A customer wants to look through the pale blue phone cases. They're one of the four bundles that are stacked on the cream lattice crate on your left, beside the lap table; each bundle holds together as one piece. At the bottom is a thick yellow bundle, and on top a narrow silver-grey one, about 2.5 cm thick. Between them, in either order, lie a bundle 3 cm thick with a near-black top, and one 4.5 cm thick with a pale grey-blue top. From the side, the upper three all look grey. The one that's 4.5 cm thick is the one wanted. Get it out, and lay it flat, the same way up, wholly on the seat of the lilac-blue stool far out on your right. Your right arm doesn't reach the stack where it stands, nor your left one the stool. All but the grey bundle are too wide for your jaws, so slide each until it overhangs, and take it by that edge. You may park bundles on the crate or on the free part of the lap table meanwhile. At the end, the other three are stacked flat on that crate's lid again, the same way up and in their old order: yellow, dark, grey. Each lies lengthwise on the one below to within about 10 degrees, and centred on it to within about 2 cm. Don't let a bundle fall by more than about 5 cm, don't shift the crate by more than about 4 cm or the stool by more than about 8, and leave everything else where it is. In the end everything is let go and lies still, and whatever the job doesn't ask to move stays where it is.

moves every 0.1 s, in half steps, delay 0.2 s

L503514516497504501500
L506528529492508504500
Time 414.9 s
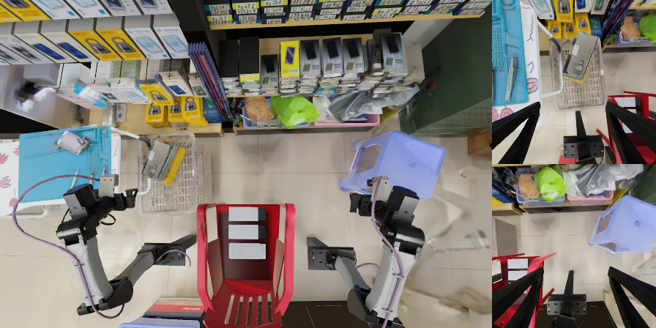C581 R591714252500590544600501498090 L368712257502588548600499497090

L514558563486516504500
L521582588479522506500
L524596604477526505500
L525596608479528508500
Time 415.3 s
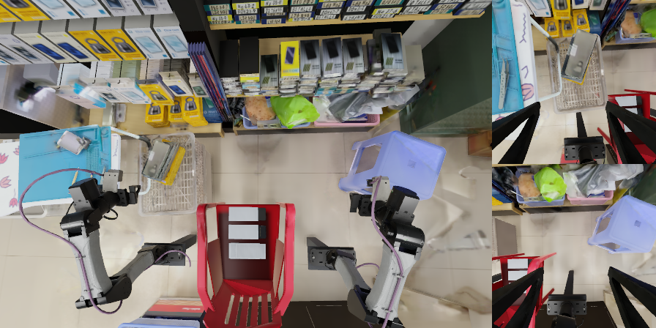C581 R591714252500590544600501498090 L369717262504590543600499493090

L522582610483528507500
L522568610487528507500
L518556596490524505500
L518550577490520505500
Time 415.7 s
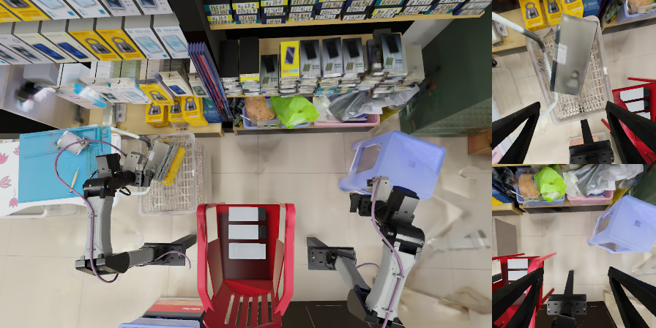C581 R591714252500590544600501498090 L373735278507596527598498480090

L514534550491516503500
L511520533492512504500
L506508514495508503500
L504502501495504503500
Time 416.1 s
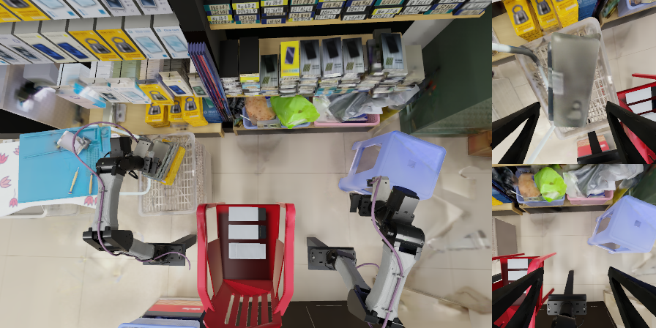C581 R591714252500590544600501498090 L376744291508597522596498472090

L504500495
L504500495
L506500495
L506500495
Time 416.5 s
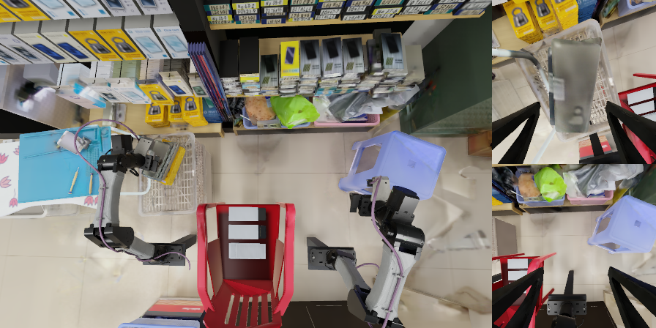C581 R591714252500590544600501498090 L376745293508597522596499471090

L503500497
L501504496
L499504497
hold
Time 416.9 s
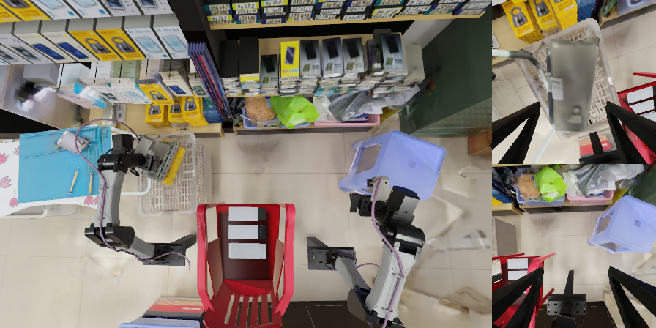C581 R591714252500590544600501498090 L376744293508597521595499470090

hold
hold
hold
L502508507503506499500
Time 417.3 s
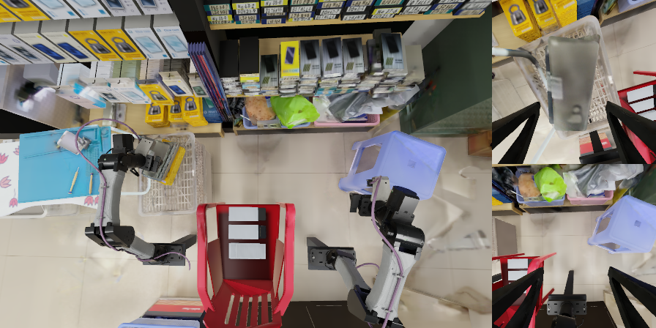C581 R591714252500590544600501498090 L376745292508598520595499469090

L507518513503510499500
L506532514503508499500
L507542513501506498500
L506548508
L507548504
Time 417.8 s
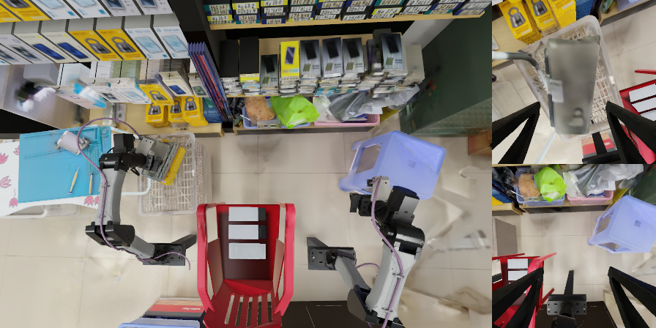C581 R591714252500590544600501498090 L376747294508598520594500466090

L508540502501502498493
L507530504501502498493
L507518504503502499477
L505512504503502499480
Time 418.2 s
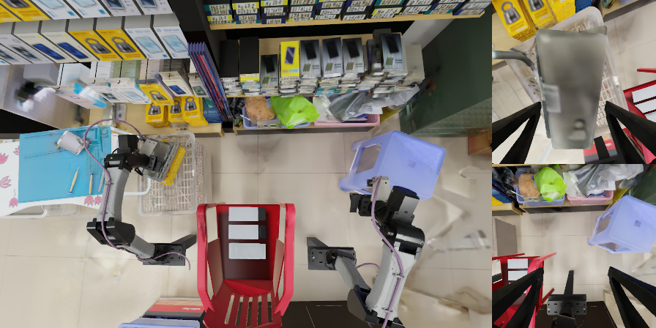C581 R591714252500590544600501498090 L376752293508598519594499466086

L504512499501500498489
L505512497499500497493
L505512497499500497493
L505512497499500497493
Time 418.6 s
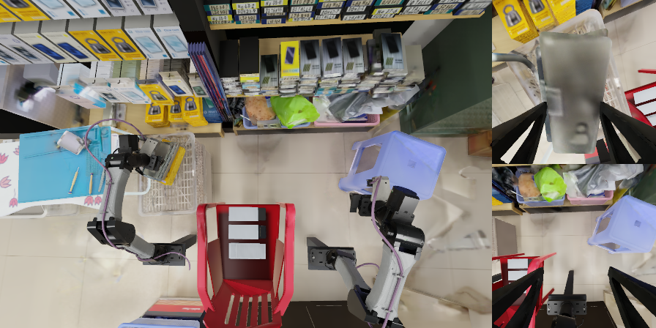C581 R591714252500590544600501498090 L377753294507598520594500465071

L505512497499500497481
L505512497
L505512497
L505512497
L505512497
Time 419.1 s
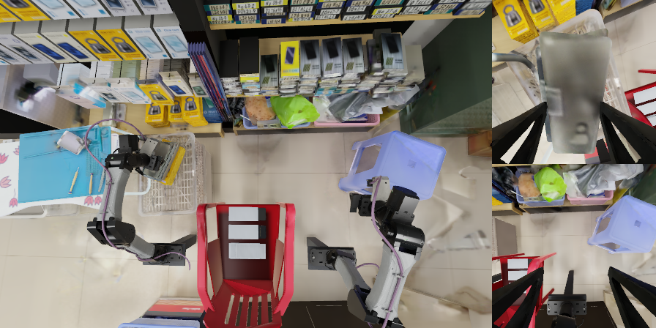C581 R591714252500590544600501498090 L377753294507598520594500465071

L505498497
L505484497
L511464478501520498490
L516442463501538496490
L521446425503558497490
L524450390504572495490
L523456367506580495490
L522460369509584497490
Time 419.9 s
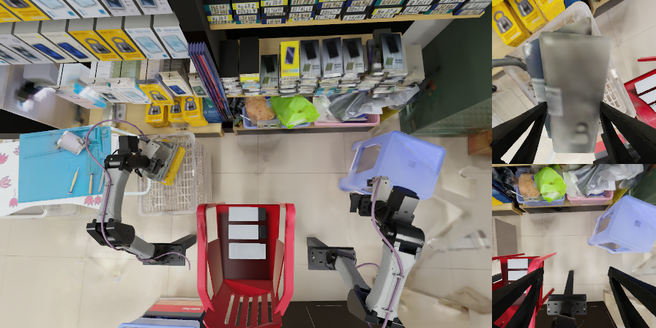C581 R591714252500590544600501498090 L378752289511598516586499450071

L520468376510584495490
L518476376510584495490
L516488381508578494490
L517498386506570495490
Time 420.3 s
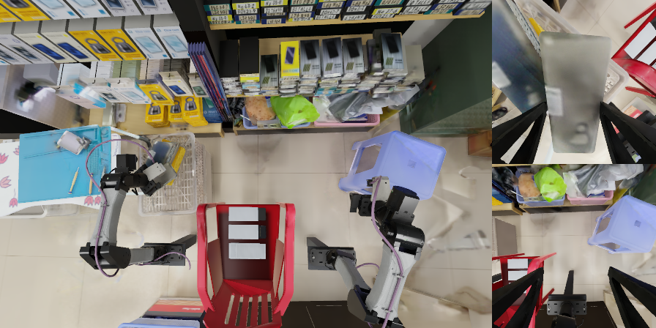C581 R591714252500590544600501498090 L382750268517598510560498420071

L515530411504554495490
L513560433502542494490
L509600463504528493490
L507622492508518494490
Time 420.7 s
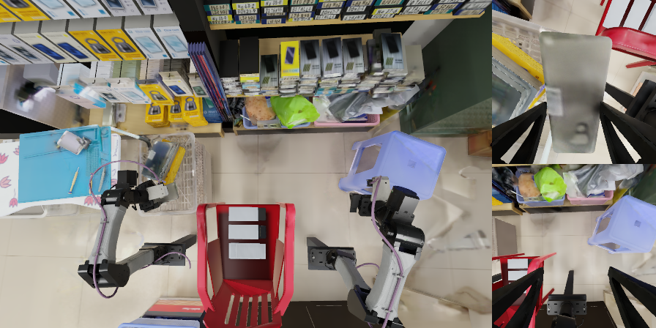C581 R591714252500590544600501498090 L383756248520598501529495404071

L504616514514510494490
L502606528514506494490
L502572534516504495490
L502546532516502495490
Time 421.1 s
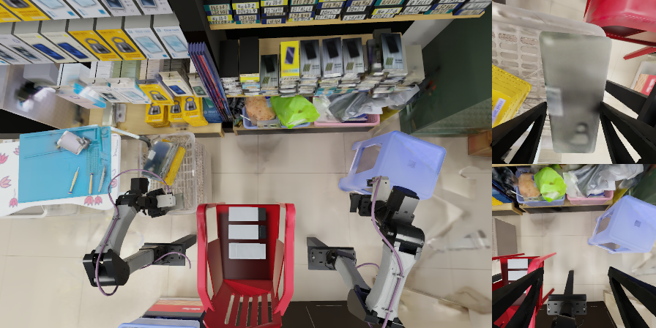C581 R591714252500590544600501498090 L384774243520598496521492403071

L502516528514500494490
L503502518511498493490
L503496509506498494490
L506496502502498492490
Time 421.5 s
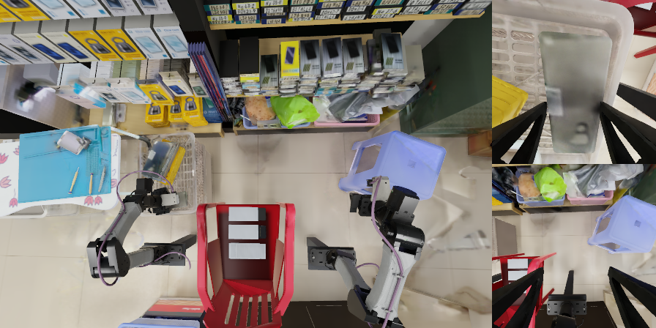C581 R591714252500590544600501498090 L384783246520598501519497402071

L505494497500498494490
L505494497498498493490
L505494497498498493490
L503496497
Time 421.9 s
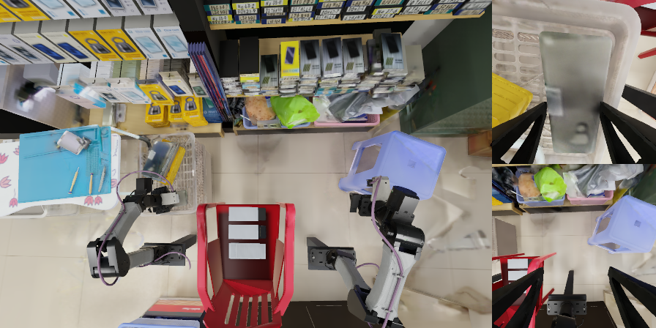C581 R591714252500590544600501498090 L384783247520598503519499402071

L503496497
L503496499
hold
hold
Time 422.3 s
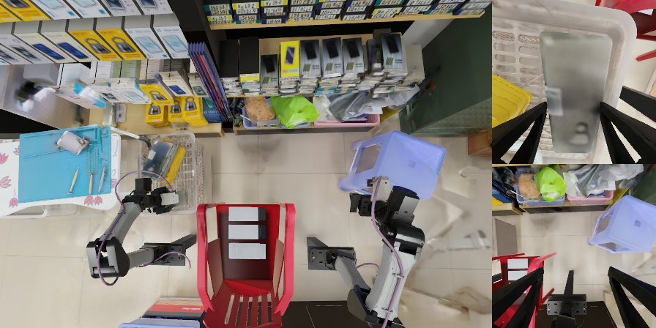C581 R591714252500590544600500498090 L384783247523597503520498402071

L499498504
L499498504
L498498506
L498498506
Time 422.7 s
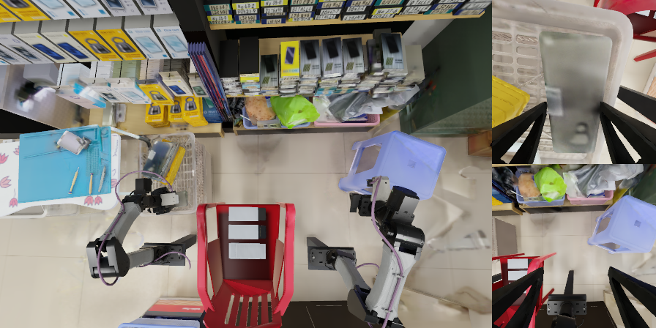C581 R591714252500590544600500498090 L384783246523597502520497402071

L499498504
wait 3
L496506505
L493514510502502501490
L488528519
L485538527
L488530524
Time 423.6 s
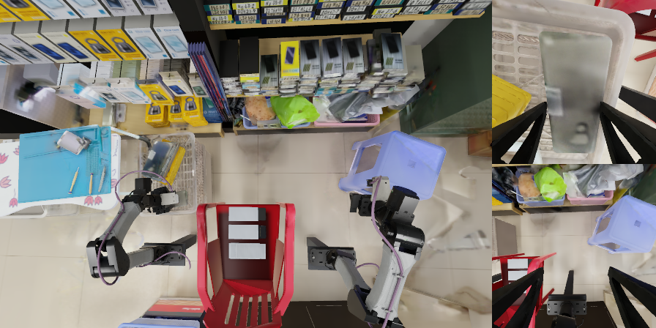C581 R591714252500590544600500498090 L384784247523597502519497402071

L494518519
L496506513504500501514
L497506510504500501513
L498506506502500501511
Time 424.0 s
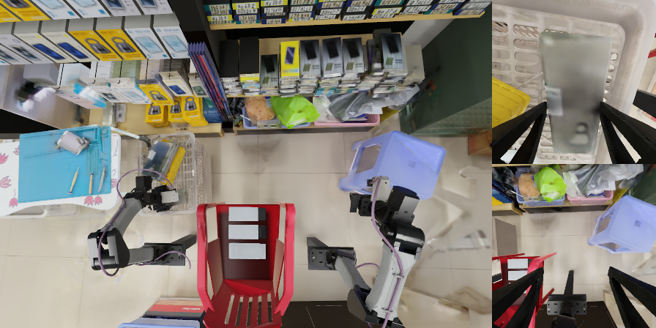C581 R591714252500590544600500498090 L382788249523597502519497402072

L499506502
L498506499
L498506499
L498506499
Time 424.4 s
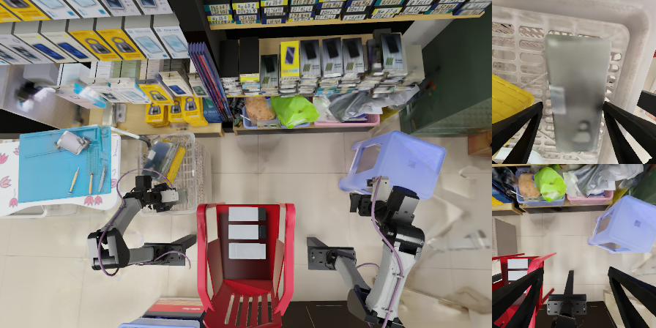C581 R591714252500590544600500498090 L382787250523597503519498402083

L500502500
L499486502
L500472500
L497440501
L497408501499496502500
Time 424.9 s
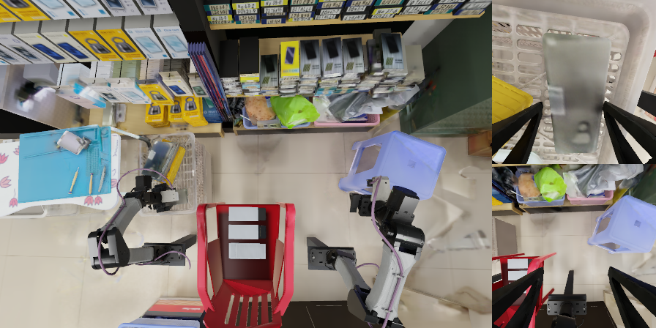C581 R591714252500590544600500498090 L382788250523597502519498402083

L492374504501484509496
L489358503501472517500
L487348507502454526485
L489350503502440534487
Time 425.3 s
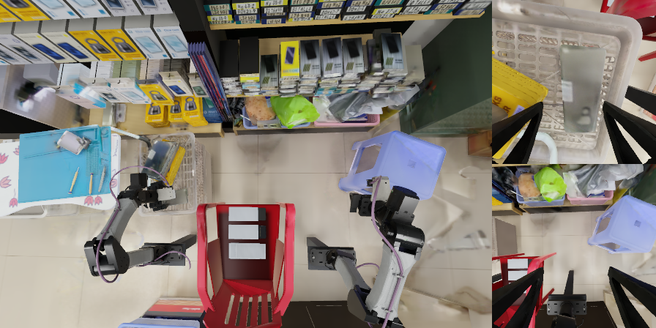C581 R591714252500590544600500498090 L381772255521597509524503403080

L492372512503430537479
L488390524508424540486
L485430541510420541478
L484458558514420542485
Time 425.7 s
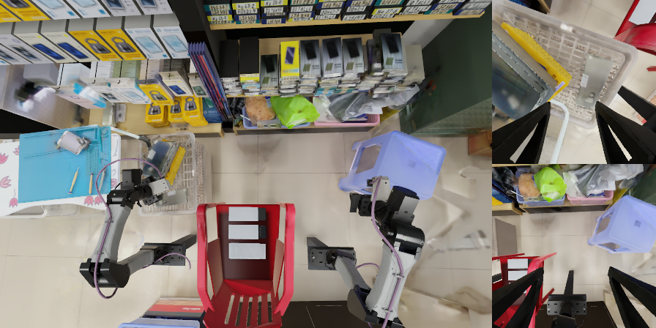C581 R591714252500590544600500498090 L382753261506598518543514411058

L485486575516420543478
L484492583520420544486
L486486590524422543478
L488480591527424542485
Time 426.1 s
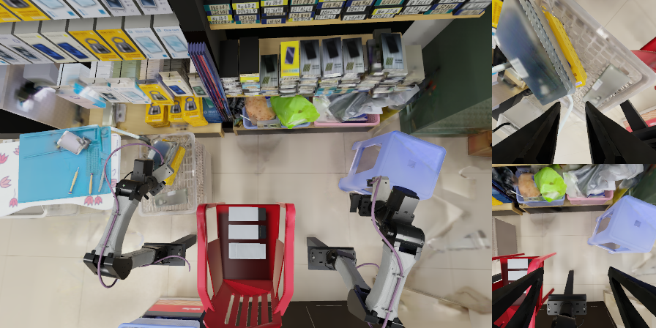C581 R591714252500590544600500498090 L383748274479596521568529433027

L491480577523434539486
L492484558518444535494
L489484530510460528492
L488482513505472523500
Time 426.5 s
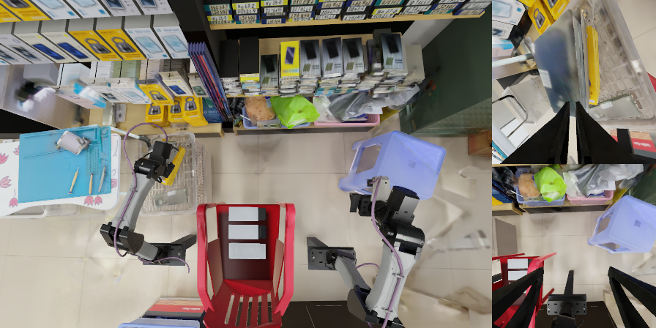C581 R591714252500590544600500498090 L385749289461590521579544457006

L487480496500482519500
L488480490501490517500
L491484489500494515500
L491486489500496513500
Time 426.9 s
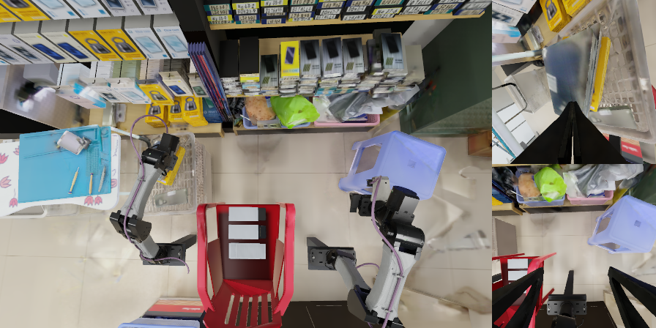C581 R591714252500590544600500498090 L385749293453587518581550468000

L492486491500498513500
L492486493501498511500
L495488494501498509500
L497490497502498507500
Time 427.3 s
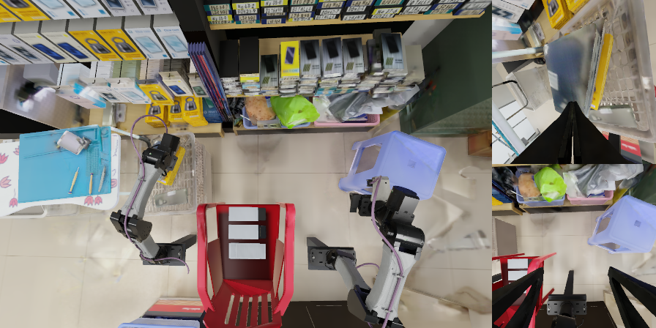C581 R591714252500590544600500498090 L385748292451586516580551469000

L498492499
L497496501
hold
hold
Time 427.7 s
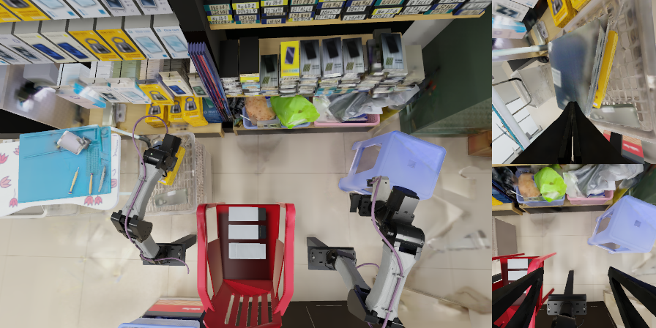C581 R591714252500590544600500498090 L384747292448584516578555470000

hold
L485506508497504497500
L471508514494508494500
L439514529493506489500
L412518541494504486500
L396520551495502482500
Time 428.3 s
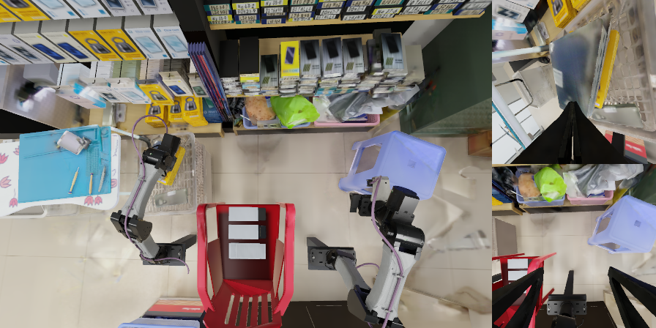C581 R591714252500590544600500498090 L382747293448584516578554468000

L397522556495504482500
L415532551497506484500
L430540543500504487500
L464560528499506489500
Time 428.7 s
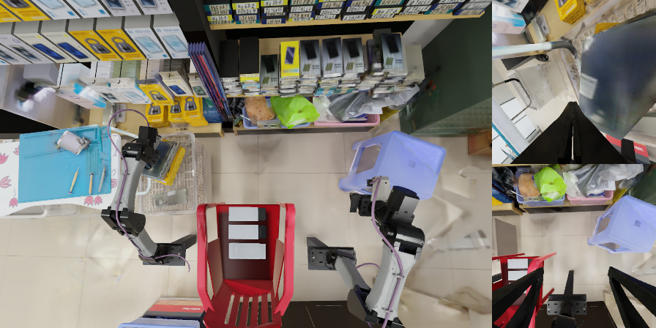C581 R591714252500590544600500498090 L364748299452587512582550471000

L489574522501506490500
L515568511502506492500
L531560501502504492500
L544534499504504493500
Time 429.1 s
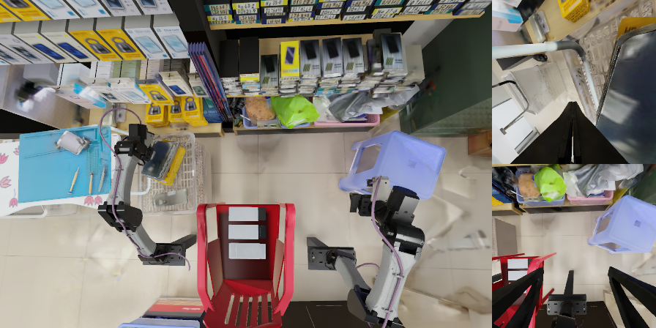C581 R591714252500590544600500498090 L356756302453588511583548471000

L558516497506502494500
L563502494508502494500
L562498488507500492500
L562498482503502490500
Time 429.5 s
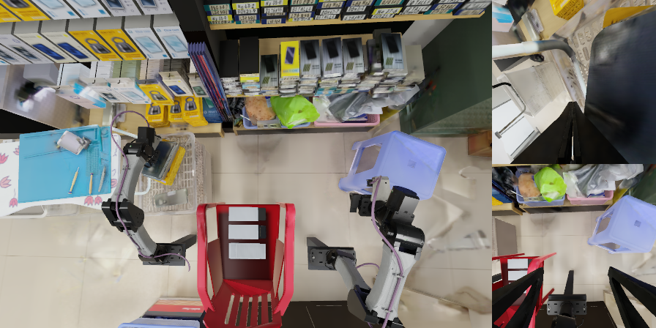C581 R591714252500590544600500498090 L360762301453588510582548470000

L560500481502504488500
L543474482500504487500
L529450486500502487500
L522416484507498504514
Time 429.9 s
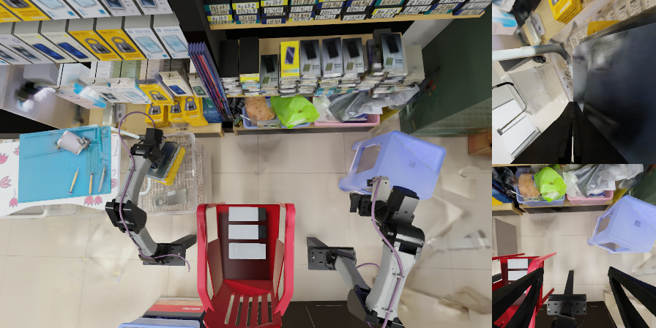C581 R591714252500590544600500498090 L366761300451586513581550470000

L519390485516492522507
L566408468525496541515
L609426454533502554509
L627454448534508559521
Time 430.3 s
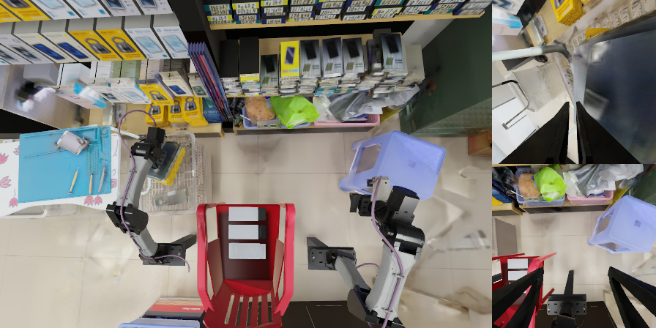C581 R591714252500590544600500498090 L370753300448584514579554472009

L623474448532510558514
L570492465530504551520
L526512477527498548513
L492536487521494546519
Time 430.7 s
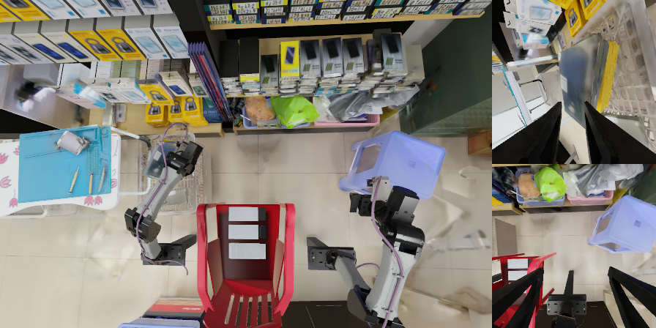C581 R591714252500590544600500498090 L395747293431565532559576473033

L483544493520496542513
L487542494520498538518
L495540494521502534511
L499534496515502526510
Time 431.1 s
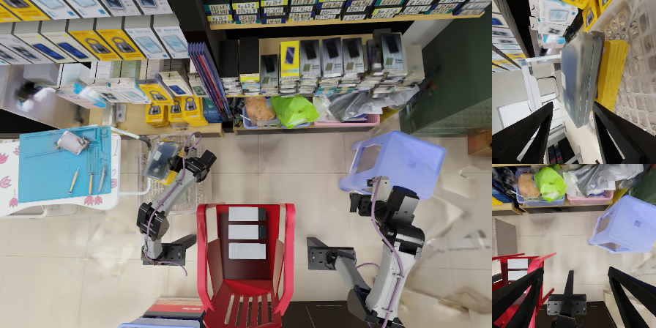C581 R591714252500590544600500498090 L396753290418546536542589482057

L496530492506502521505
L494516492502502513500
L492506491501502511500
L492502491497502510500
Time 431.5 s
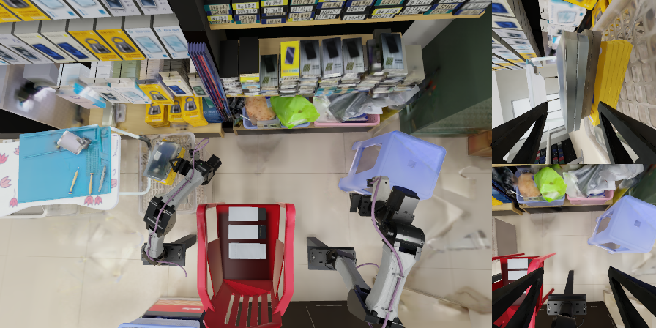C581 R591714252500590544600500498090 L397759290414534539532594489069

L494502492498500508500
L496502492496500507500
L496504492496500507500
L498504493496502505500
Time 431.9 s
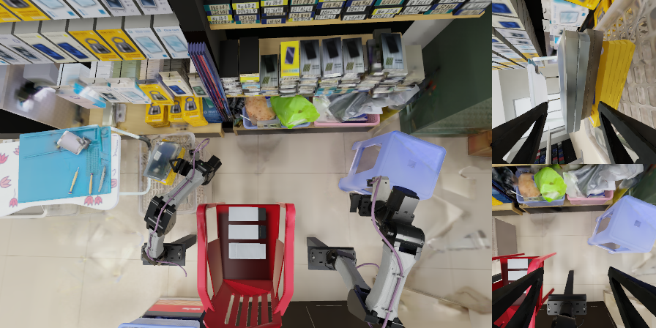C581 R591714252500590544600500498090 L396759290414532539531595490069

L497502495
L497500497
hold
L499496502
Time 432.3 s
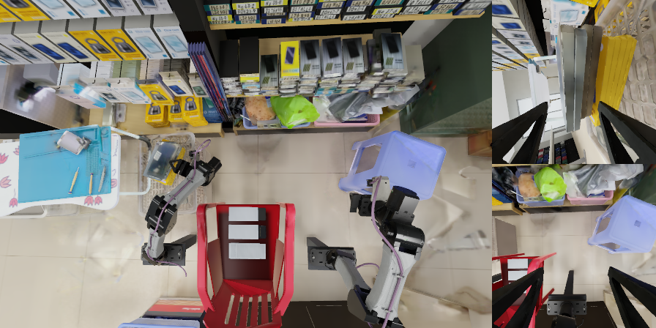C581 R591714252500590544600500498090 L396759289413530539528595488069

L499496502
L499496502
L500496500
L500494500
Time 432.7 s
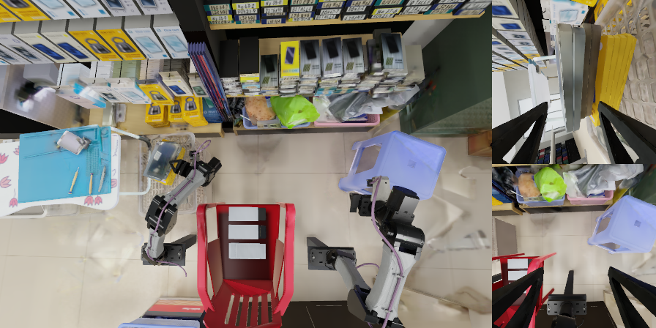C581 R591714252500590544600500498090 L396760289413530539527595488069

L500494500
L500494500
L500494500
L500494500
L500494500
L500494500
L500494500
hold
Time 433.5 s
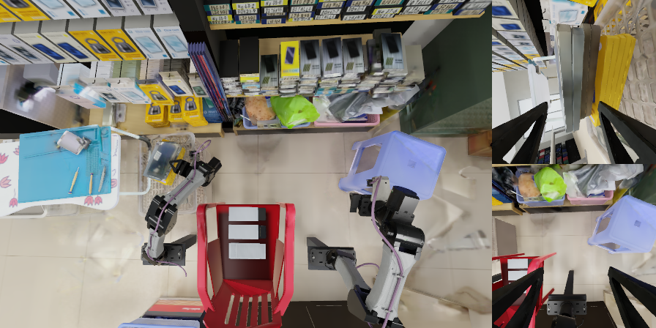C581 R591714252500590544600500498090 L396760289413530540528595488069

hold
hold
hold
hold
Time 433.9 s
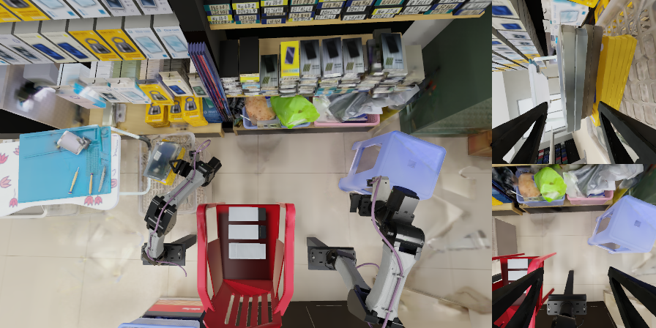C581 R591714252500590544600500498090 L396759289413530540528595488069

L491500503495500503500
L483500507492502504500
L466500515492500504500
L452500520
L446498525502496501500
L448496526507496498500
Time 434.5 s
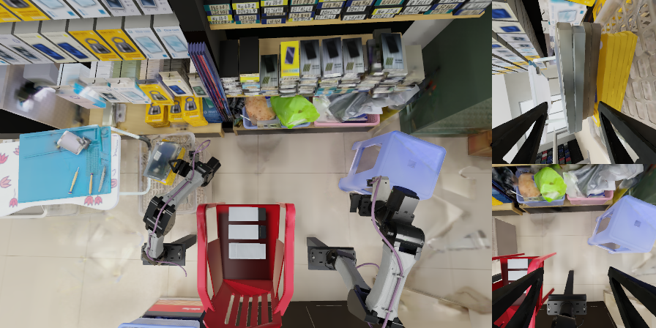C581 R591714252500590544600500498090 L394759290413531539527595484069

L472486523509498497491
L491478516509502499491
L500476513506502500481
L501480509504502501486
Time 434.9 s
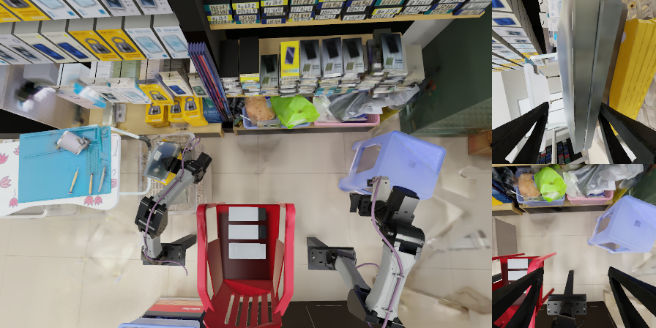C581 R591714252500590544600500498090 L386758292413532537528595486064

L500486506504500501475
L500488506504500501482
L500488506504500501489
L500488506
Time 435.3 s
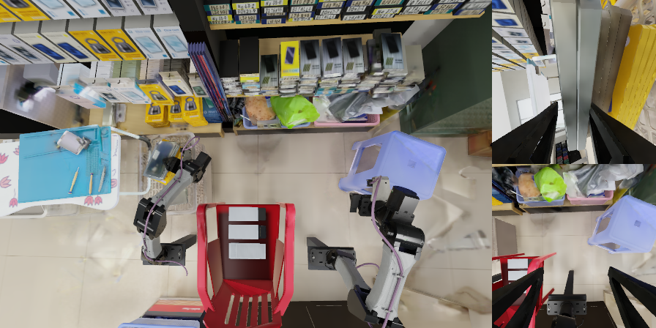C581 R591714252500590544600500498090 L386757292413532538529595487036

L500488506
L500488506
L500488506504500501482
L499490504502500501483
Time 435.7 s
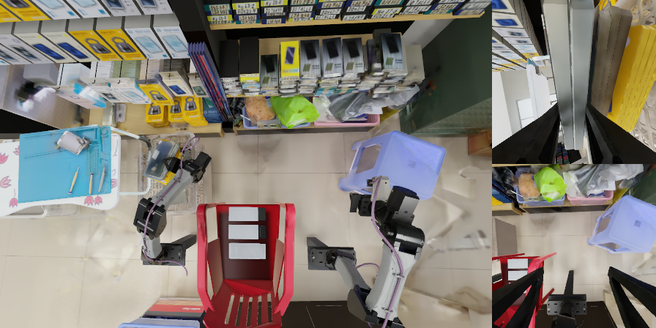C581 R591714252500590544600500498090 L387757292413532538529595487031

L499494502501500503484
L499496502501500503484
L499496502501500503484
L507476498504500499490
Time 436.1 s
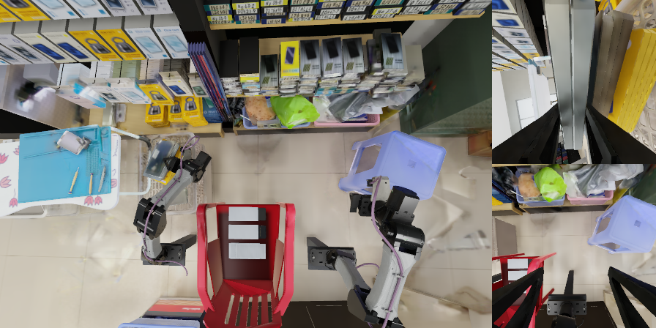C581 R591714252500590544600500498090 L387756293413532538529595487030

L515456492509498497490
L525436481491504495490
L531422468472512495490
L526442445457526482490
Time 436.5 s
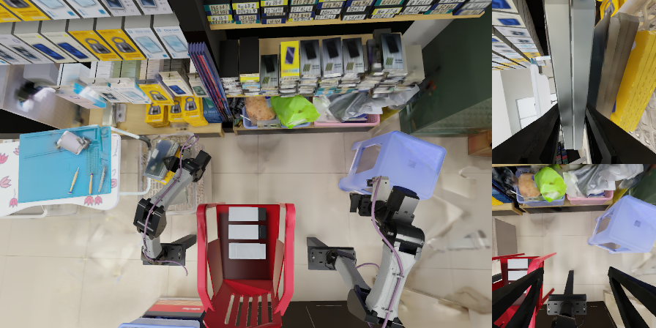C581 R591714252500590544600500498090 L387753293413531538529595489030

L518472430449536469490
L504502420446544460490
L506522428446548452490
L511534438447552448490
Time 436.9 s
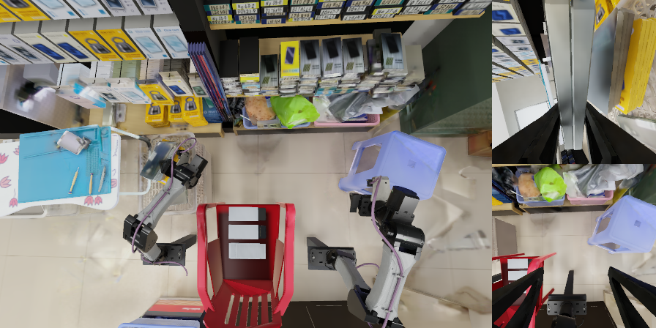C581 R591714252500590544600500498090 L389740285420543542534590472030

L511536445448554446490
L514534442448556446490
L519530439448560446490
L522532438448562446490
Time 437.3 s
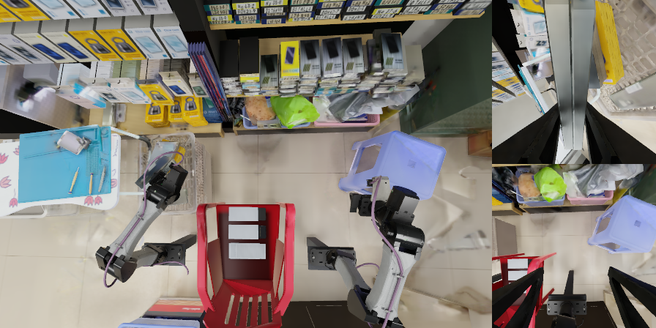C581 R591714252500590544600500498090 L385738271444571542545569443030

L523536434446564445490
L526556437446564445490
L529572440446564445490
L533598448448562444490
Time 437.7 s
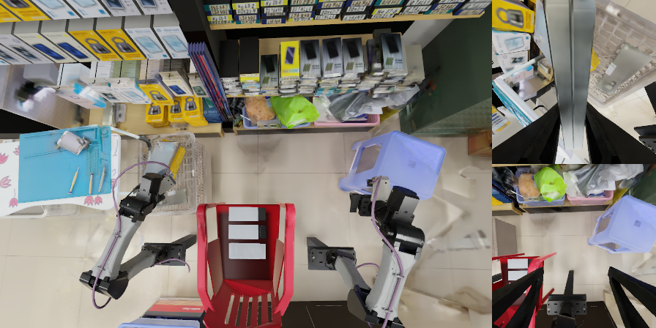C581 R591714252500590544600500498090 L381738262467588535543547423030

L535612456450560445490
L535612467457552449490
L536608480464544453490
L537586490475532461490
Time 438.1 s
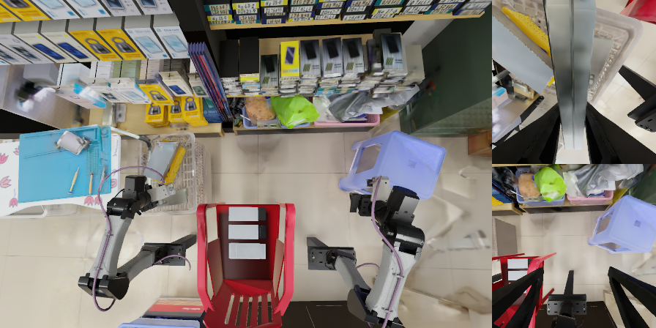C581 R591714252500590544600500498090 L378749253490598516532518407030

L534564498484522466490
L534540504492514472490
L534530504495510475490
L534526500495508477490
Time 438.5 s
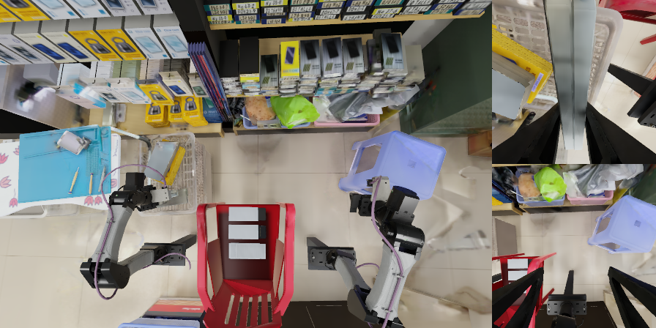C581 R591714252500590544600500498090 L378759250500600502521502402030

L534526500495506477490
L532526499494504479490
L532526499494504479490
L528522498495502482490
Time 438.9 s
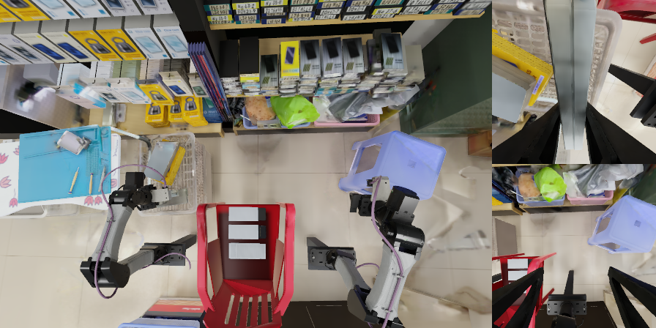C581 R591714252500590544600500498090 L378759250502600502519502402030

L523512499498502485490
L518502502500500487490
L514500502500500492490
L508500500
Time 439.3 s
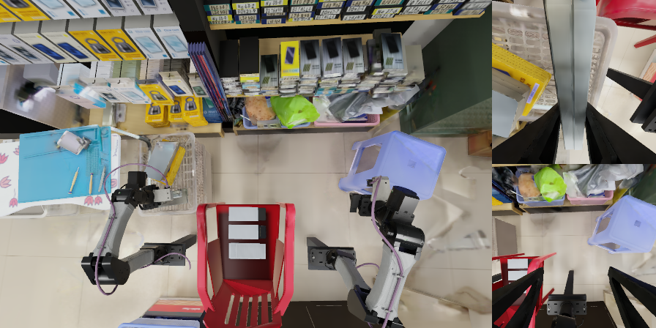C581 R591714252500590544600500498090 L381762250508600500518498402030

hold
hold
hold
hold
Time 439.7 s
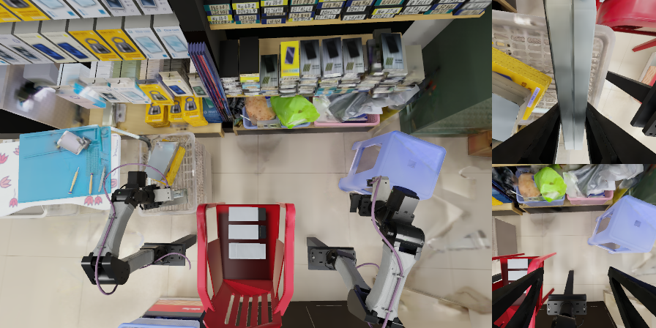C581 R591714252500590544600500498090 L382762250511599500518498402030

L498508499
L498518499
L498534499
L498546499
L499536502
L498522506
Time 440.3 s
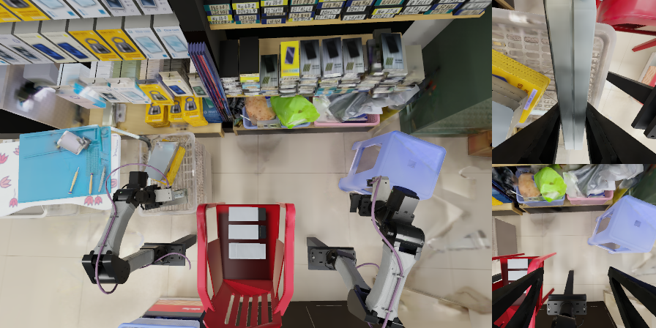C581 R591714252500590544600500498090 L382765250511599499518497402030

L498510506504500501514
L496510505
L497508503502500501496
L497506501499500502487
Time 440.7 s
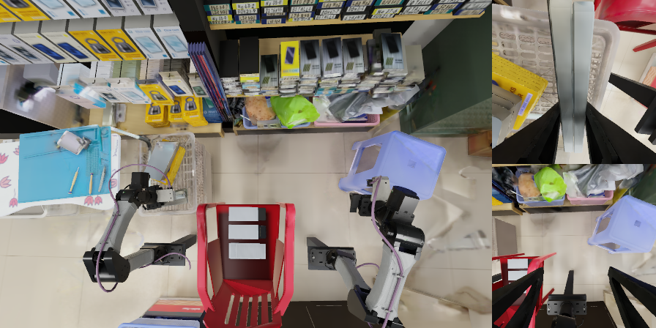C581 R591714252500590544600500498090 L382768250511599500518498402036

L497506497499500502492
L497506497
L497506497
L497506497
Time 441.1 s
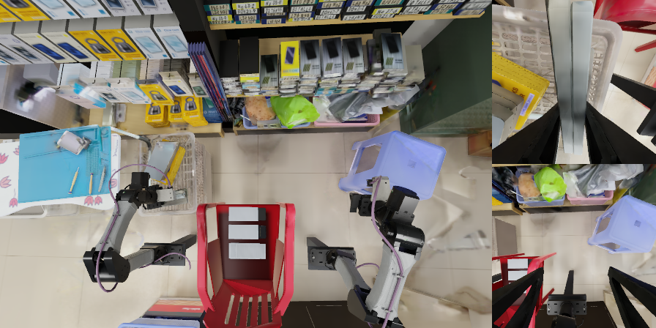C581 R591714252500590544600500498090 L382768250511599500518498402030

L497506497499500502538
L497506497499500502538
L498502499499500502522
L497498503
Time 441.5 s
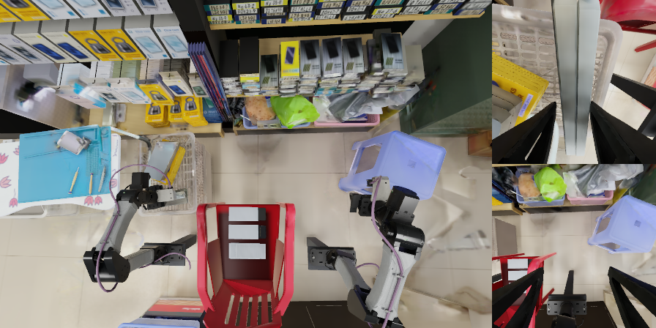C581 R591714252500590544600500498090 L383769250511599500518498402066

L497498501
L497496501
L497496501
L499496502
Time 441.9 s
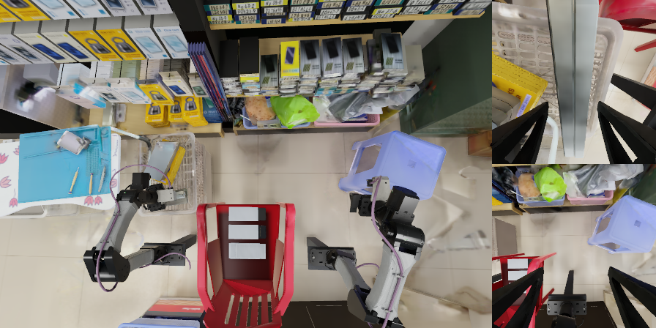C581 R591714252500590544600500498090 L382770250511599500518498402067

L499482502
L499468502
L499436502
L501410498
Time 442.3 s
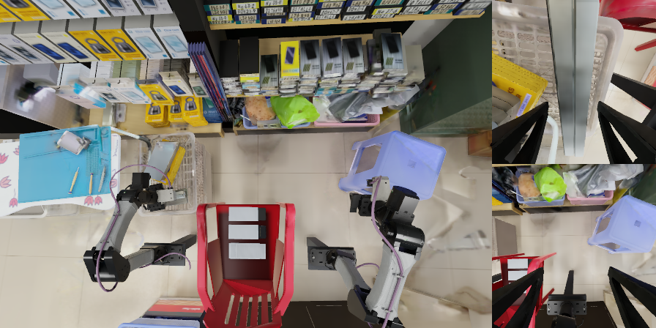C581 R591714252500590544600500498090 L382769250511599500518498402067

L497394501501490504500
L494388500501480509500
L494420527505460518490
L494454553511442524490
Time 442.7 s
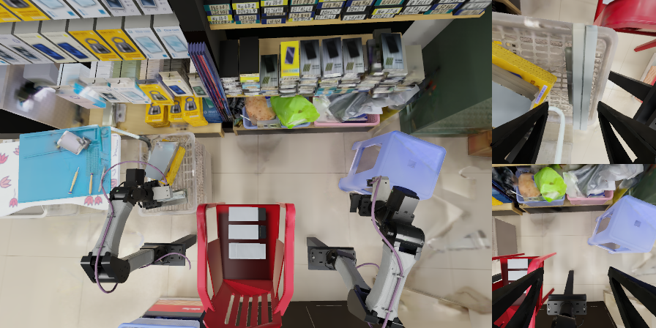C581 R591714252500590544600500498090 L382757254510600502519500402067

L501486578518432531484
L499504596521426532489
L498506608529422534482
L494498613535420534488
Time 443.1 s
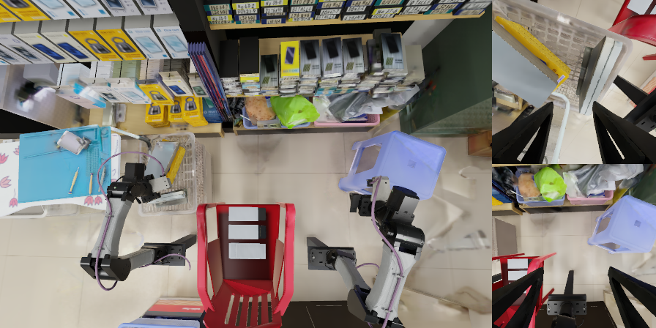C581 R591714252500590544600500498090 L381750262496600508540508409051

L496492608539420535481
L496492599541420536487
L497494591539420535480
L496494585540422533487
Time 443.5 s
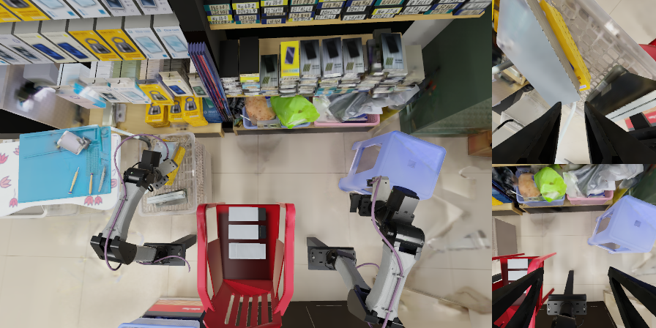C581 R591714252500590544600500498090 L383752277476596514565527429028

L497496570532432531488
L497496556525442527494
L498496533516458522492
L497494518510472516500
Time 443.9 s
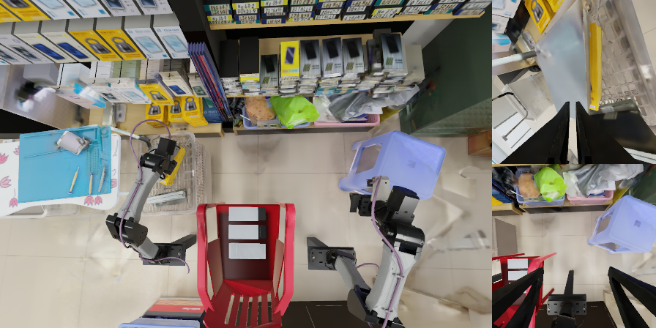C581 R591714252500590544600500498090 L385754293456588516579547462003

L495492503505482512500
L494490498503490509500
L496492499504494508500
L498494499504496508500
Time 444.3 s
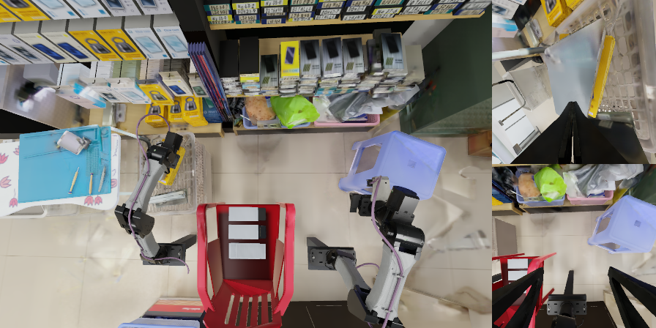C581 R591714252500590544600500498090 L385755295451586514581551471000

L500496500504498508500
L500496500504498508500
hold
hold
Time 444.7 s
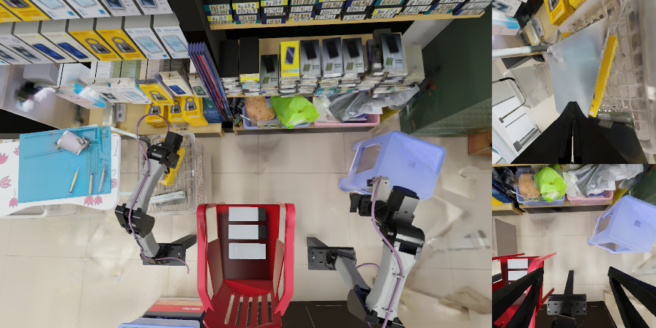C581 R591714252500590544600500498090 L384754295449585514581553473000

hold
hold
hold
hold
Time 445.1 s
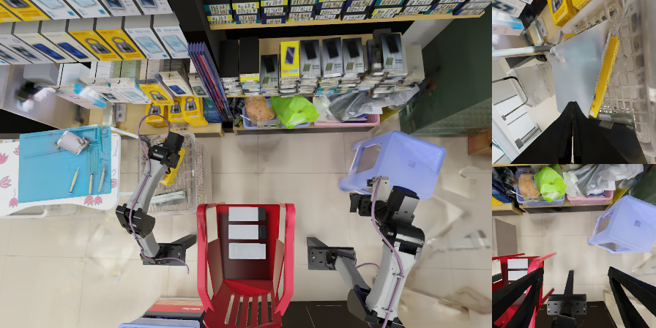C581 R591714252500590544600500498090 L384753295447584515579555474000

hold
L484506503495504496500
L468510509492508493500
L437514522491510489500
L408518534492508485500
L390518543497506482500
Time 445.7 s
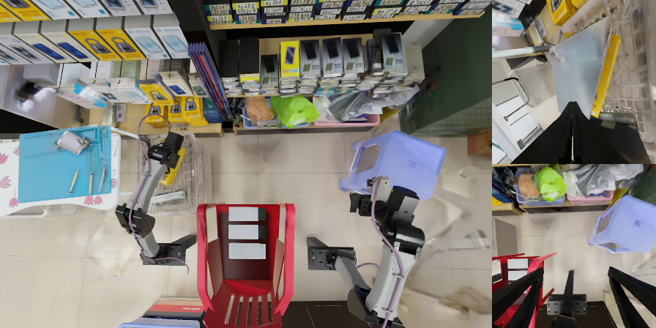C581 R591714252500590544600500498090 L382754295447584514579554471000

L391518548498508480500
L414528546501508484500
L433534548504508487500
L467550540507506490500
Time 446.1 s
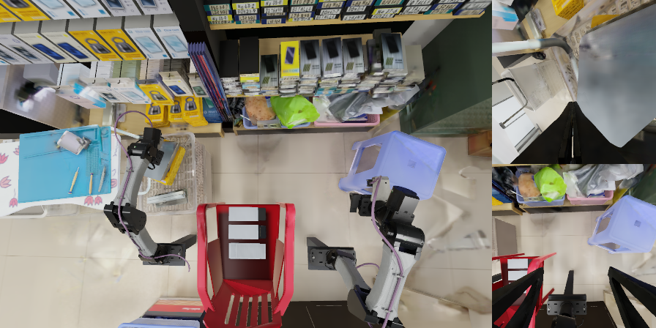C581 R591714252500590544600500498090 L363757299451587509582549471000

L488564532509506490500
L515558519509506492500
L532546512507504492500
L546520512511504493500
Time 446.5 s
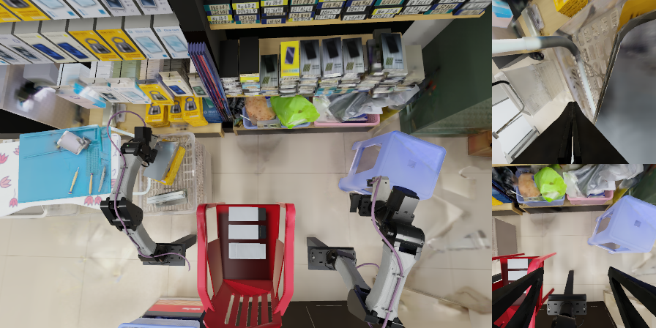C581 R591714252500590544600500498090 L356765301453588508584547471000

L558506510511502493500
L561500500508502494500
L567496494507502490500
L579498487506502487500
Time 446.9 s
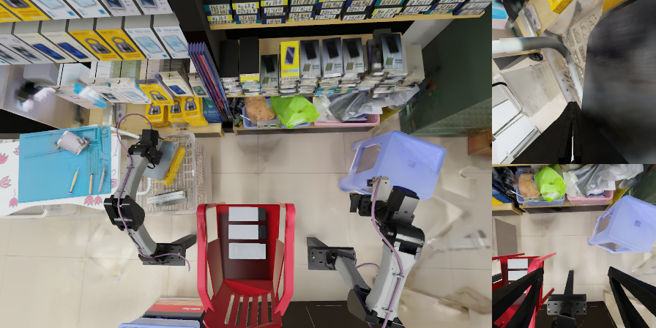C581 R591714252500590544600500498090 L359769301451586510582550472000

L587500483505502485500
L578502485501504484500
L568502484499504483500
L550474486499502483500
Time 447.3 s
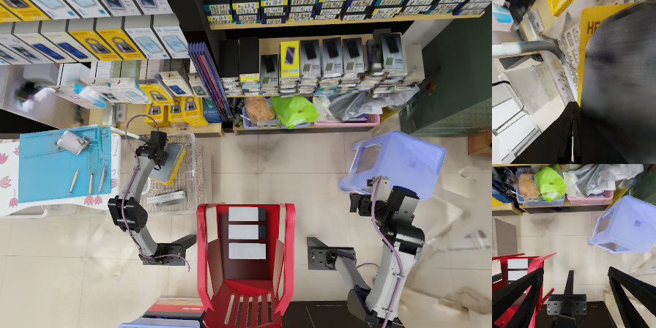C581 R591714252500590544600500498090 L367769299449585512580552471000

L537448489499502483500
L533414487508498496514
L528384490517492514507
L567394481528496536515
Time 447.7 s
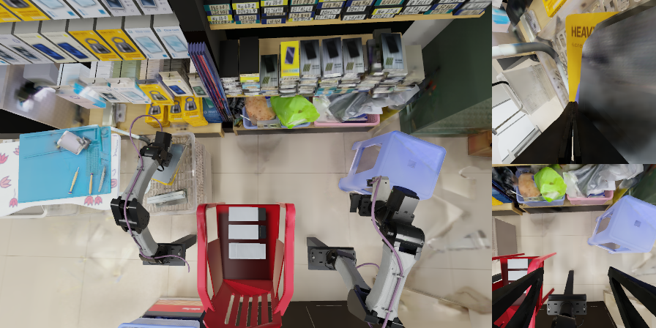C581 R591714252500590544600500498090 L371767298450586511581550470001

L608412471536500551509
L625442462537506556522
L619466460535506557515
L566492470530500551526
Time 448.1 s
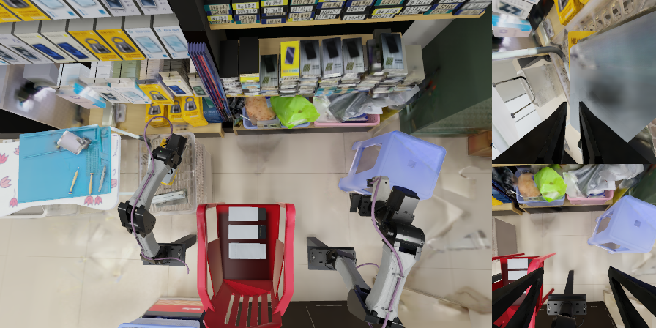C581 R591714252500590544600500498090 L385757295437575520570566473020

L524516482524496550518
L491526495524494543528
L483526501525496539519
L485528502522498536527
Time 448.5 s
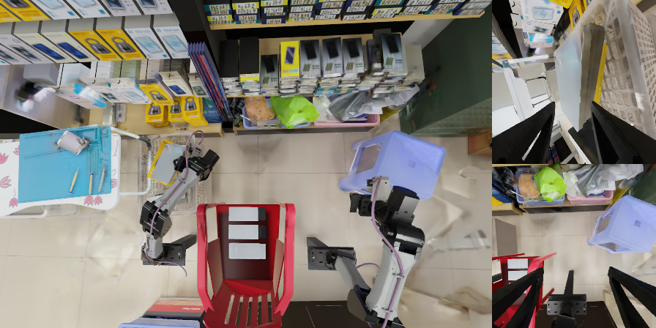C581 R591714252500590544600500498090 L400760290421552532548585480056

L493534502521500534517
L496528499513502527515
L499518497506502521506
L497496501505500512500
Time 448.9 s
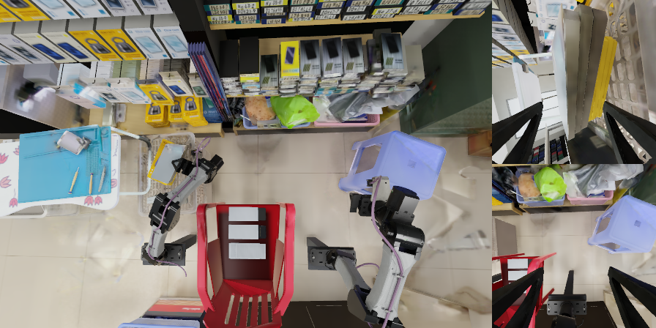C581 R591714252500590544600500498090 L398767289414538534535593486084

L497486503504500508500
L499484504
L499486502
L499488502
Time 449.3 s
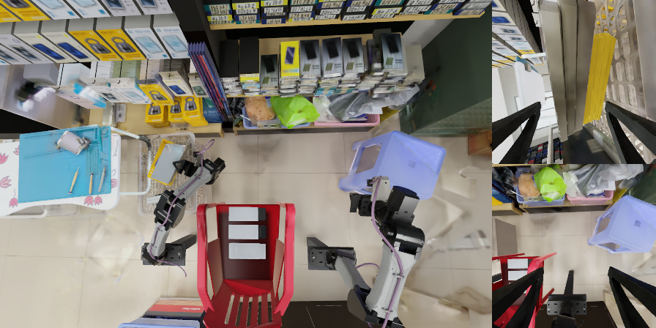C581 R591714252500590544600500498090 L398769289412532535530595488088

L499488502
L501492503
L499494502
hold
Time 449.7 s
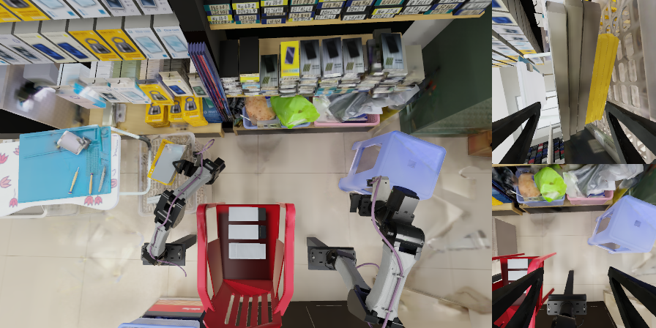C581 R591714252500590544600500498090 L398768289412531535529595489088

hold
hold
hold
L491502503495502503500
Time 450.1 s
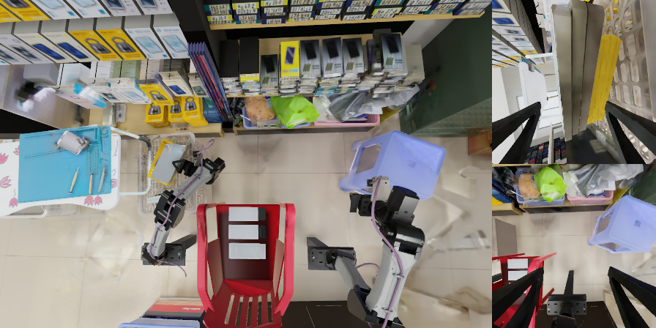C581 R591714252500590544600500498090 L398767289411530535528595489088

L481500507492504506500
L462502513490506505500
L451500516493504502500
L445486523506500495500
L451466531519498487500
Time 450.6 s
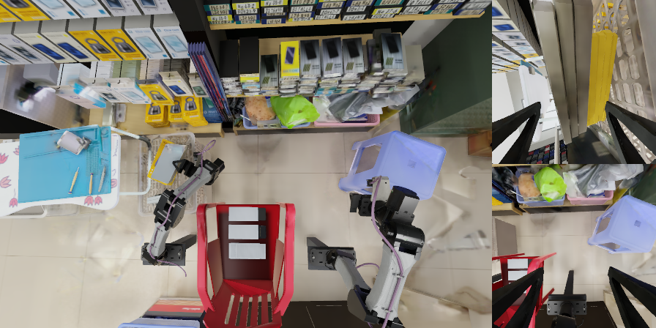C581 R591714252500590544600500498090 L395771289411529535523595480088

L475450528523500488491
L493442523518502489491
L503450518515502492478
L503458511510502495482
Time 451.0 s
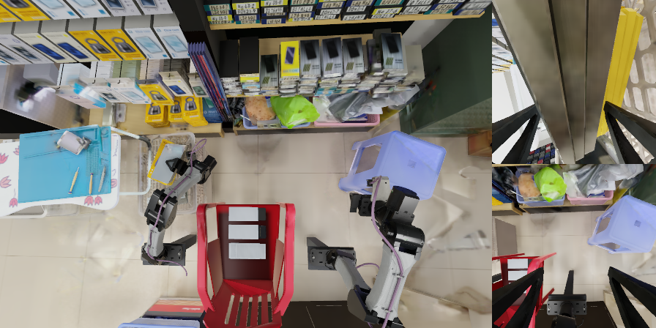C581 R591714252500590544600500498090 L388769291411530535525595483083

L501464509510500495471
L501464509510500495480
L500462508510500495489
L500464508510500495494
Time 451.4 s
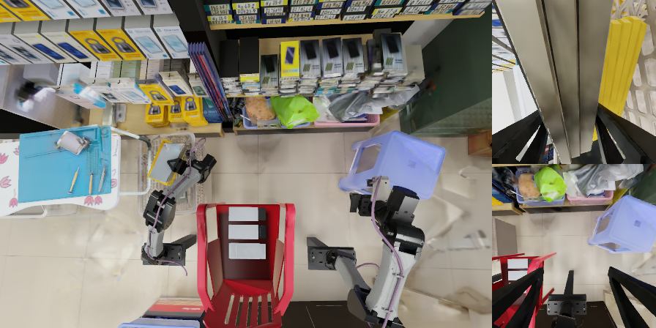C581 R591714252500590544600500498090 L388768291411530535526595484053

L500464508510500495494
L501466509510500495494
L502474507508502496481
L501486504504500499483
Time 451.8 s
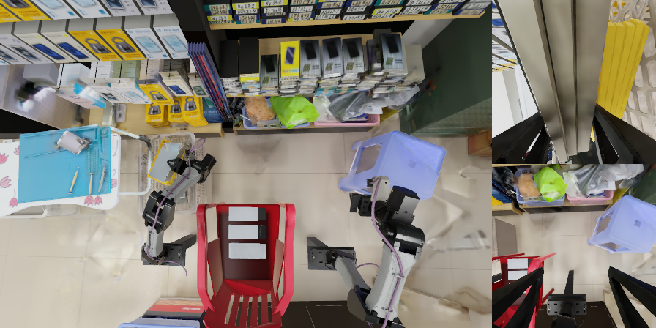C581 R591714252500590544600500498090 L389765292412531536527595486046

L499494502502500501484
L498498499499500502484
hold
L510472495
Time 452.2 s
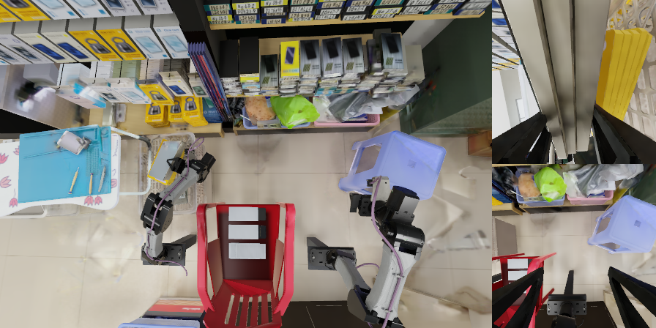C581 R591714252500590544600500498090 L389764292413531537529595487046

L522446490
R493500502501506509500 L544424487484518503490
R484500503502514515500 L563416480469536505490
R436514516513520533500 L587424475467556498490
R390526529521522546500 L602436482474568490490
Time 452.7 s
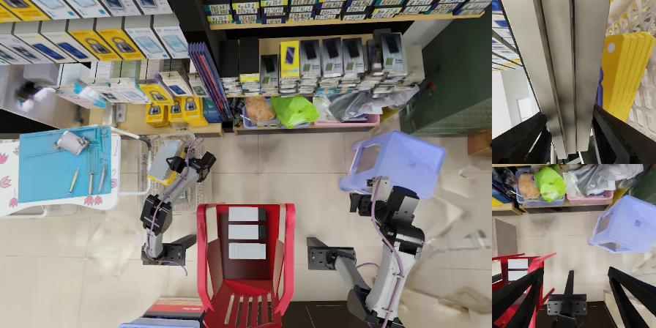C581 R591714252500590544600501497090 L392757292413532538528595484046

R356534539532524558500 L609450492482574484490
R350522551542528561500 L616460505487578481490
R352512563544530566500 L622466513495580484490
R351504569545528571500 L627468515500582485490
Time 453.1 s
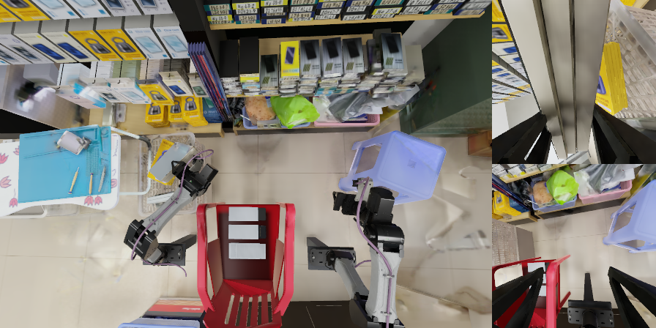C581 R575722253487587548598520491090 L404744286431542559524590464046

R354498565539524575500 L632472514511582487490
R356492560536520580500 L638470514519584485490
R359482550528514584500 L643472511531584482490
R357476541525508587500 L648468511538586478490
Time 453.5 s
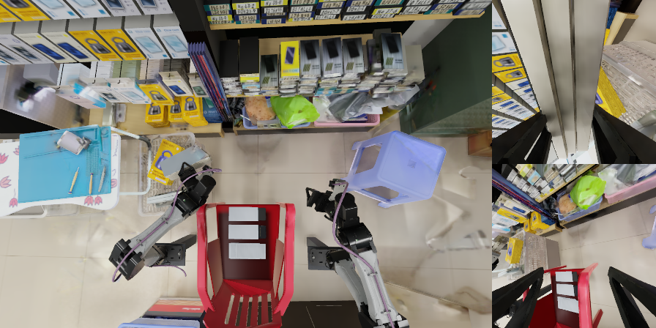C581 R550731257467573560587548488090 L418741283459548577510587452046

R360474532518502589500 L653460508546588474490
R363478524514496590500 L657446507549588469490
R366478519509492591500 L661432502553590464490
R367472515511490593500 L663418496556592461490
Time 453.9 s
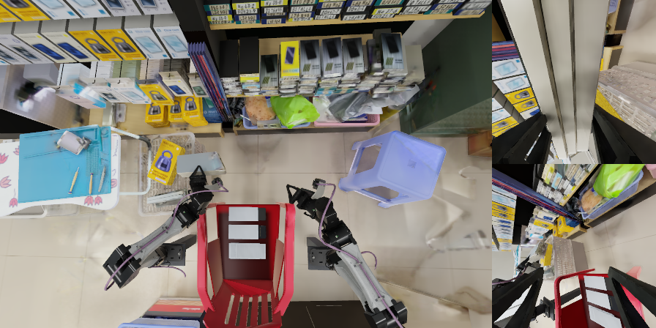C581 R530736260446555564564576488090 L433746281491544589493589455046

R372464514514488590500 L658418491556592461490
R379456510517486587500 L654428483555590465490
R401442509522488576500 L634436481550580467490
R422432503525490567500 L615432481548570469490
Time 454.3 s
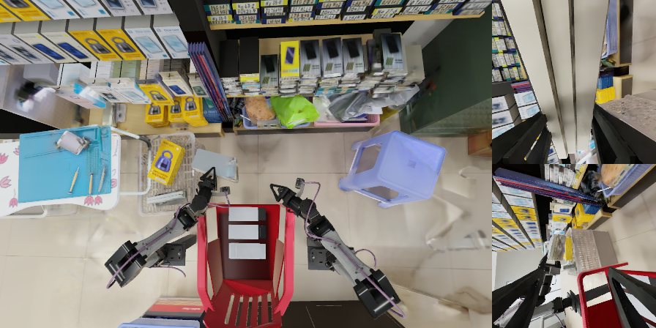C581 R510744261428536560534593486090 L450745280529531591487595472046

R452426500524494550500 L586428485541554469490
R473432498522496536500 L564424491537540470490
R490444499518498524500 L544428495532528470490
R494462498512500516500 L532430498529520474490
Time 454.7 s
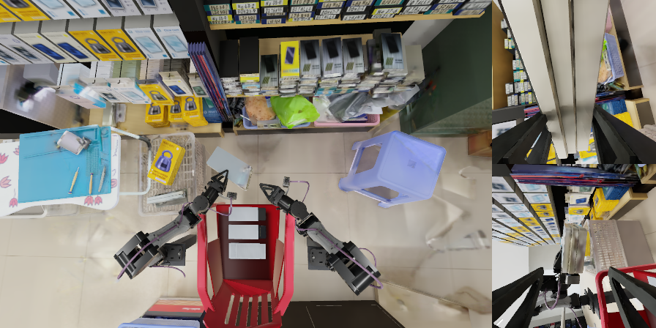C581 R498743262419514557511599491090 L463745278553521582486598484046

R495478496508500509500 L528436496527516475490
R497486497506500506500 L526440496524516476490
R497490497505498506500 L526444496522516477490
R499494497 L524446497521514479490
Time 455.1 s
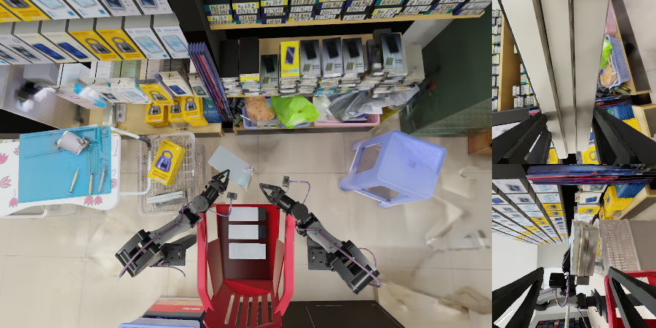C581 R497738262418506558504600495090 L464743278557517581488599488046

R499498497 L518442497519510479490
L513438498519506481490
L508440500518504483490
R501504498 L505448504516500484490
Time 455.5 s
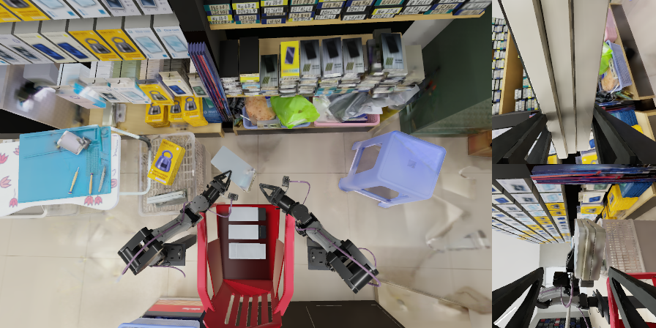C581 R497737262418503558501600497090 L466744277561514578489599491046

R500504500 L503456503512500487490
L501468504509498490490
L499482502504498495490
L497494501
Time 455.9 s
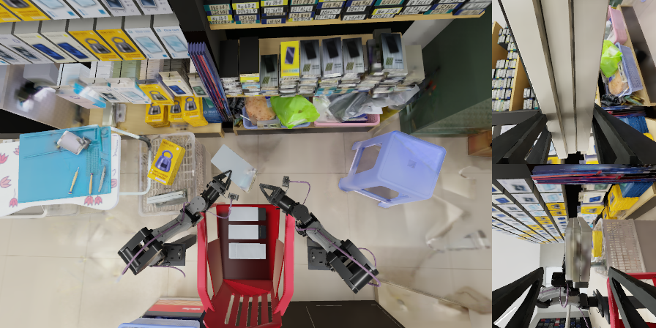C581 R497737262418502558501600497090 L467738277563506577495600496046

hold
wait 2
R482494511501510498500
R462488520501518498500
R439486533501514498492
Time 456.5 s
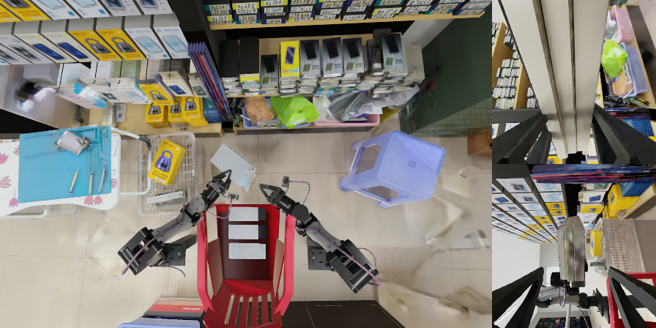C581 R497737261418503557501600497090 L468736278563503577497600498046

R433484548503512499492
R441494561501510498487
R446502559499508497491
R462502541499506497491
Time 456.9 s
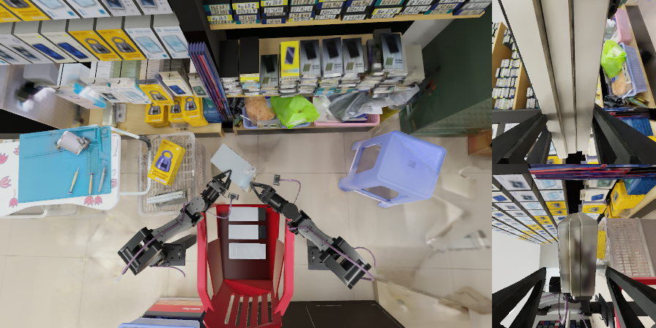C581 R487735265419502559501600498080 L468737278563504577497600498046

R478500524501506498495
R492498512501506498477 L500496500
R497496510501504498479 L500496500
R499494510501504498489 L500496500
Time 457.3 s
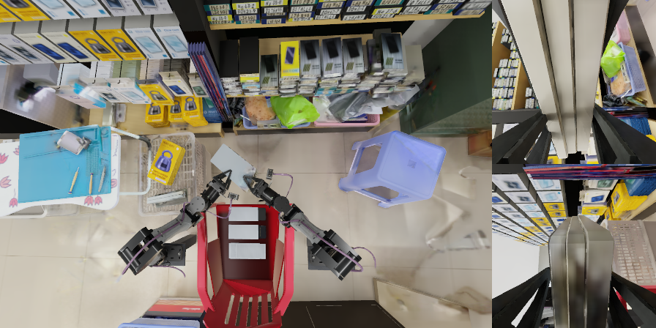C581 R481736270420503560502600497065 L468737278563505578496600497046

R499490510 L501496498
R497490510 L501496498
R499490510 L501496498
R500492506504504501479 L501496498
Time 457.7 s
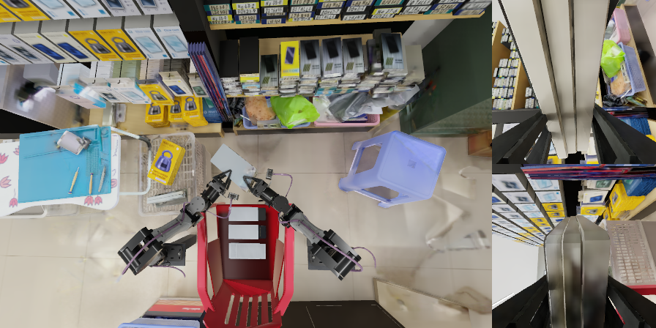C581 R481737270420504560502600496049 L467737278563505578496600497046

R501492504504502501479 L501496498
R501490504504502501485
R501490504504502501485
R501490504504502501485
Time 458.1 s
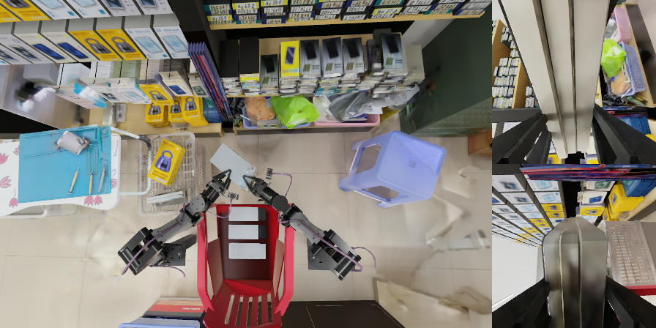C581 R480737271420505560503600496045 L467737278562504578497600497046

R501492503
R501492503
R501494503
R501494503
R501494503
R501494503
R501494503
R501496503
R501496503
R501496503
R501496503
R502496501
R502496501
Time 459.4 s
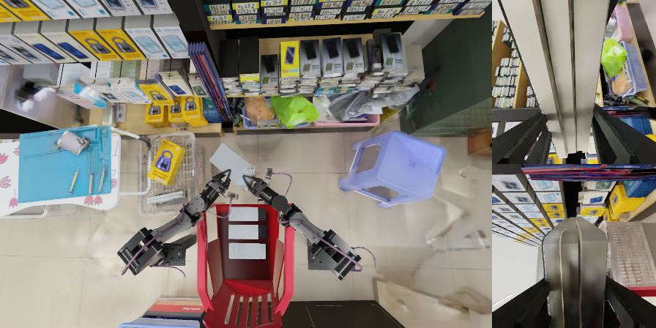C581 R480736271421504561503600497045 L467736278562504578497600498046

R502496501
R502496501
R502496501
R502496501
R502498501
hold
L500504500500500500507
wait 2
L500504500
L500506500
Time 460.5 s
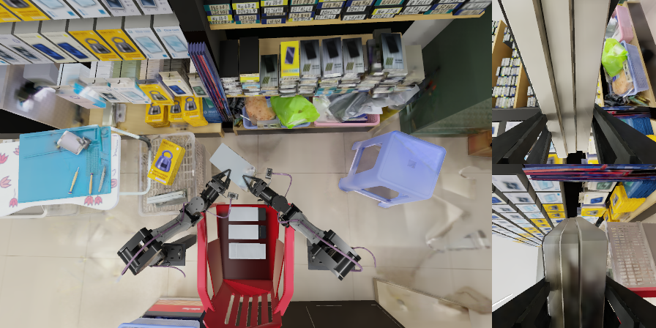C581 R480736271421504561503600497045 L467736278562503578497600498046

L500508500497500501522
L500508500497500501522
R497502495 L500512500497500503514
R494498492499494502490 L500518500496500507500
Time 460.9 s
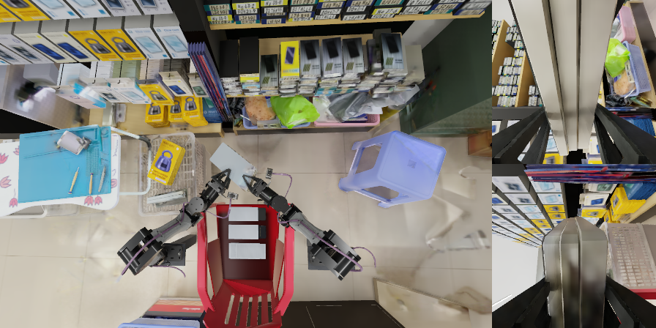C581 R480736271422504562503600498045 L467734278562501578499600499060

R494496492499494502490 L500520500496500507500
R496496492499494502490 L500520500496500507500
R496496492 L482518478496500507508
R496496492 L461516456496498505508
R540498498497504501490 L431516439488494505505
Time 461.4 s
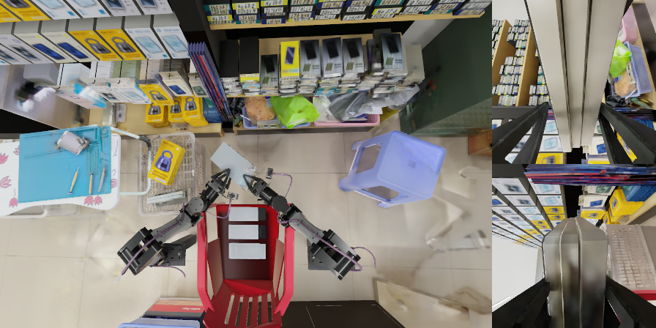C581 R480736272422504563503600498045 L467734278562501578500600499068

R585500504496514501490 L418510434480490502500
R636498507495524503490 L407512448463482505500
R667474515500532506490 L399526460445476510500
R675456517505534510490 L391550472429472518500
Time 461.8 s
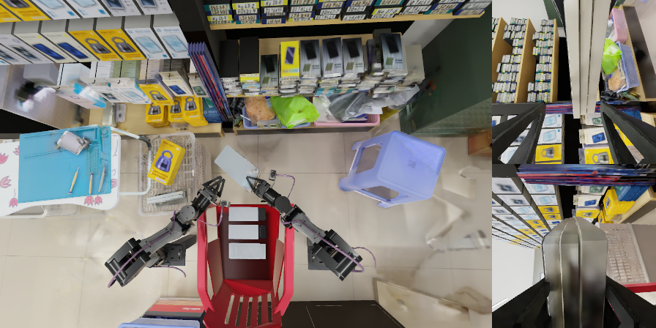C581 R487742270423510563507600493045 L457734269561506579498600494074

R672454514507534511490 L384580474416472526500
R665460510505530510490 L377600476410470533500
R662470505504528508490 L379598471408470534500
R662476505503526505490 L378592460408472534500
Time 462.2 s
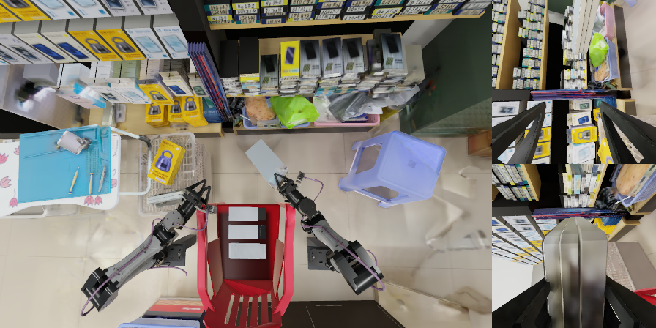C581 R516742273438512577506599489045 L442730264552526581499595470074

R660488504499526504490 L379586452406474531500
R659498502497524501490 L376580447407474530500
R657506501494524500490 L376574442408474528500
R657512501494524500490 L379576439408476528500
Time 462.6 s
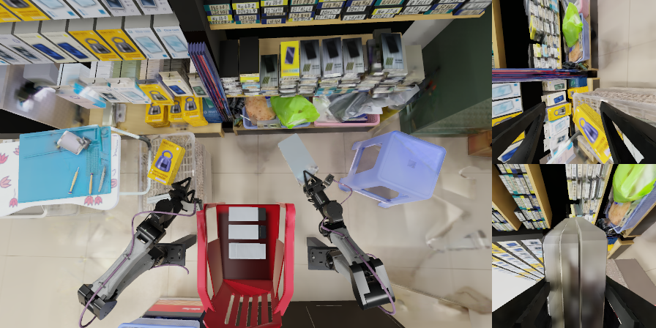C581 R546739276454510588501599490045 L423736263534560572497577437074

R655512500494524498490 L380580435406476527500
R655516500495524496490 L379582431406476525500
R655520500493524496490 L380576429409476524500
R657524507493524496490 L394568431416480520496
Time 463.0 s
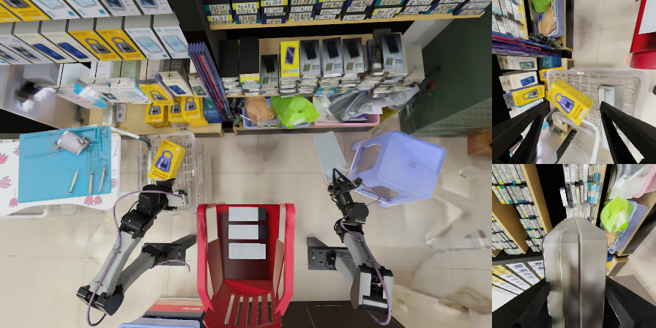C581 R575740278473512595498599487045 L404742261515586548504548413074

R660518512495526496490 L406558433422484515500
R663512515497526495490 L433544439438490512500
R665510514498528493490 L452532447448494507500
R668510513498528493490 L474522454463500505500
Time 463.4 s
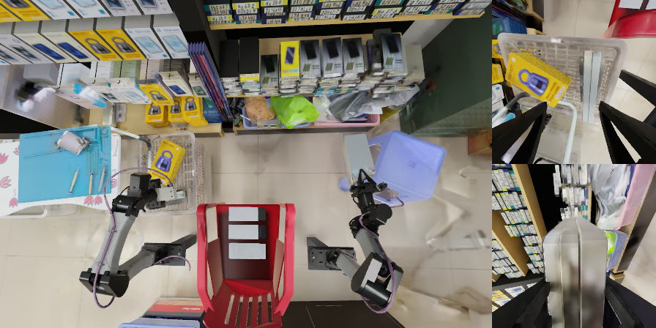C581 R603746278492517598494598482045 L387750256502598517517517403071

R670514511498530493490 L484514464474502504500
R671518510496530492490 L491512468480502504500
R671522510494530494490 L492510472482504503500
R673524508493532496490 L493510475482504503500
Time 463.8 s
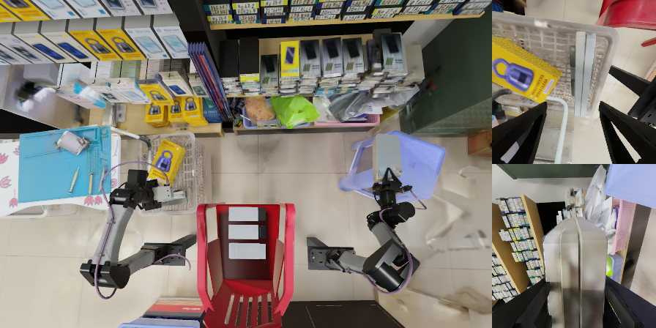C581 R632749280511519598492598482045 L383752253500600506519505402071

R678526506493534496490 L493510477482504503500
R670534505492534498490 L494510479484502503500
R662542505490534499490 L494508486491502503500
R619564514491524501490 L497504491
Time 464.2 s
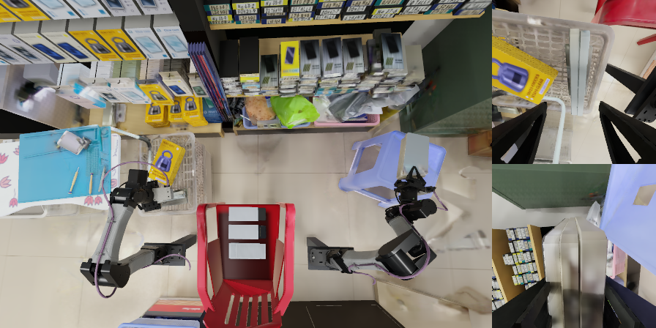C581 R663753282529520593491598482045 L382753251500600500518500402071

R581582523493514502490 L499500496
R543580524496506501490 L499500497
R523564520 L500500500
R514520515502502494490
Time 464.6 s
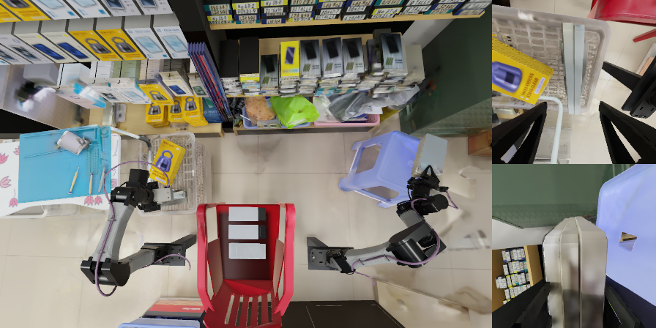C581 R679767284537525589486597478045 L382753250499600498518498402071

R517482514505502489490
R516462516507502485490
R514464515506502487490
R511472512505500489490
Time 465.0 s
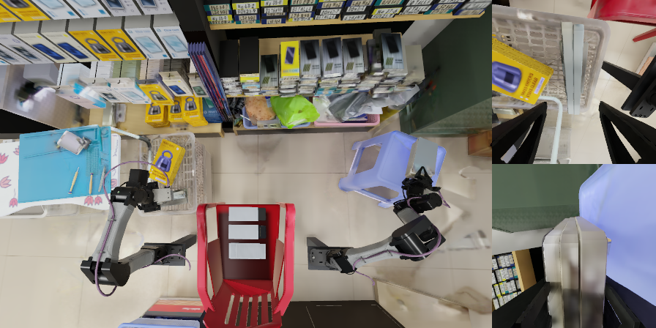C581 R679773284537528588483596476045 L382753250498600498518498402071

R507476511505500491490
R507478511505500491490
R504484508502500494490
R501492503
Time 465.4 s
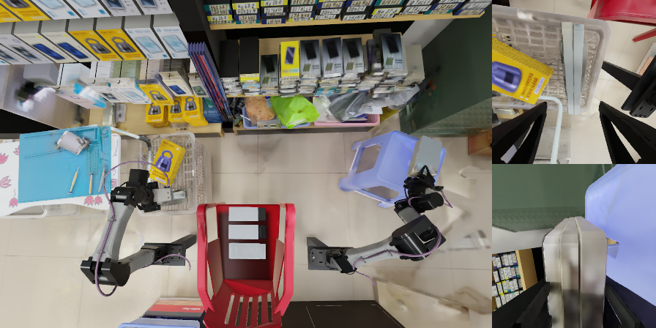C581 R680771285539525589486597478045 L382753250498600498518498402071

hold
hold
hold
R497518497501486503490 L502532501
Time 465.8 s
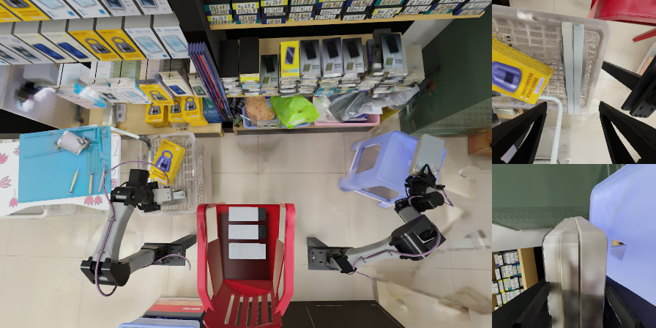C581 R681769286539524589488597479045 L382753250498600498518498402071

R493534496501470503490 L504562499
R500552494501472503490 L505582497501500498491
R507570485498482506490 L505584504501500498491
R503566484498492508490 L504572514504500499489
R497550491498494506490 L505566516504500499493
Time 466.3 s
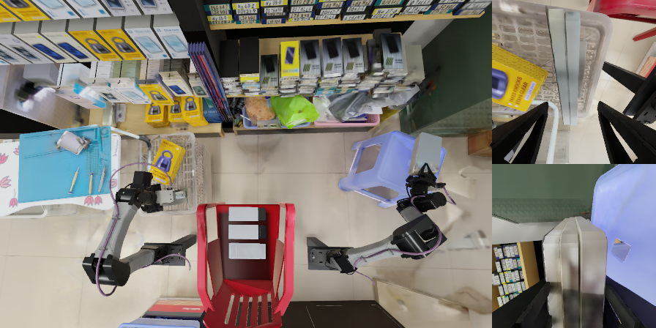C581 R681771287531522592492598480045 L382762248498600496518496402065

R495526496499494502514 L507544513504500499493
R499512497501494498505 L505526510
R497512491491498501514 L504512508503500499476
R493524481480502510507 L503510503501500498477
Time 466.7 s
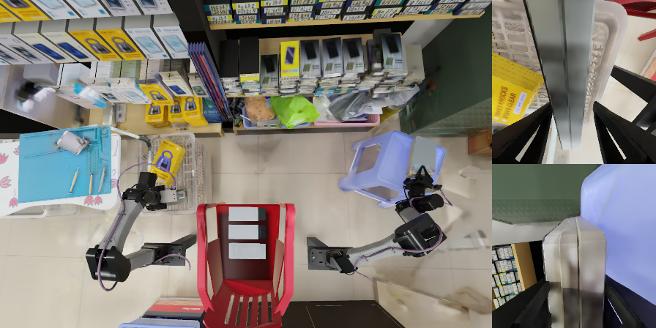C581 R682777286530523593491597479050 L382770249498600497518497402055

R489530474469506518517 L503510497498500499468
R489524469464508520511 L504510495498500499480
R486518464460510521516 L503492497498500499483
R483528461457510524511 L501476496498500499483
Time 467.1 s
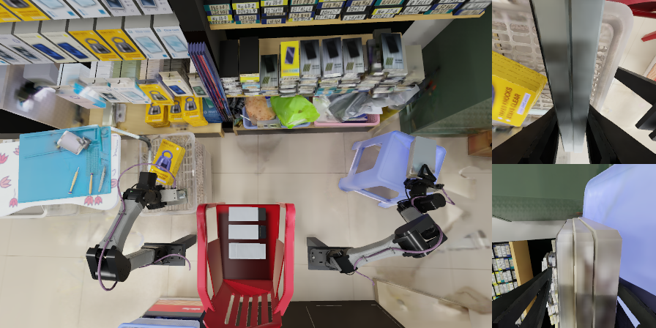C581 R682776286530526592494597475068 L382771250499600499518499402030

R473544458458508529514 L497438501501492504483
R468552454458506533508 L492400504502486507490
R462552448468504530505 L483390526517470520490
R458548441475502526500 L477398539528458530490
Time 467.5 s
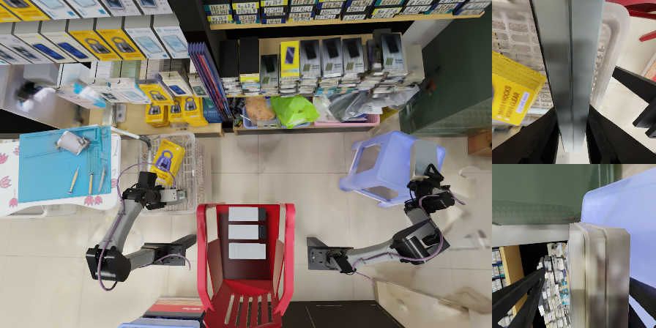C581 R683772283534538586491592463087 L382768250498600497519498402030

R454540433480502523500 L476420545535448536490
R453536429484500524500 L474432557540442540490
R457504424487502523500 L472434571548438542490
R456470426490500520500 L470434581553436544490
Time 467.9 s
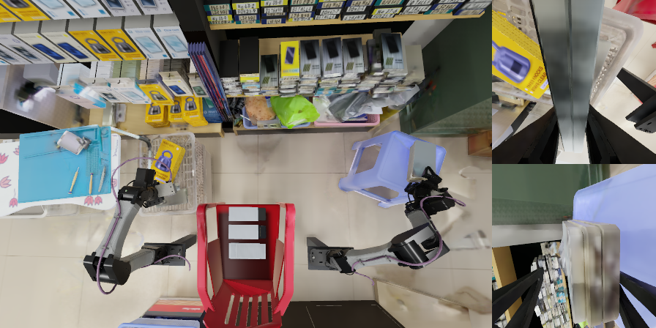C581 R680772278533545583488589456089 L380757256486599507535511407030

R453442429490498520500 L470440589557436545490
R452436433492498520500 L469442591559436546490
R449472436487498527500 L470450597562436544490
R446510439483498534500 L470456604565436546490
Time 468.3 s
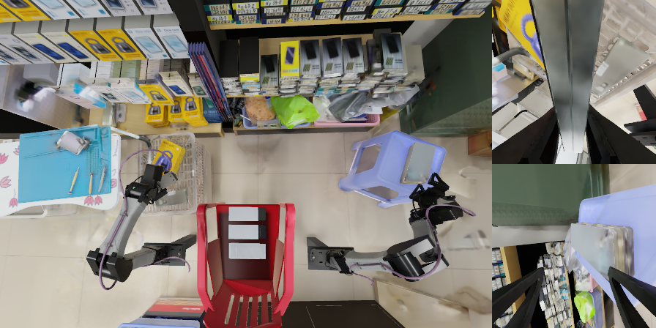C581 R679755270537541583493591458089 L378752267461590518554539426030

R448550452482498538500 L470472610565436546490
R451566462482498538500 L470484614563438545490
R455570469485500535500 L473490605558446541490
R460566473485500533500 L477490593551454537490
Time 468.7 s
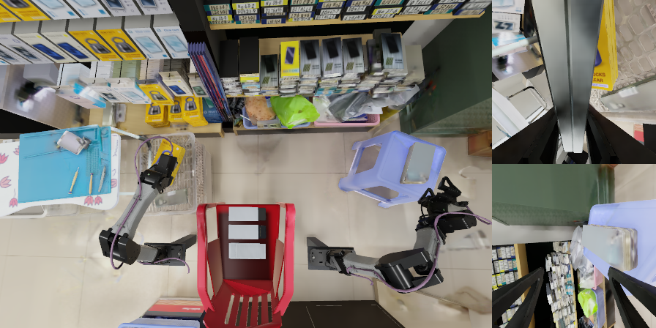C581 R678747265537542583493590458089 L377753279441578522561560449030

R462560473488500532500 L482478565539468529490
R464558474489500530500 L486470546528478525490
R466556475489500528500 L487460523521488521490
R469552478490500526500 L488458513515494519490
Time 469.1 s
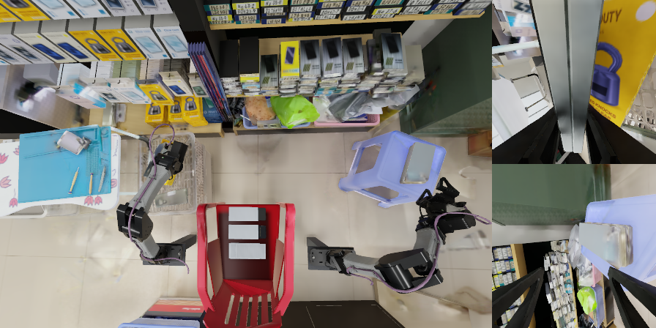C581 R677748265535544582490589456089 L375760292428567520562574473030

R474542483491500522500 L487460507512496516490
R480528490493500517500 L489460507510498516490
R487518494496500511500 L491462508510498516490
R492510498498500508500 L491462510510500516490
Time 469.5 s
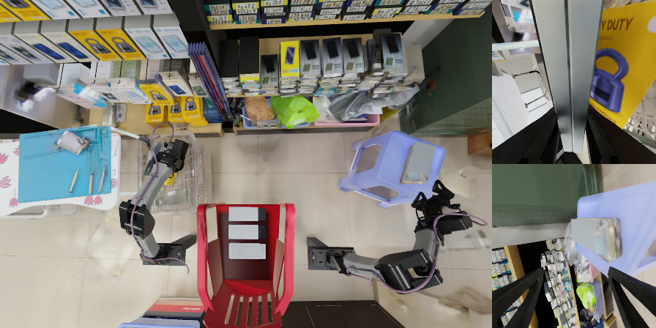C581 R674753262531550581483587453089 L375759293426565519561576478030

R496504499 L493466510508500513490
L494474506507500511490
L494480505504500508490
R504496501 L496490501
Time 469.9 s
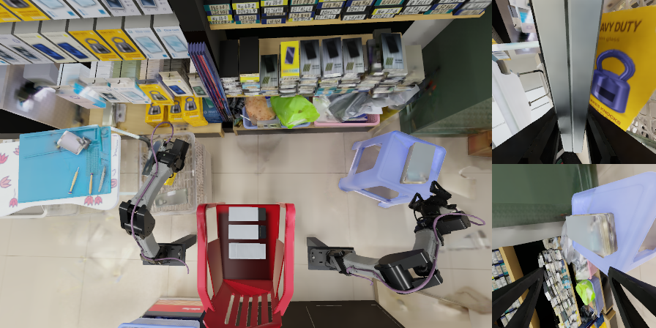C581 R672755261529553580479585452089 L374757294423561520558579480030

R504496501 L497494501
R504496501
R502496501
R502496501
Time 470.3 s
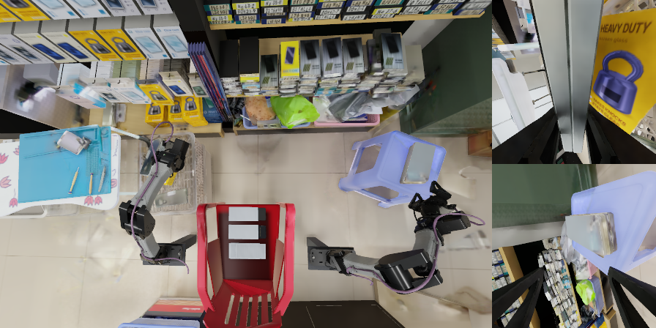C581 R672755261529553580479585452089 L373755295422558521555581481030

R502496501
R502496501
R502496501
R502496501
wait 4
L503508499
L504516499
L507534498501504498490
L509550497
L512558495
L513550498501504498490
L511538499501504498514
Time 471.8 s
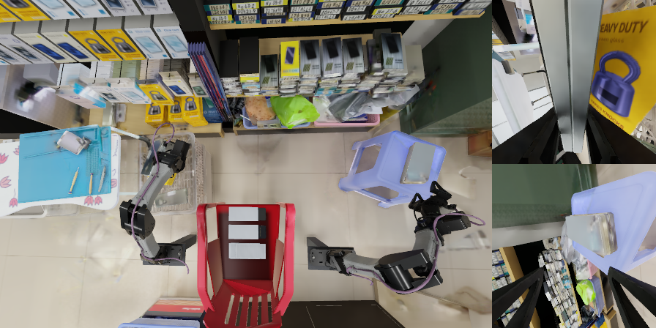C581 R672755261529553580479585452089 L374758294422558522555581481030

L508534496498502499505
L508530494498502499514
L513530492498500499506
L516532488496500499516
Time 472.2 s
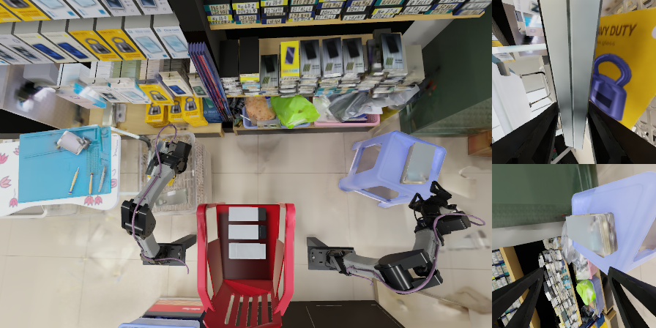C581 R672755261529552580479585452089 L375760295422558524555581482038

L517534486496500499510
L517538485496498499515
L518540483496498501510
L526542479494496500508
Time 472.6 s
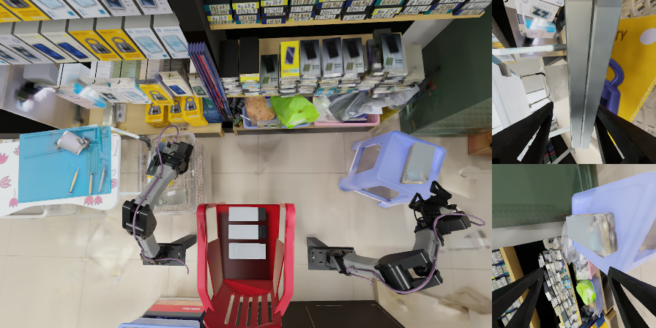C581 R672755261529552580479585452089 L377760295423558526555581482055

L532540477494496500500
L540536473494496498500
L544528474
L556510469495496496500
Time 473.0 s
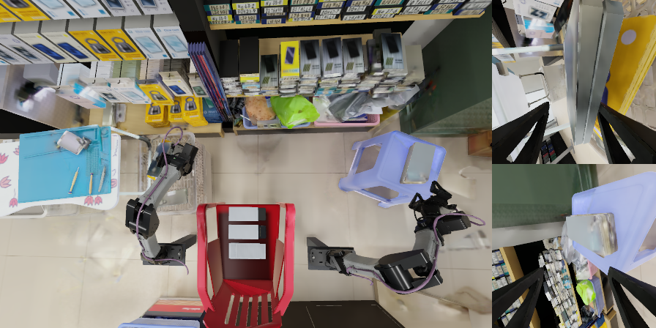C581 R672755261529552580479585452089 L381763294423558526555582482065

L563496465492496498500
L560496450475510492500
L549502431458524487500
L518518416450538474507
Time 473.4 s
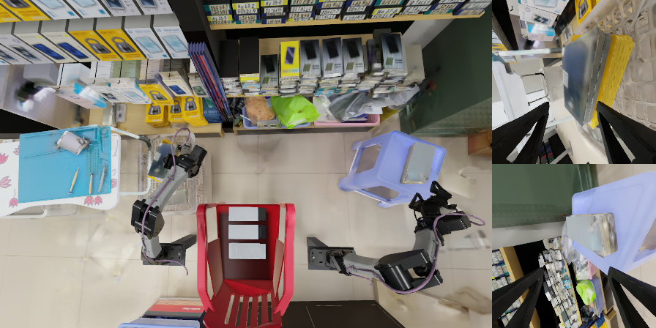C581 R672755261529552580479585452089 L391759292423558529555582483065

L496514411454548460507
L492512418462556446509
L497516436467560439505
L504526447467564437508
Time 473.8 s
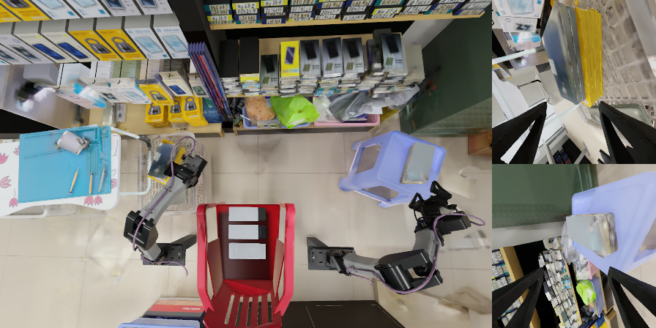C581 R672755261529552580479585452089 L392758277436572529557569454074

L510534447467568439505
L514536442467572439508
L515532438469574440505
L515536438469574440506
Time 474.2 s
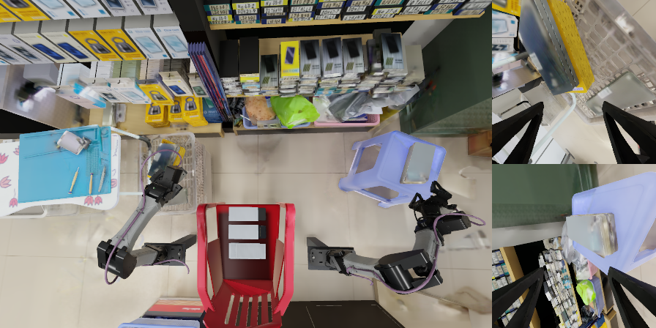C581 R672755261529552580479585452089 L386758268464589530557546432083

L518544436470576440500
L516566436470574442500
L516580436472572443500
L516580442474562448500
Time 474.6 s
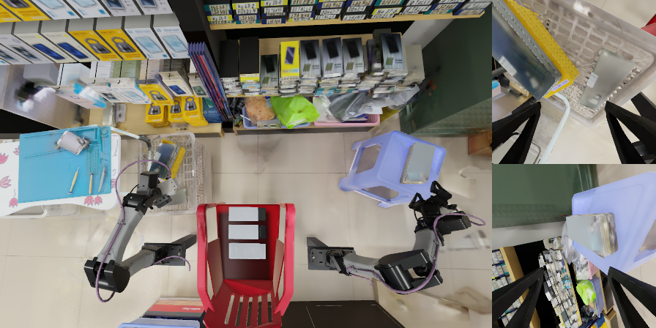C581 R672755261529552580479585452089 L381761260489597523546525415088

L517580451477554453500
L520566462481540460500
L523552467485528466500
L528532477492516472500
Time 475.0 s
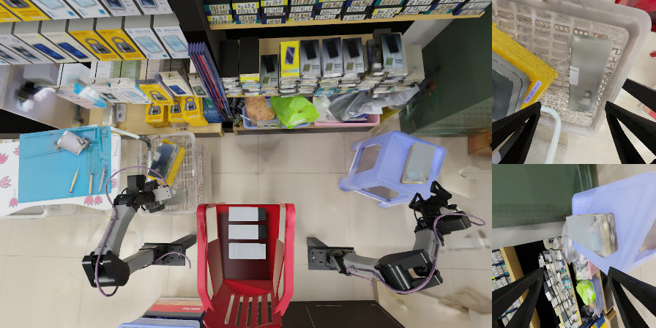C581 R672755261529552580479585452089 L377771252509599509527506404088

L531522482495510475500
L530518484495506477500
L528518484494504479500
L528518484493502481500
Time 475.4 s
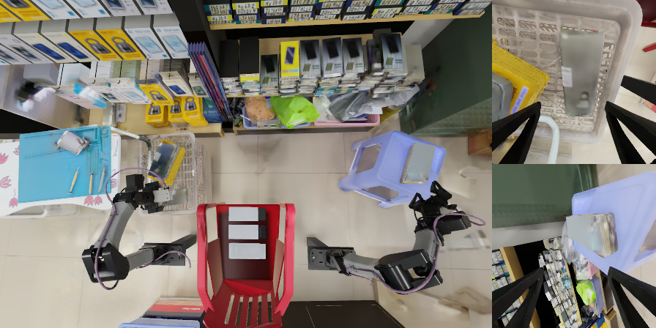C581 R672755261529552580479585452089 L377774251514599505519502402088

L528518484493502481500
L526514485495500482500
L519508491498500487500
L513500498501500490500
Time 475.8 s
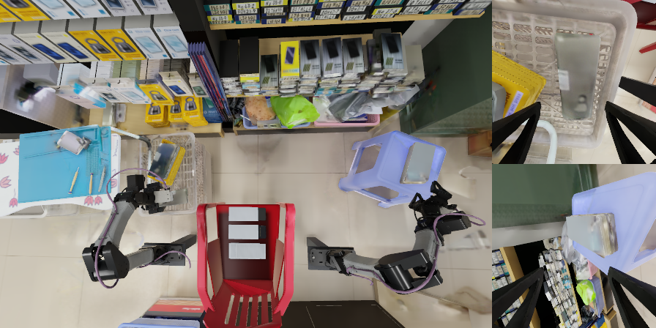C581 R672755261529552580479585452089 L378776249518598503518500402088

L508498502
L504498501
hold
hold
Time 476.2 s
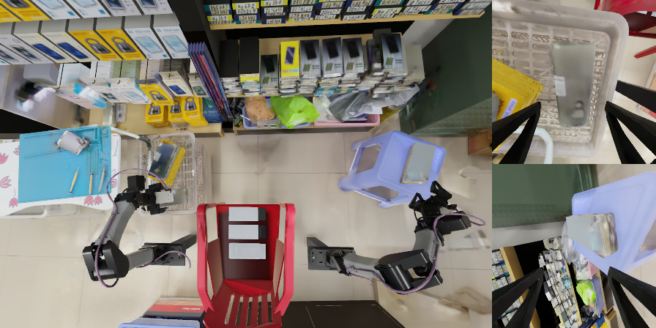C581 R672755261529552580479585452089 L380777249523597503518499402088

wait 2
L501510498
L501518496499498502500
L503534497
L504544499
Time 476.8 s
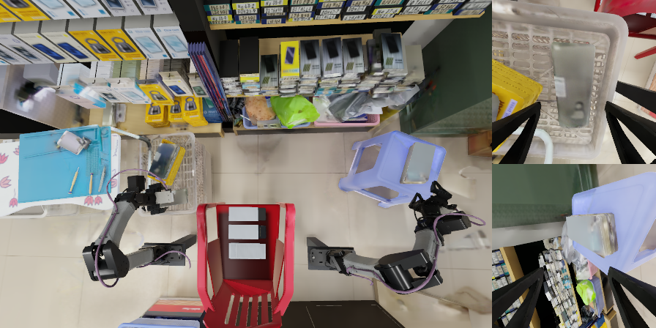C581 R672755261529552580479585452089 L381777249524597503518499402088

L503548503
L502544507
L500538513
L500534513
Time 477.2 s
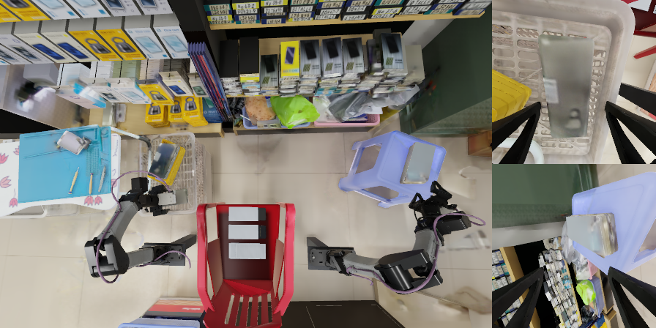C581 R672755261529552580479585452089 L381784247524597501518497402088

L501530511503498503495
L501526504499498502495
L500514506501498503479
L501508504501498503482
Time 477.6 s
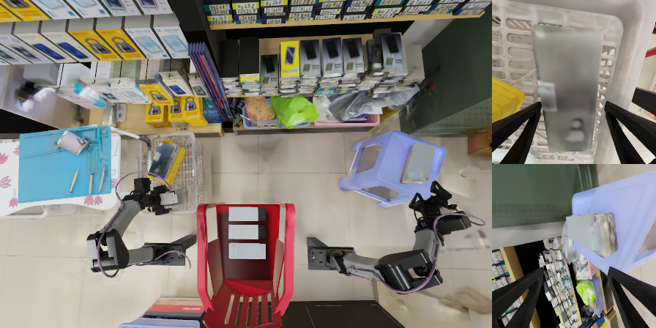C581 R672755261529552580479585452089 L381789247524597502518498402086

L501504503499498502490
L503504499497498501495
L503504499497498501495
L503504499497498501495
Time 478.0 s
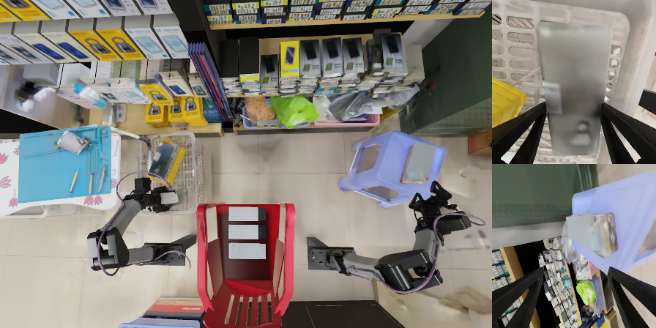C581 R672755261529552580479585452089 L381790248524597503518499402071

L503504499497498501481
L503504499
L501504498
L501504498
L501504498
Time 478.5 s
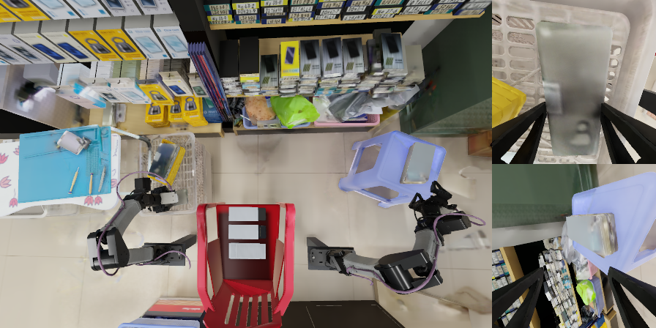C581 R672755261529552580479585452089 L381790248524597503518499402071

L501496498
L501488498
L501454498497494501490
L500420500497490501490
L498376506497476501490
L495342517501462503490
L497340524501448503490
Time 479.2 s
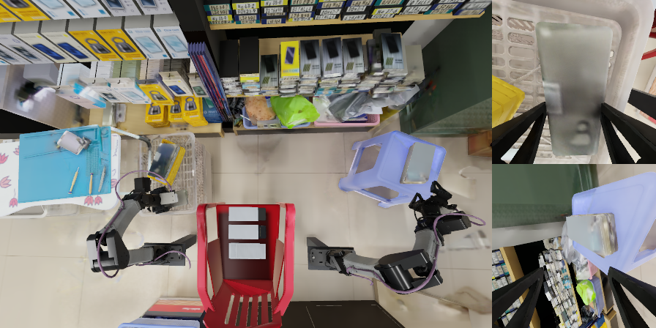C581 R672755261529552580479585452089 L381785247524597501522496403071

L500354519496438501490
L503398530492430500490
L504430547492424500490
L505458571495420503490
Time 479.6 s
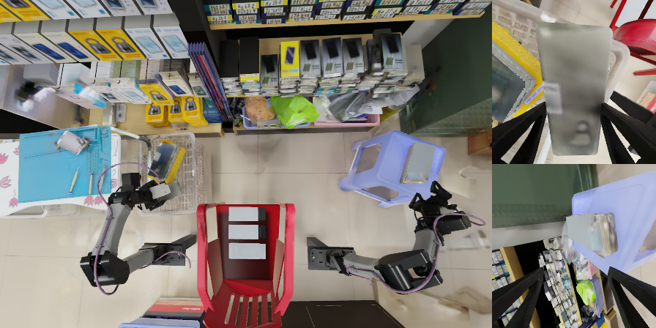C581 R672755261529552580479585452089 L381764255521597510545499411071

L505476590497418503490
L504482602501418503490
L501478611507420504490
L500474607513430506490
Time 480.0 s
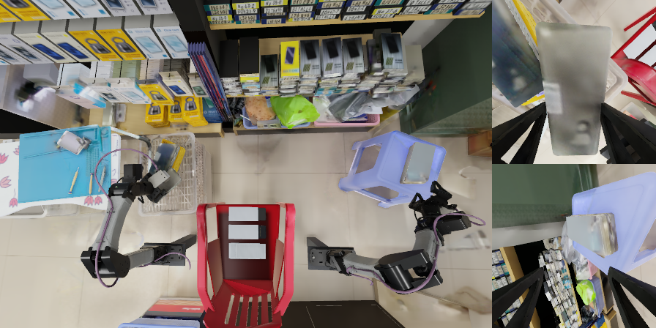C581 R672755261529552580479585452089 L384760264517598510573494432071

L501472597513440504490
L500474573513458504490
L497474556511472504490
L494474538511484504490
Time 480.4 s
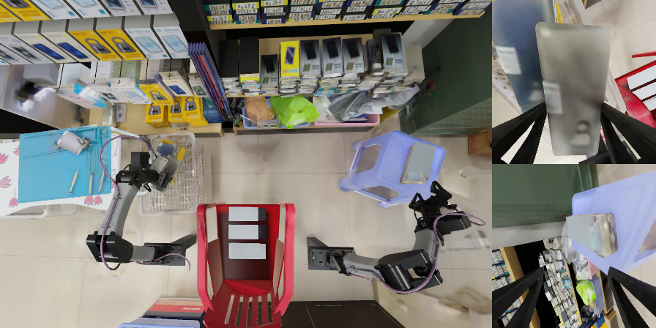C581 R672755261529552580479585452089 L386760277511598514591495459071

L493472529511492504490
L493472523511496504490
L493472523511498504490
L493474523511500504490
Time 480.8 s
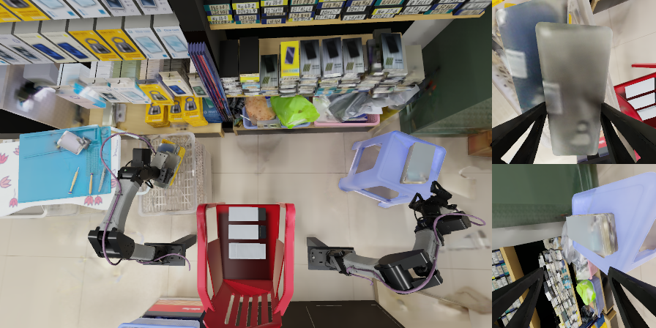C581 R672755261529552580479585452089 L386760280510598515594495467071

L493472523511500504490
L494476519511500504490
L494484513507500504490
L496490505
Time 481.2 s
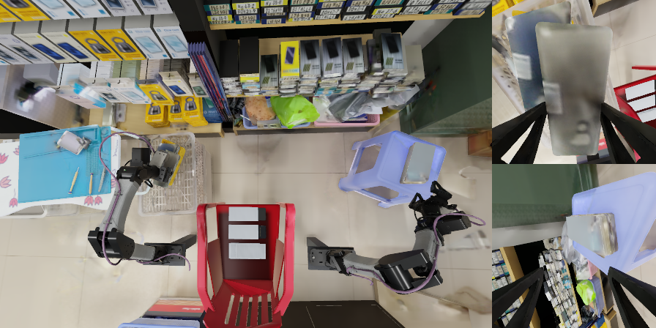C581 R672755261529552580479585452089 L386758282509598517595497468071

L499490504
L499492502
L502494501
L502496501
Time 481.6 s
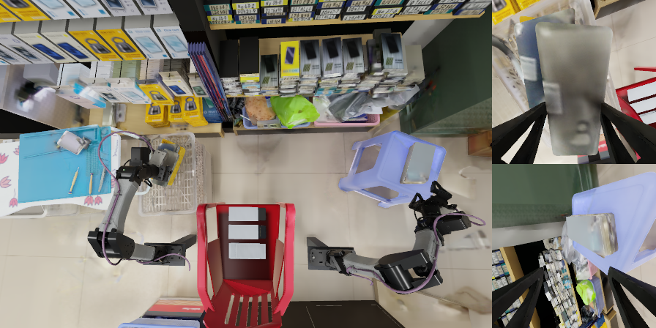C581 R672755261529552580479585452089 L385758283508598519595499468071

L502496501
L502496501
L500496500
L500496500
L500496500
L500496500
L500496500
L500496500
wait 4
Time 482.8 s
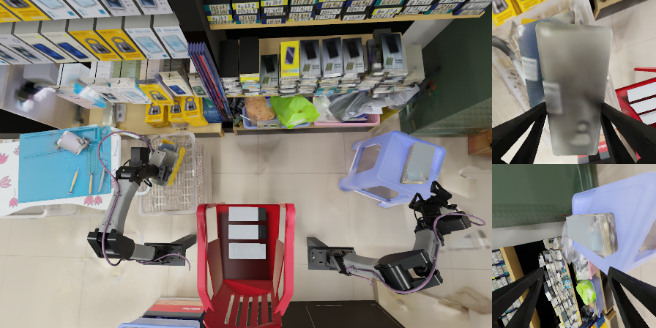C581 R672755261529552580479585452089 L385757283507598519595499468071

L488504517501502498490
L475506534
L457518556
L441542567494498498490
L450572545490496499490
L471586520488498498490
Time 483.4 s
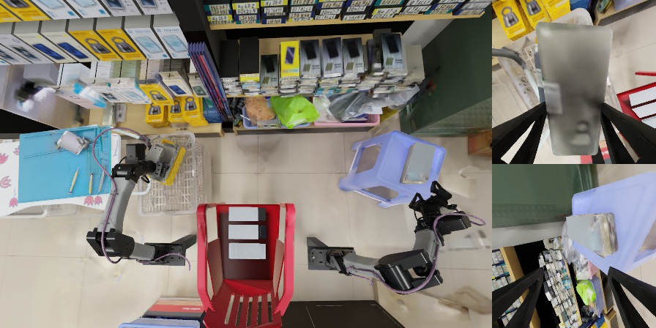C581 R672755261529552580479585452089 L382753290508597525595501467071

L492574500488502498490
L497562497490502497490
L499556496490502497515
L500552492490502497515
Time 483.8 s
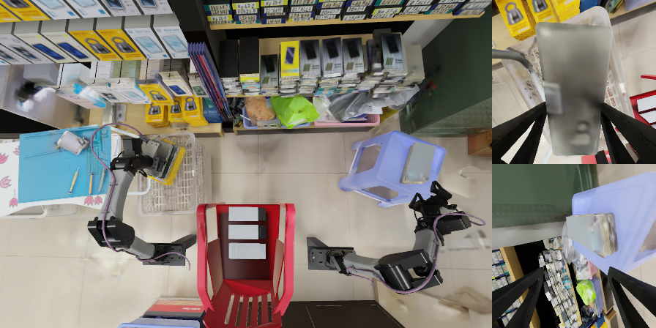C581 R672755261529552580479585452089 L376759295506597524595501470071

L501550490489502496512
L502552486489502496500
L501552484487500496500
L501552484486500498500
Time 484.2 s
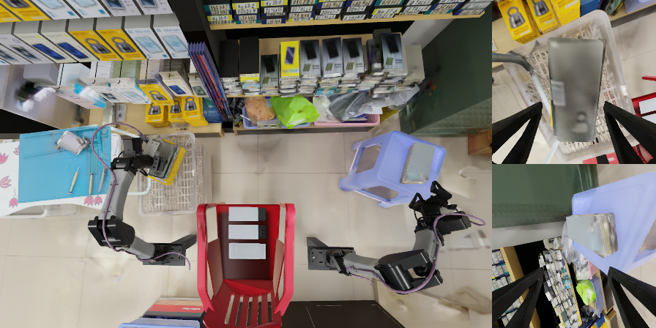C581 R672755261529552580479585452089 L376760296506596526595502469084

L502544486486500498505
L501530490490500499505
L500514494
L501502496
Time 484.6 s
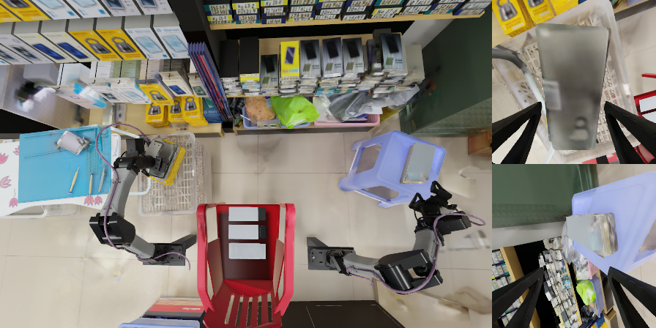C581 R672755261529552580479585452089 L377765294507597521595500469087

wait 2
L500492500
L498486499
L498458499
L499432502
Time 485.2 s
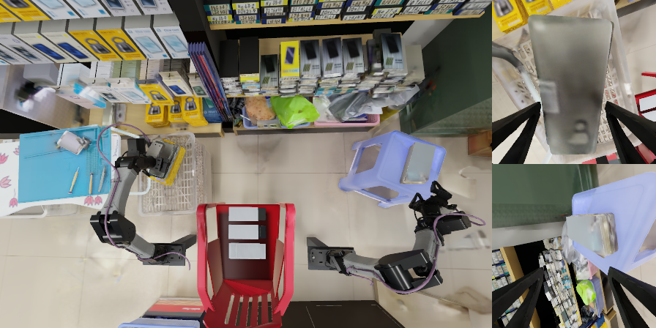C581 R672755261529552580479585452089 L377766294508598520595499469088

L507400492
L512386474504498499500
L530388432
L543382402
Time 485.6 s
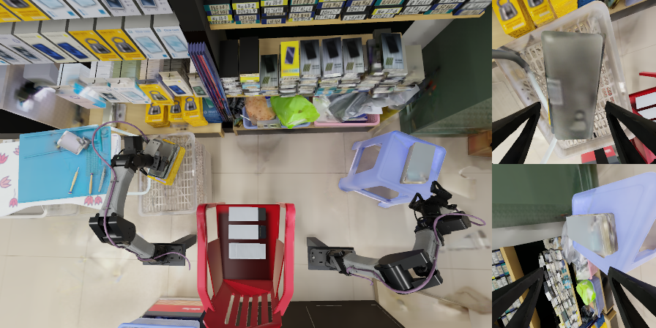C581 R672755261529552580479585452089 L377759294508598519595499469088

L546398407
L538426420502500501500
L517462453
L504486474496496501500
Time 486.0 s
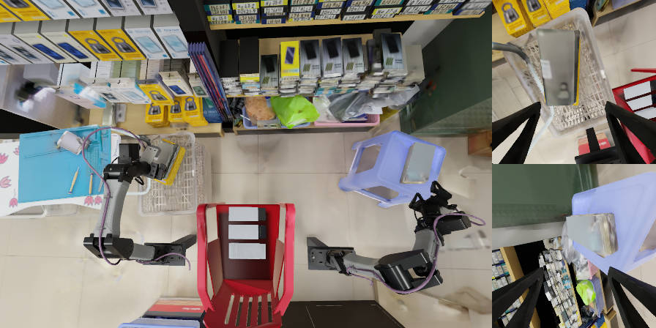C581 R672755261529552580479585452089 L383744283509597522594499467088

L500490485
L499488491
L500488494
L500488494
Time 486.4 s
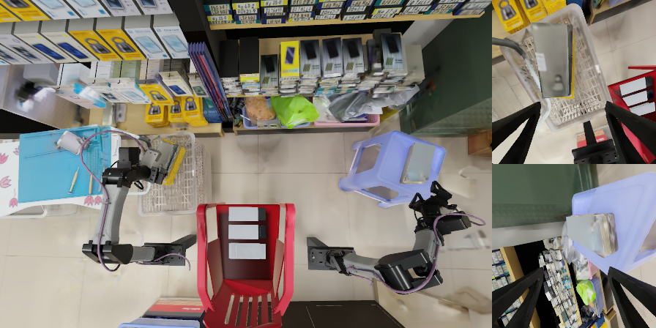C581 R672755261529552580479585452089 L384742279509598520594498467088

L499488496
L499488497
L499488497
L498488499
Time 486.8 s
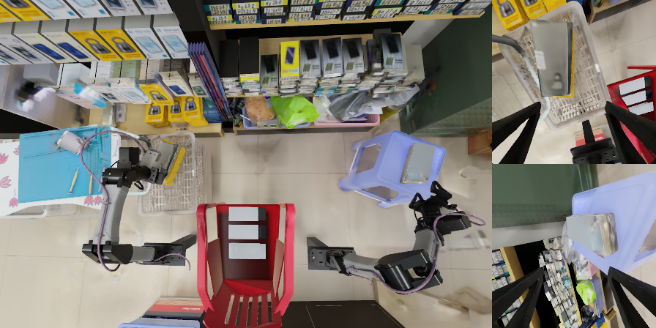C581 R672755261529552580479585452089 L384742279509598519595497468088

L500492500
hold
hold
hold
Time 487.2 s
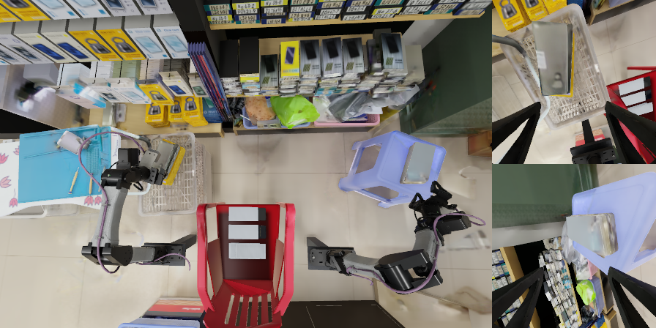C581 R672755261529552580479585452089 L385741278509598520595498469088

hold
hold
hold
hold
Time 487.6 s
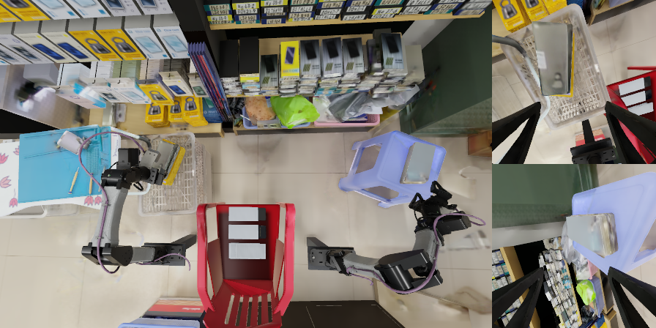C581 R672755261529552580479585452089 L385741278509598520595498469088

hold
hold
hold
hold
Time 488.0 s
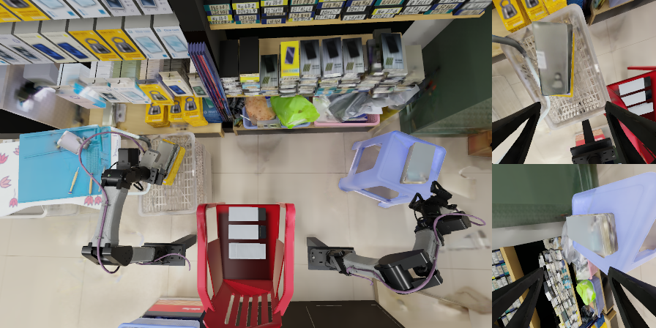C581 R672755261529552580479585452089 L385741278509598520595498469088

hold
hold
hold
hold
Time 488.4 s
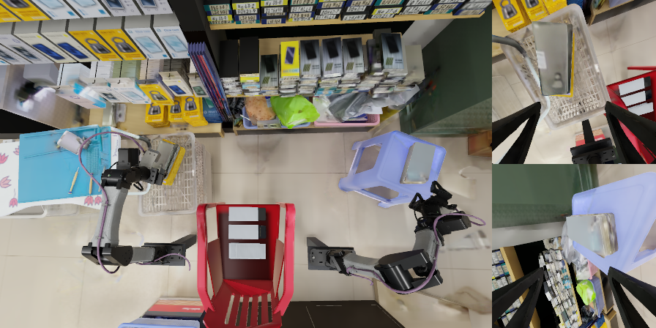C581 R672755261529552580479585452089 L385741278509598520595498469088

done
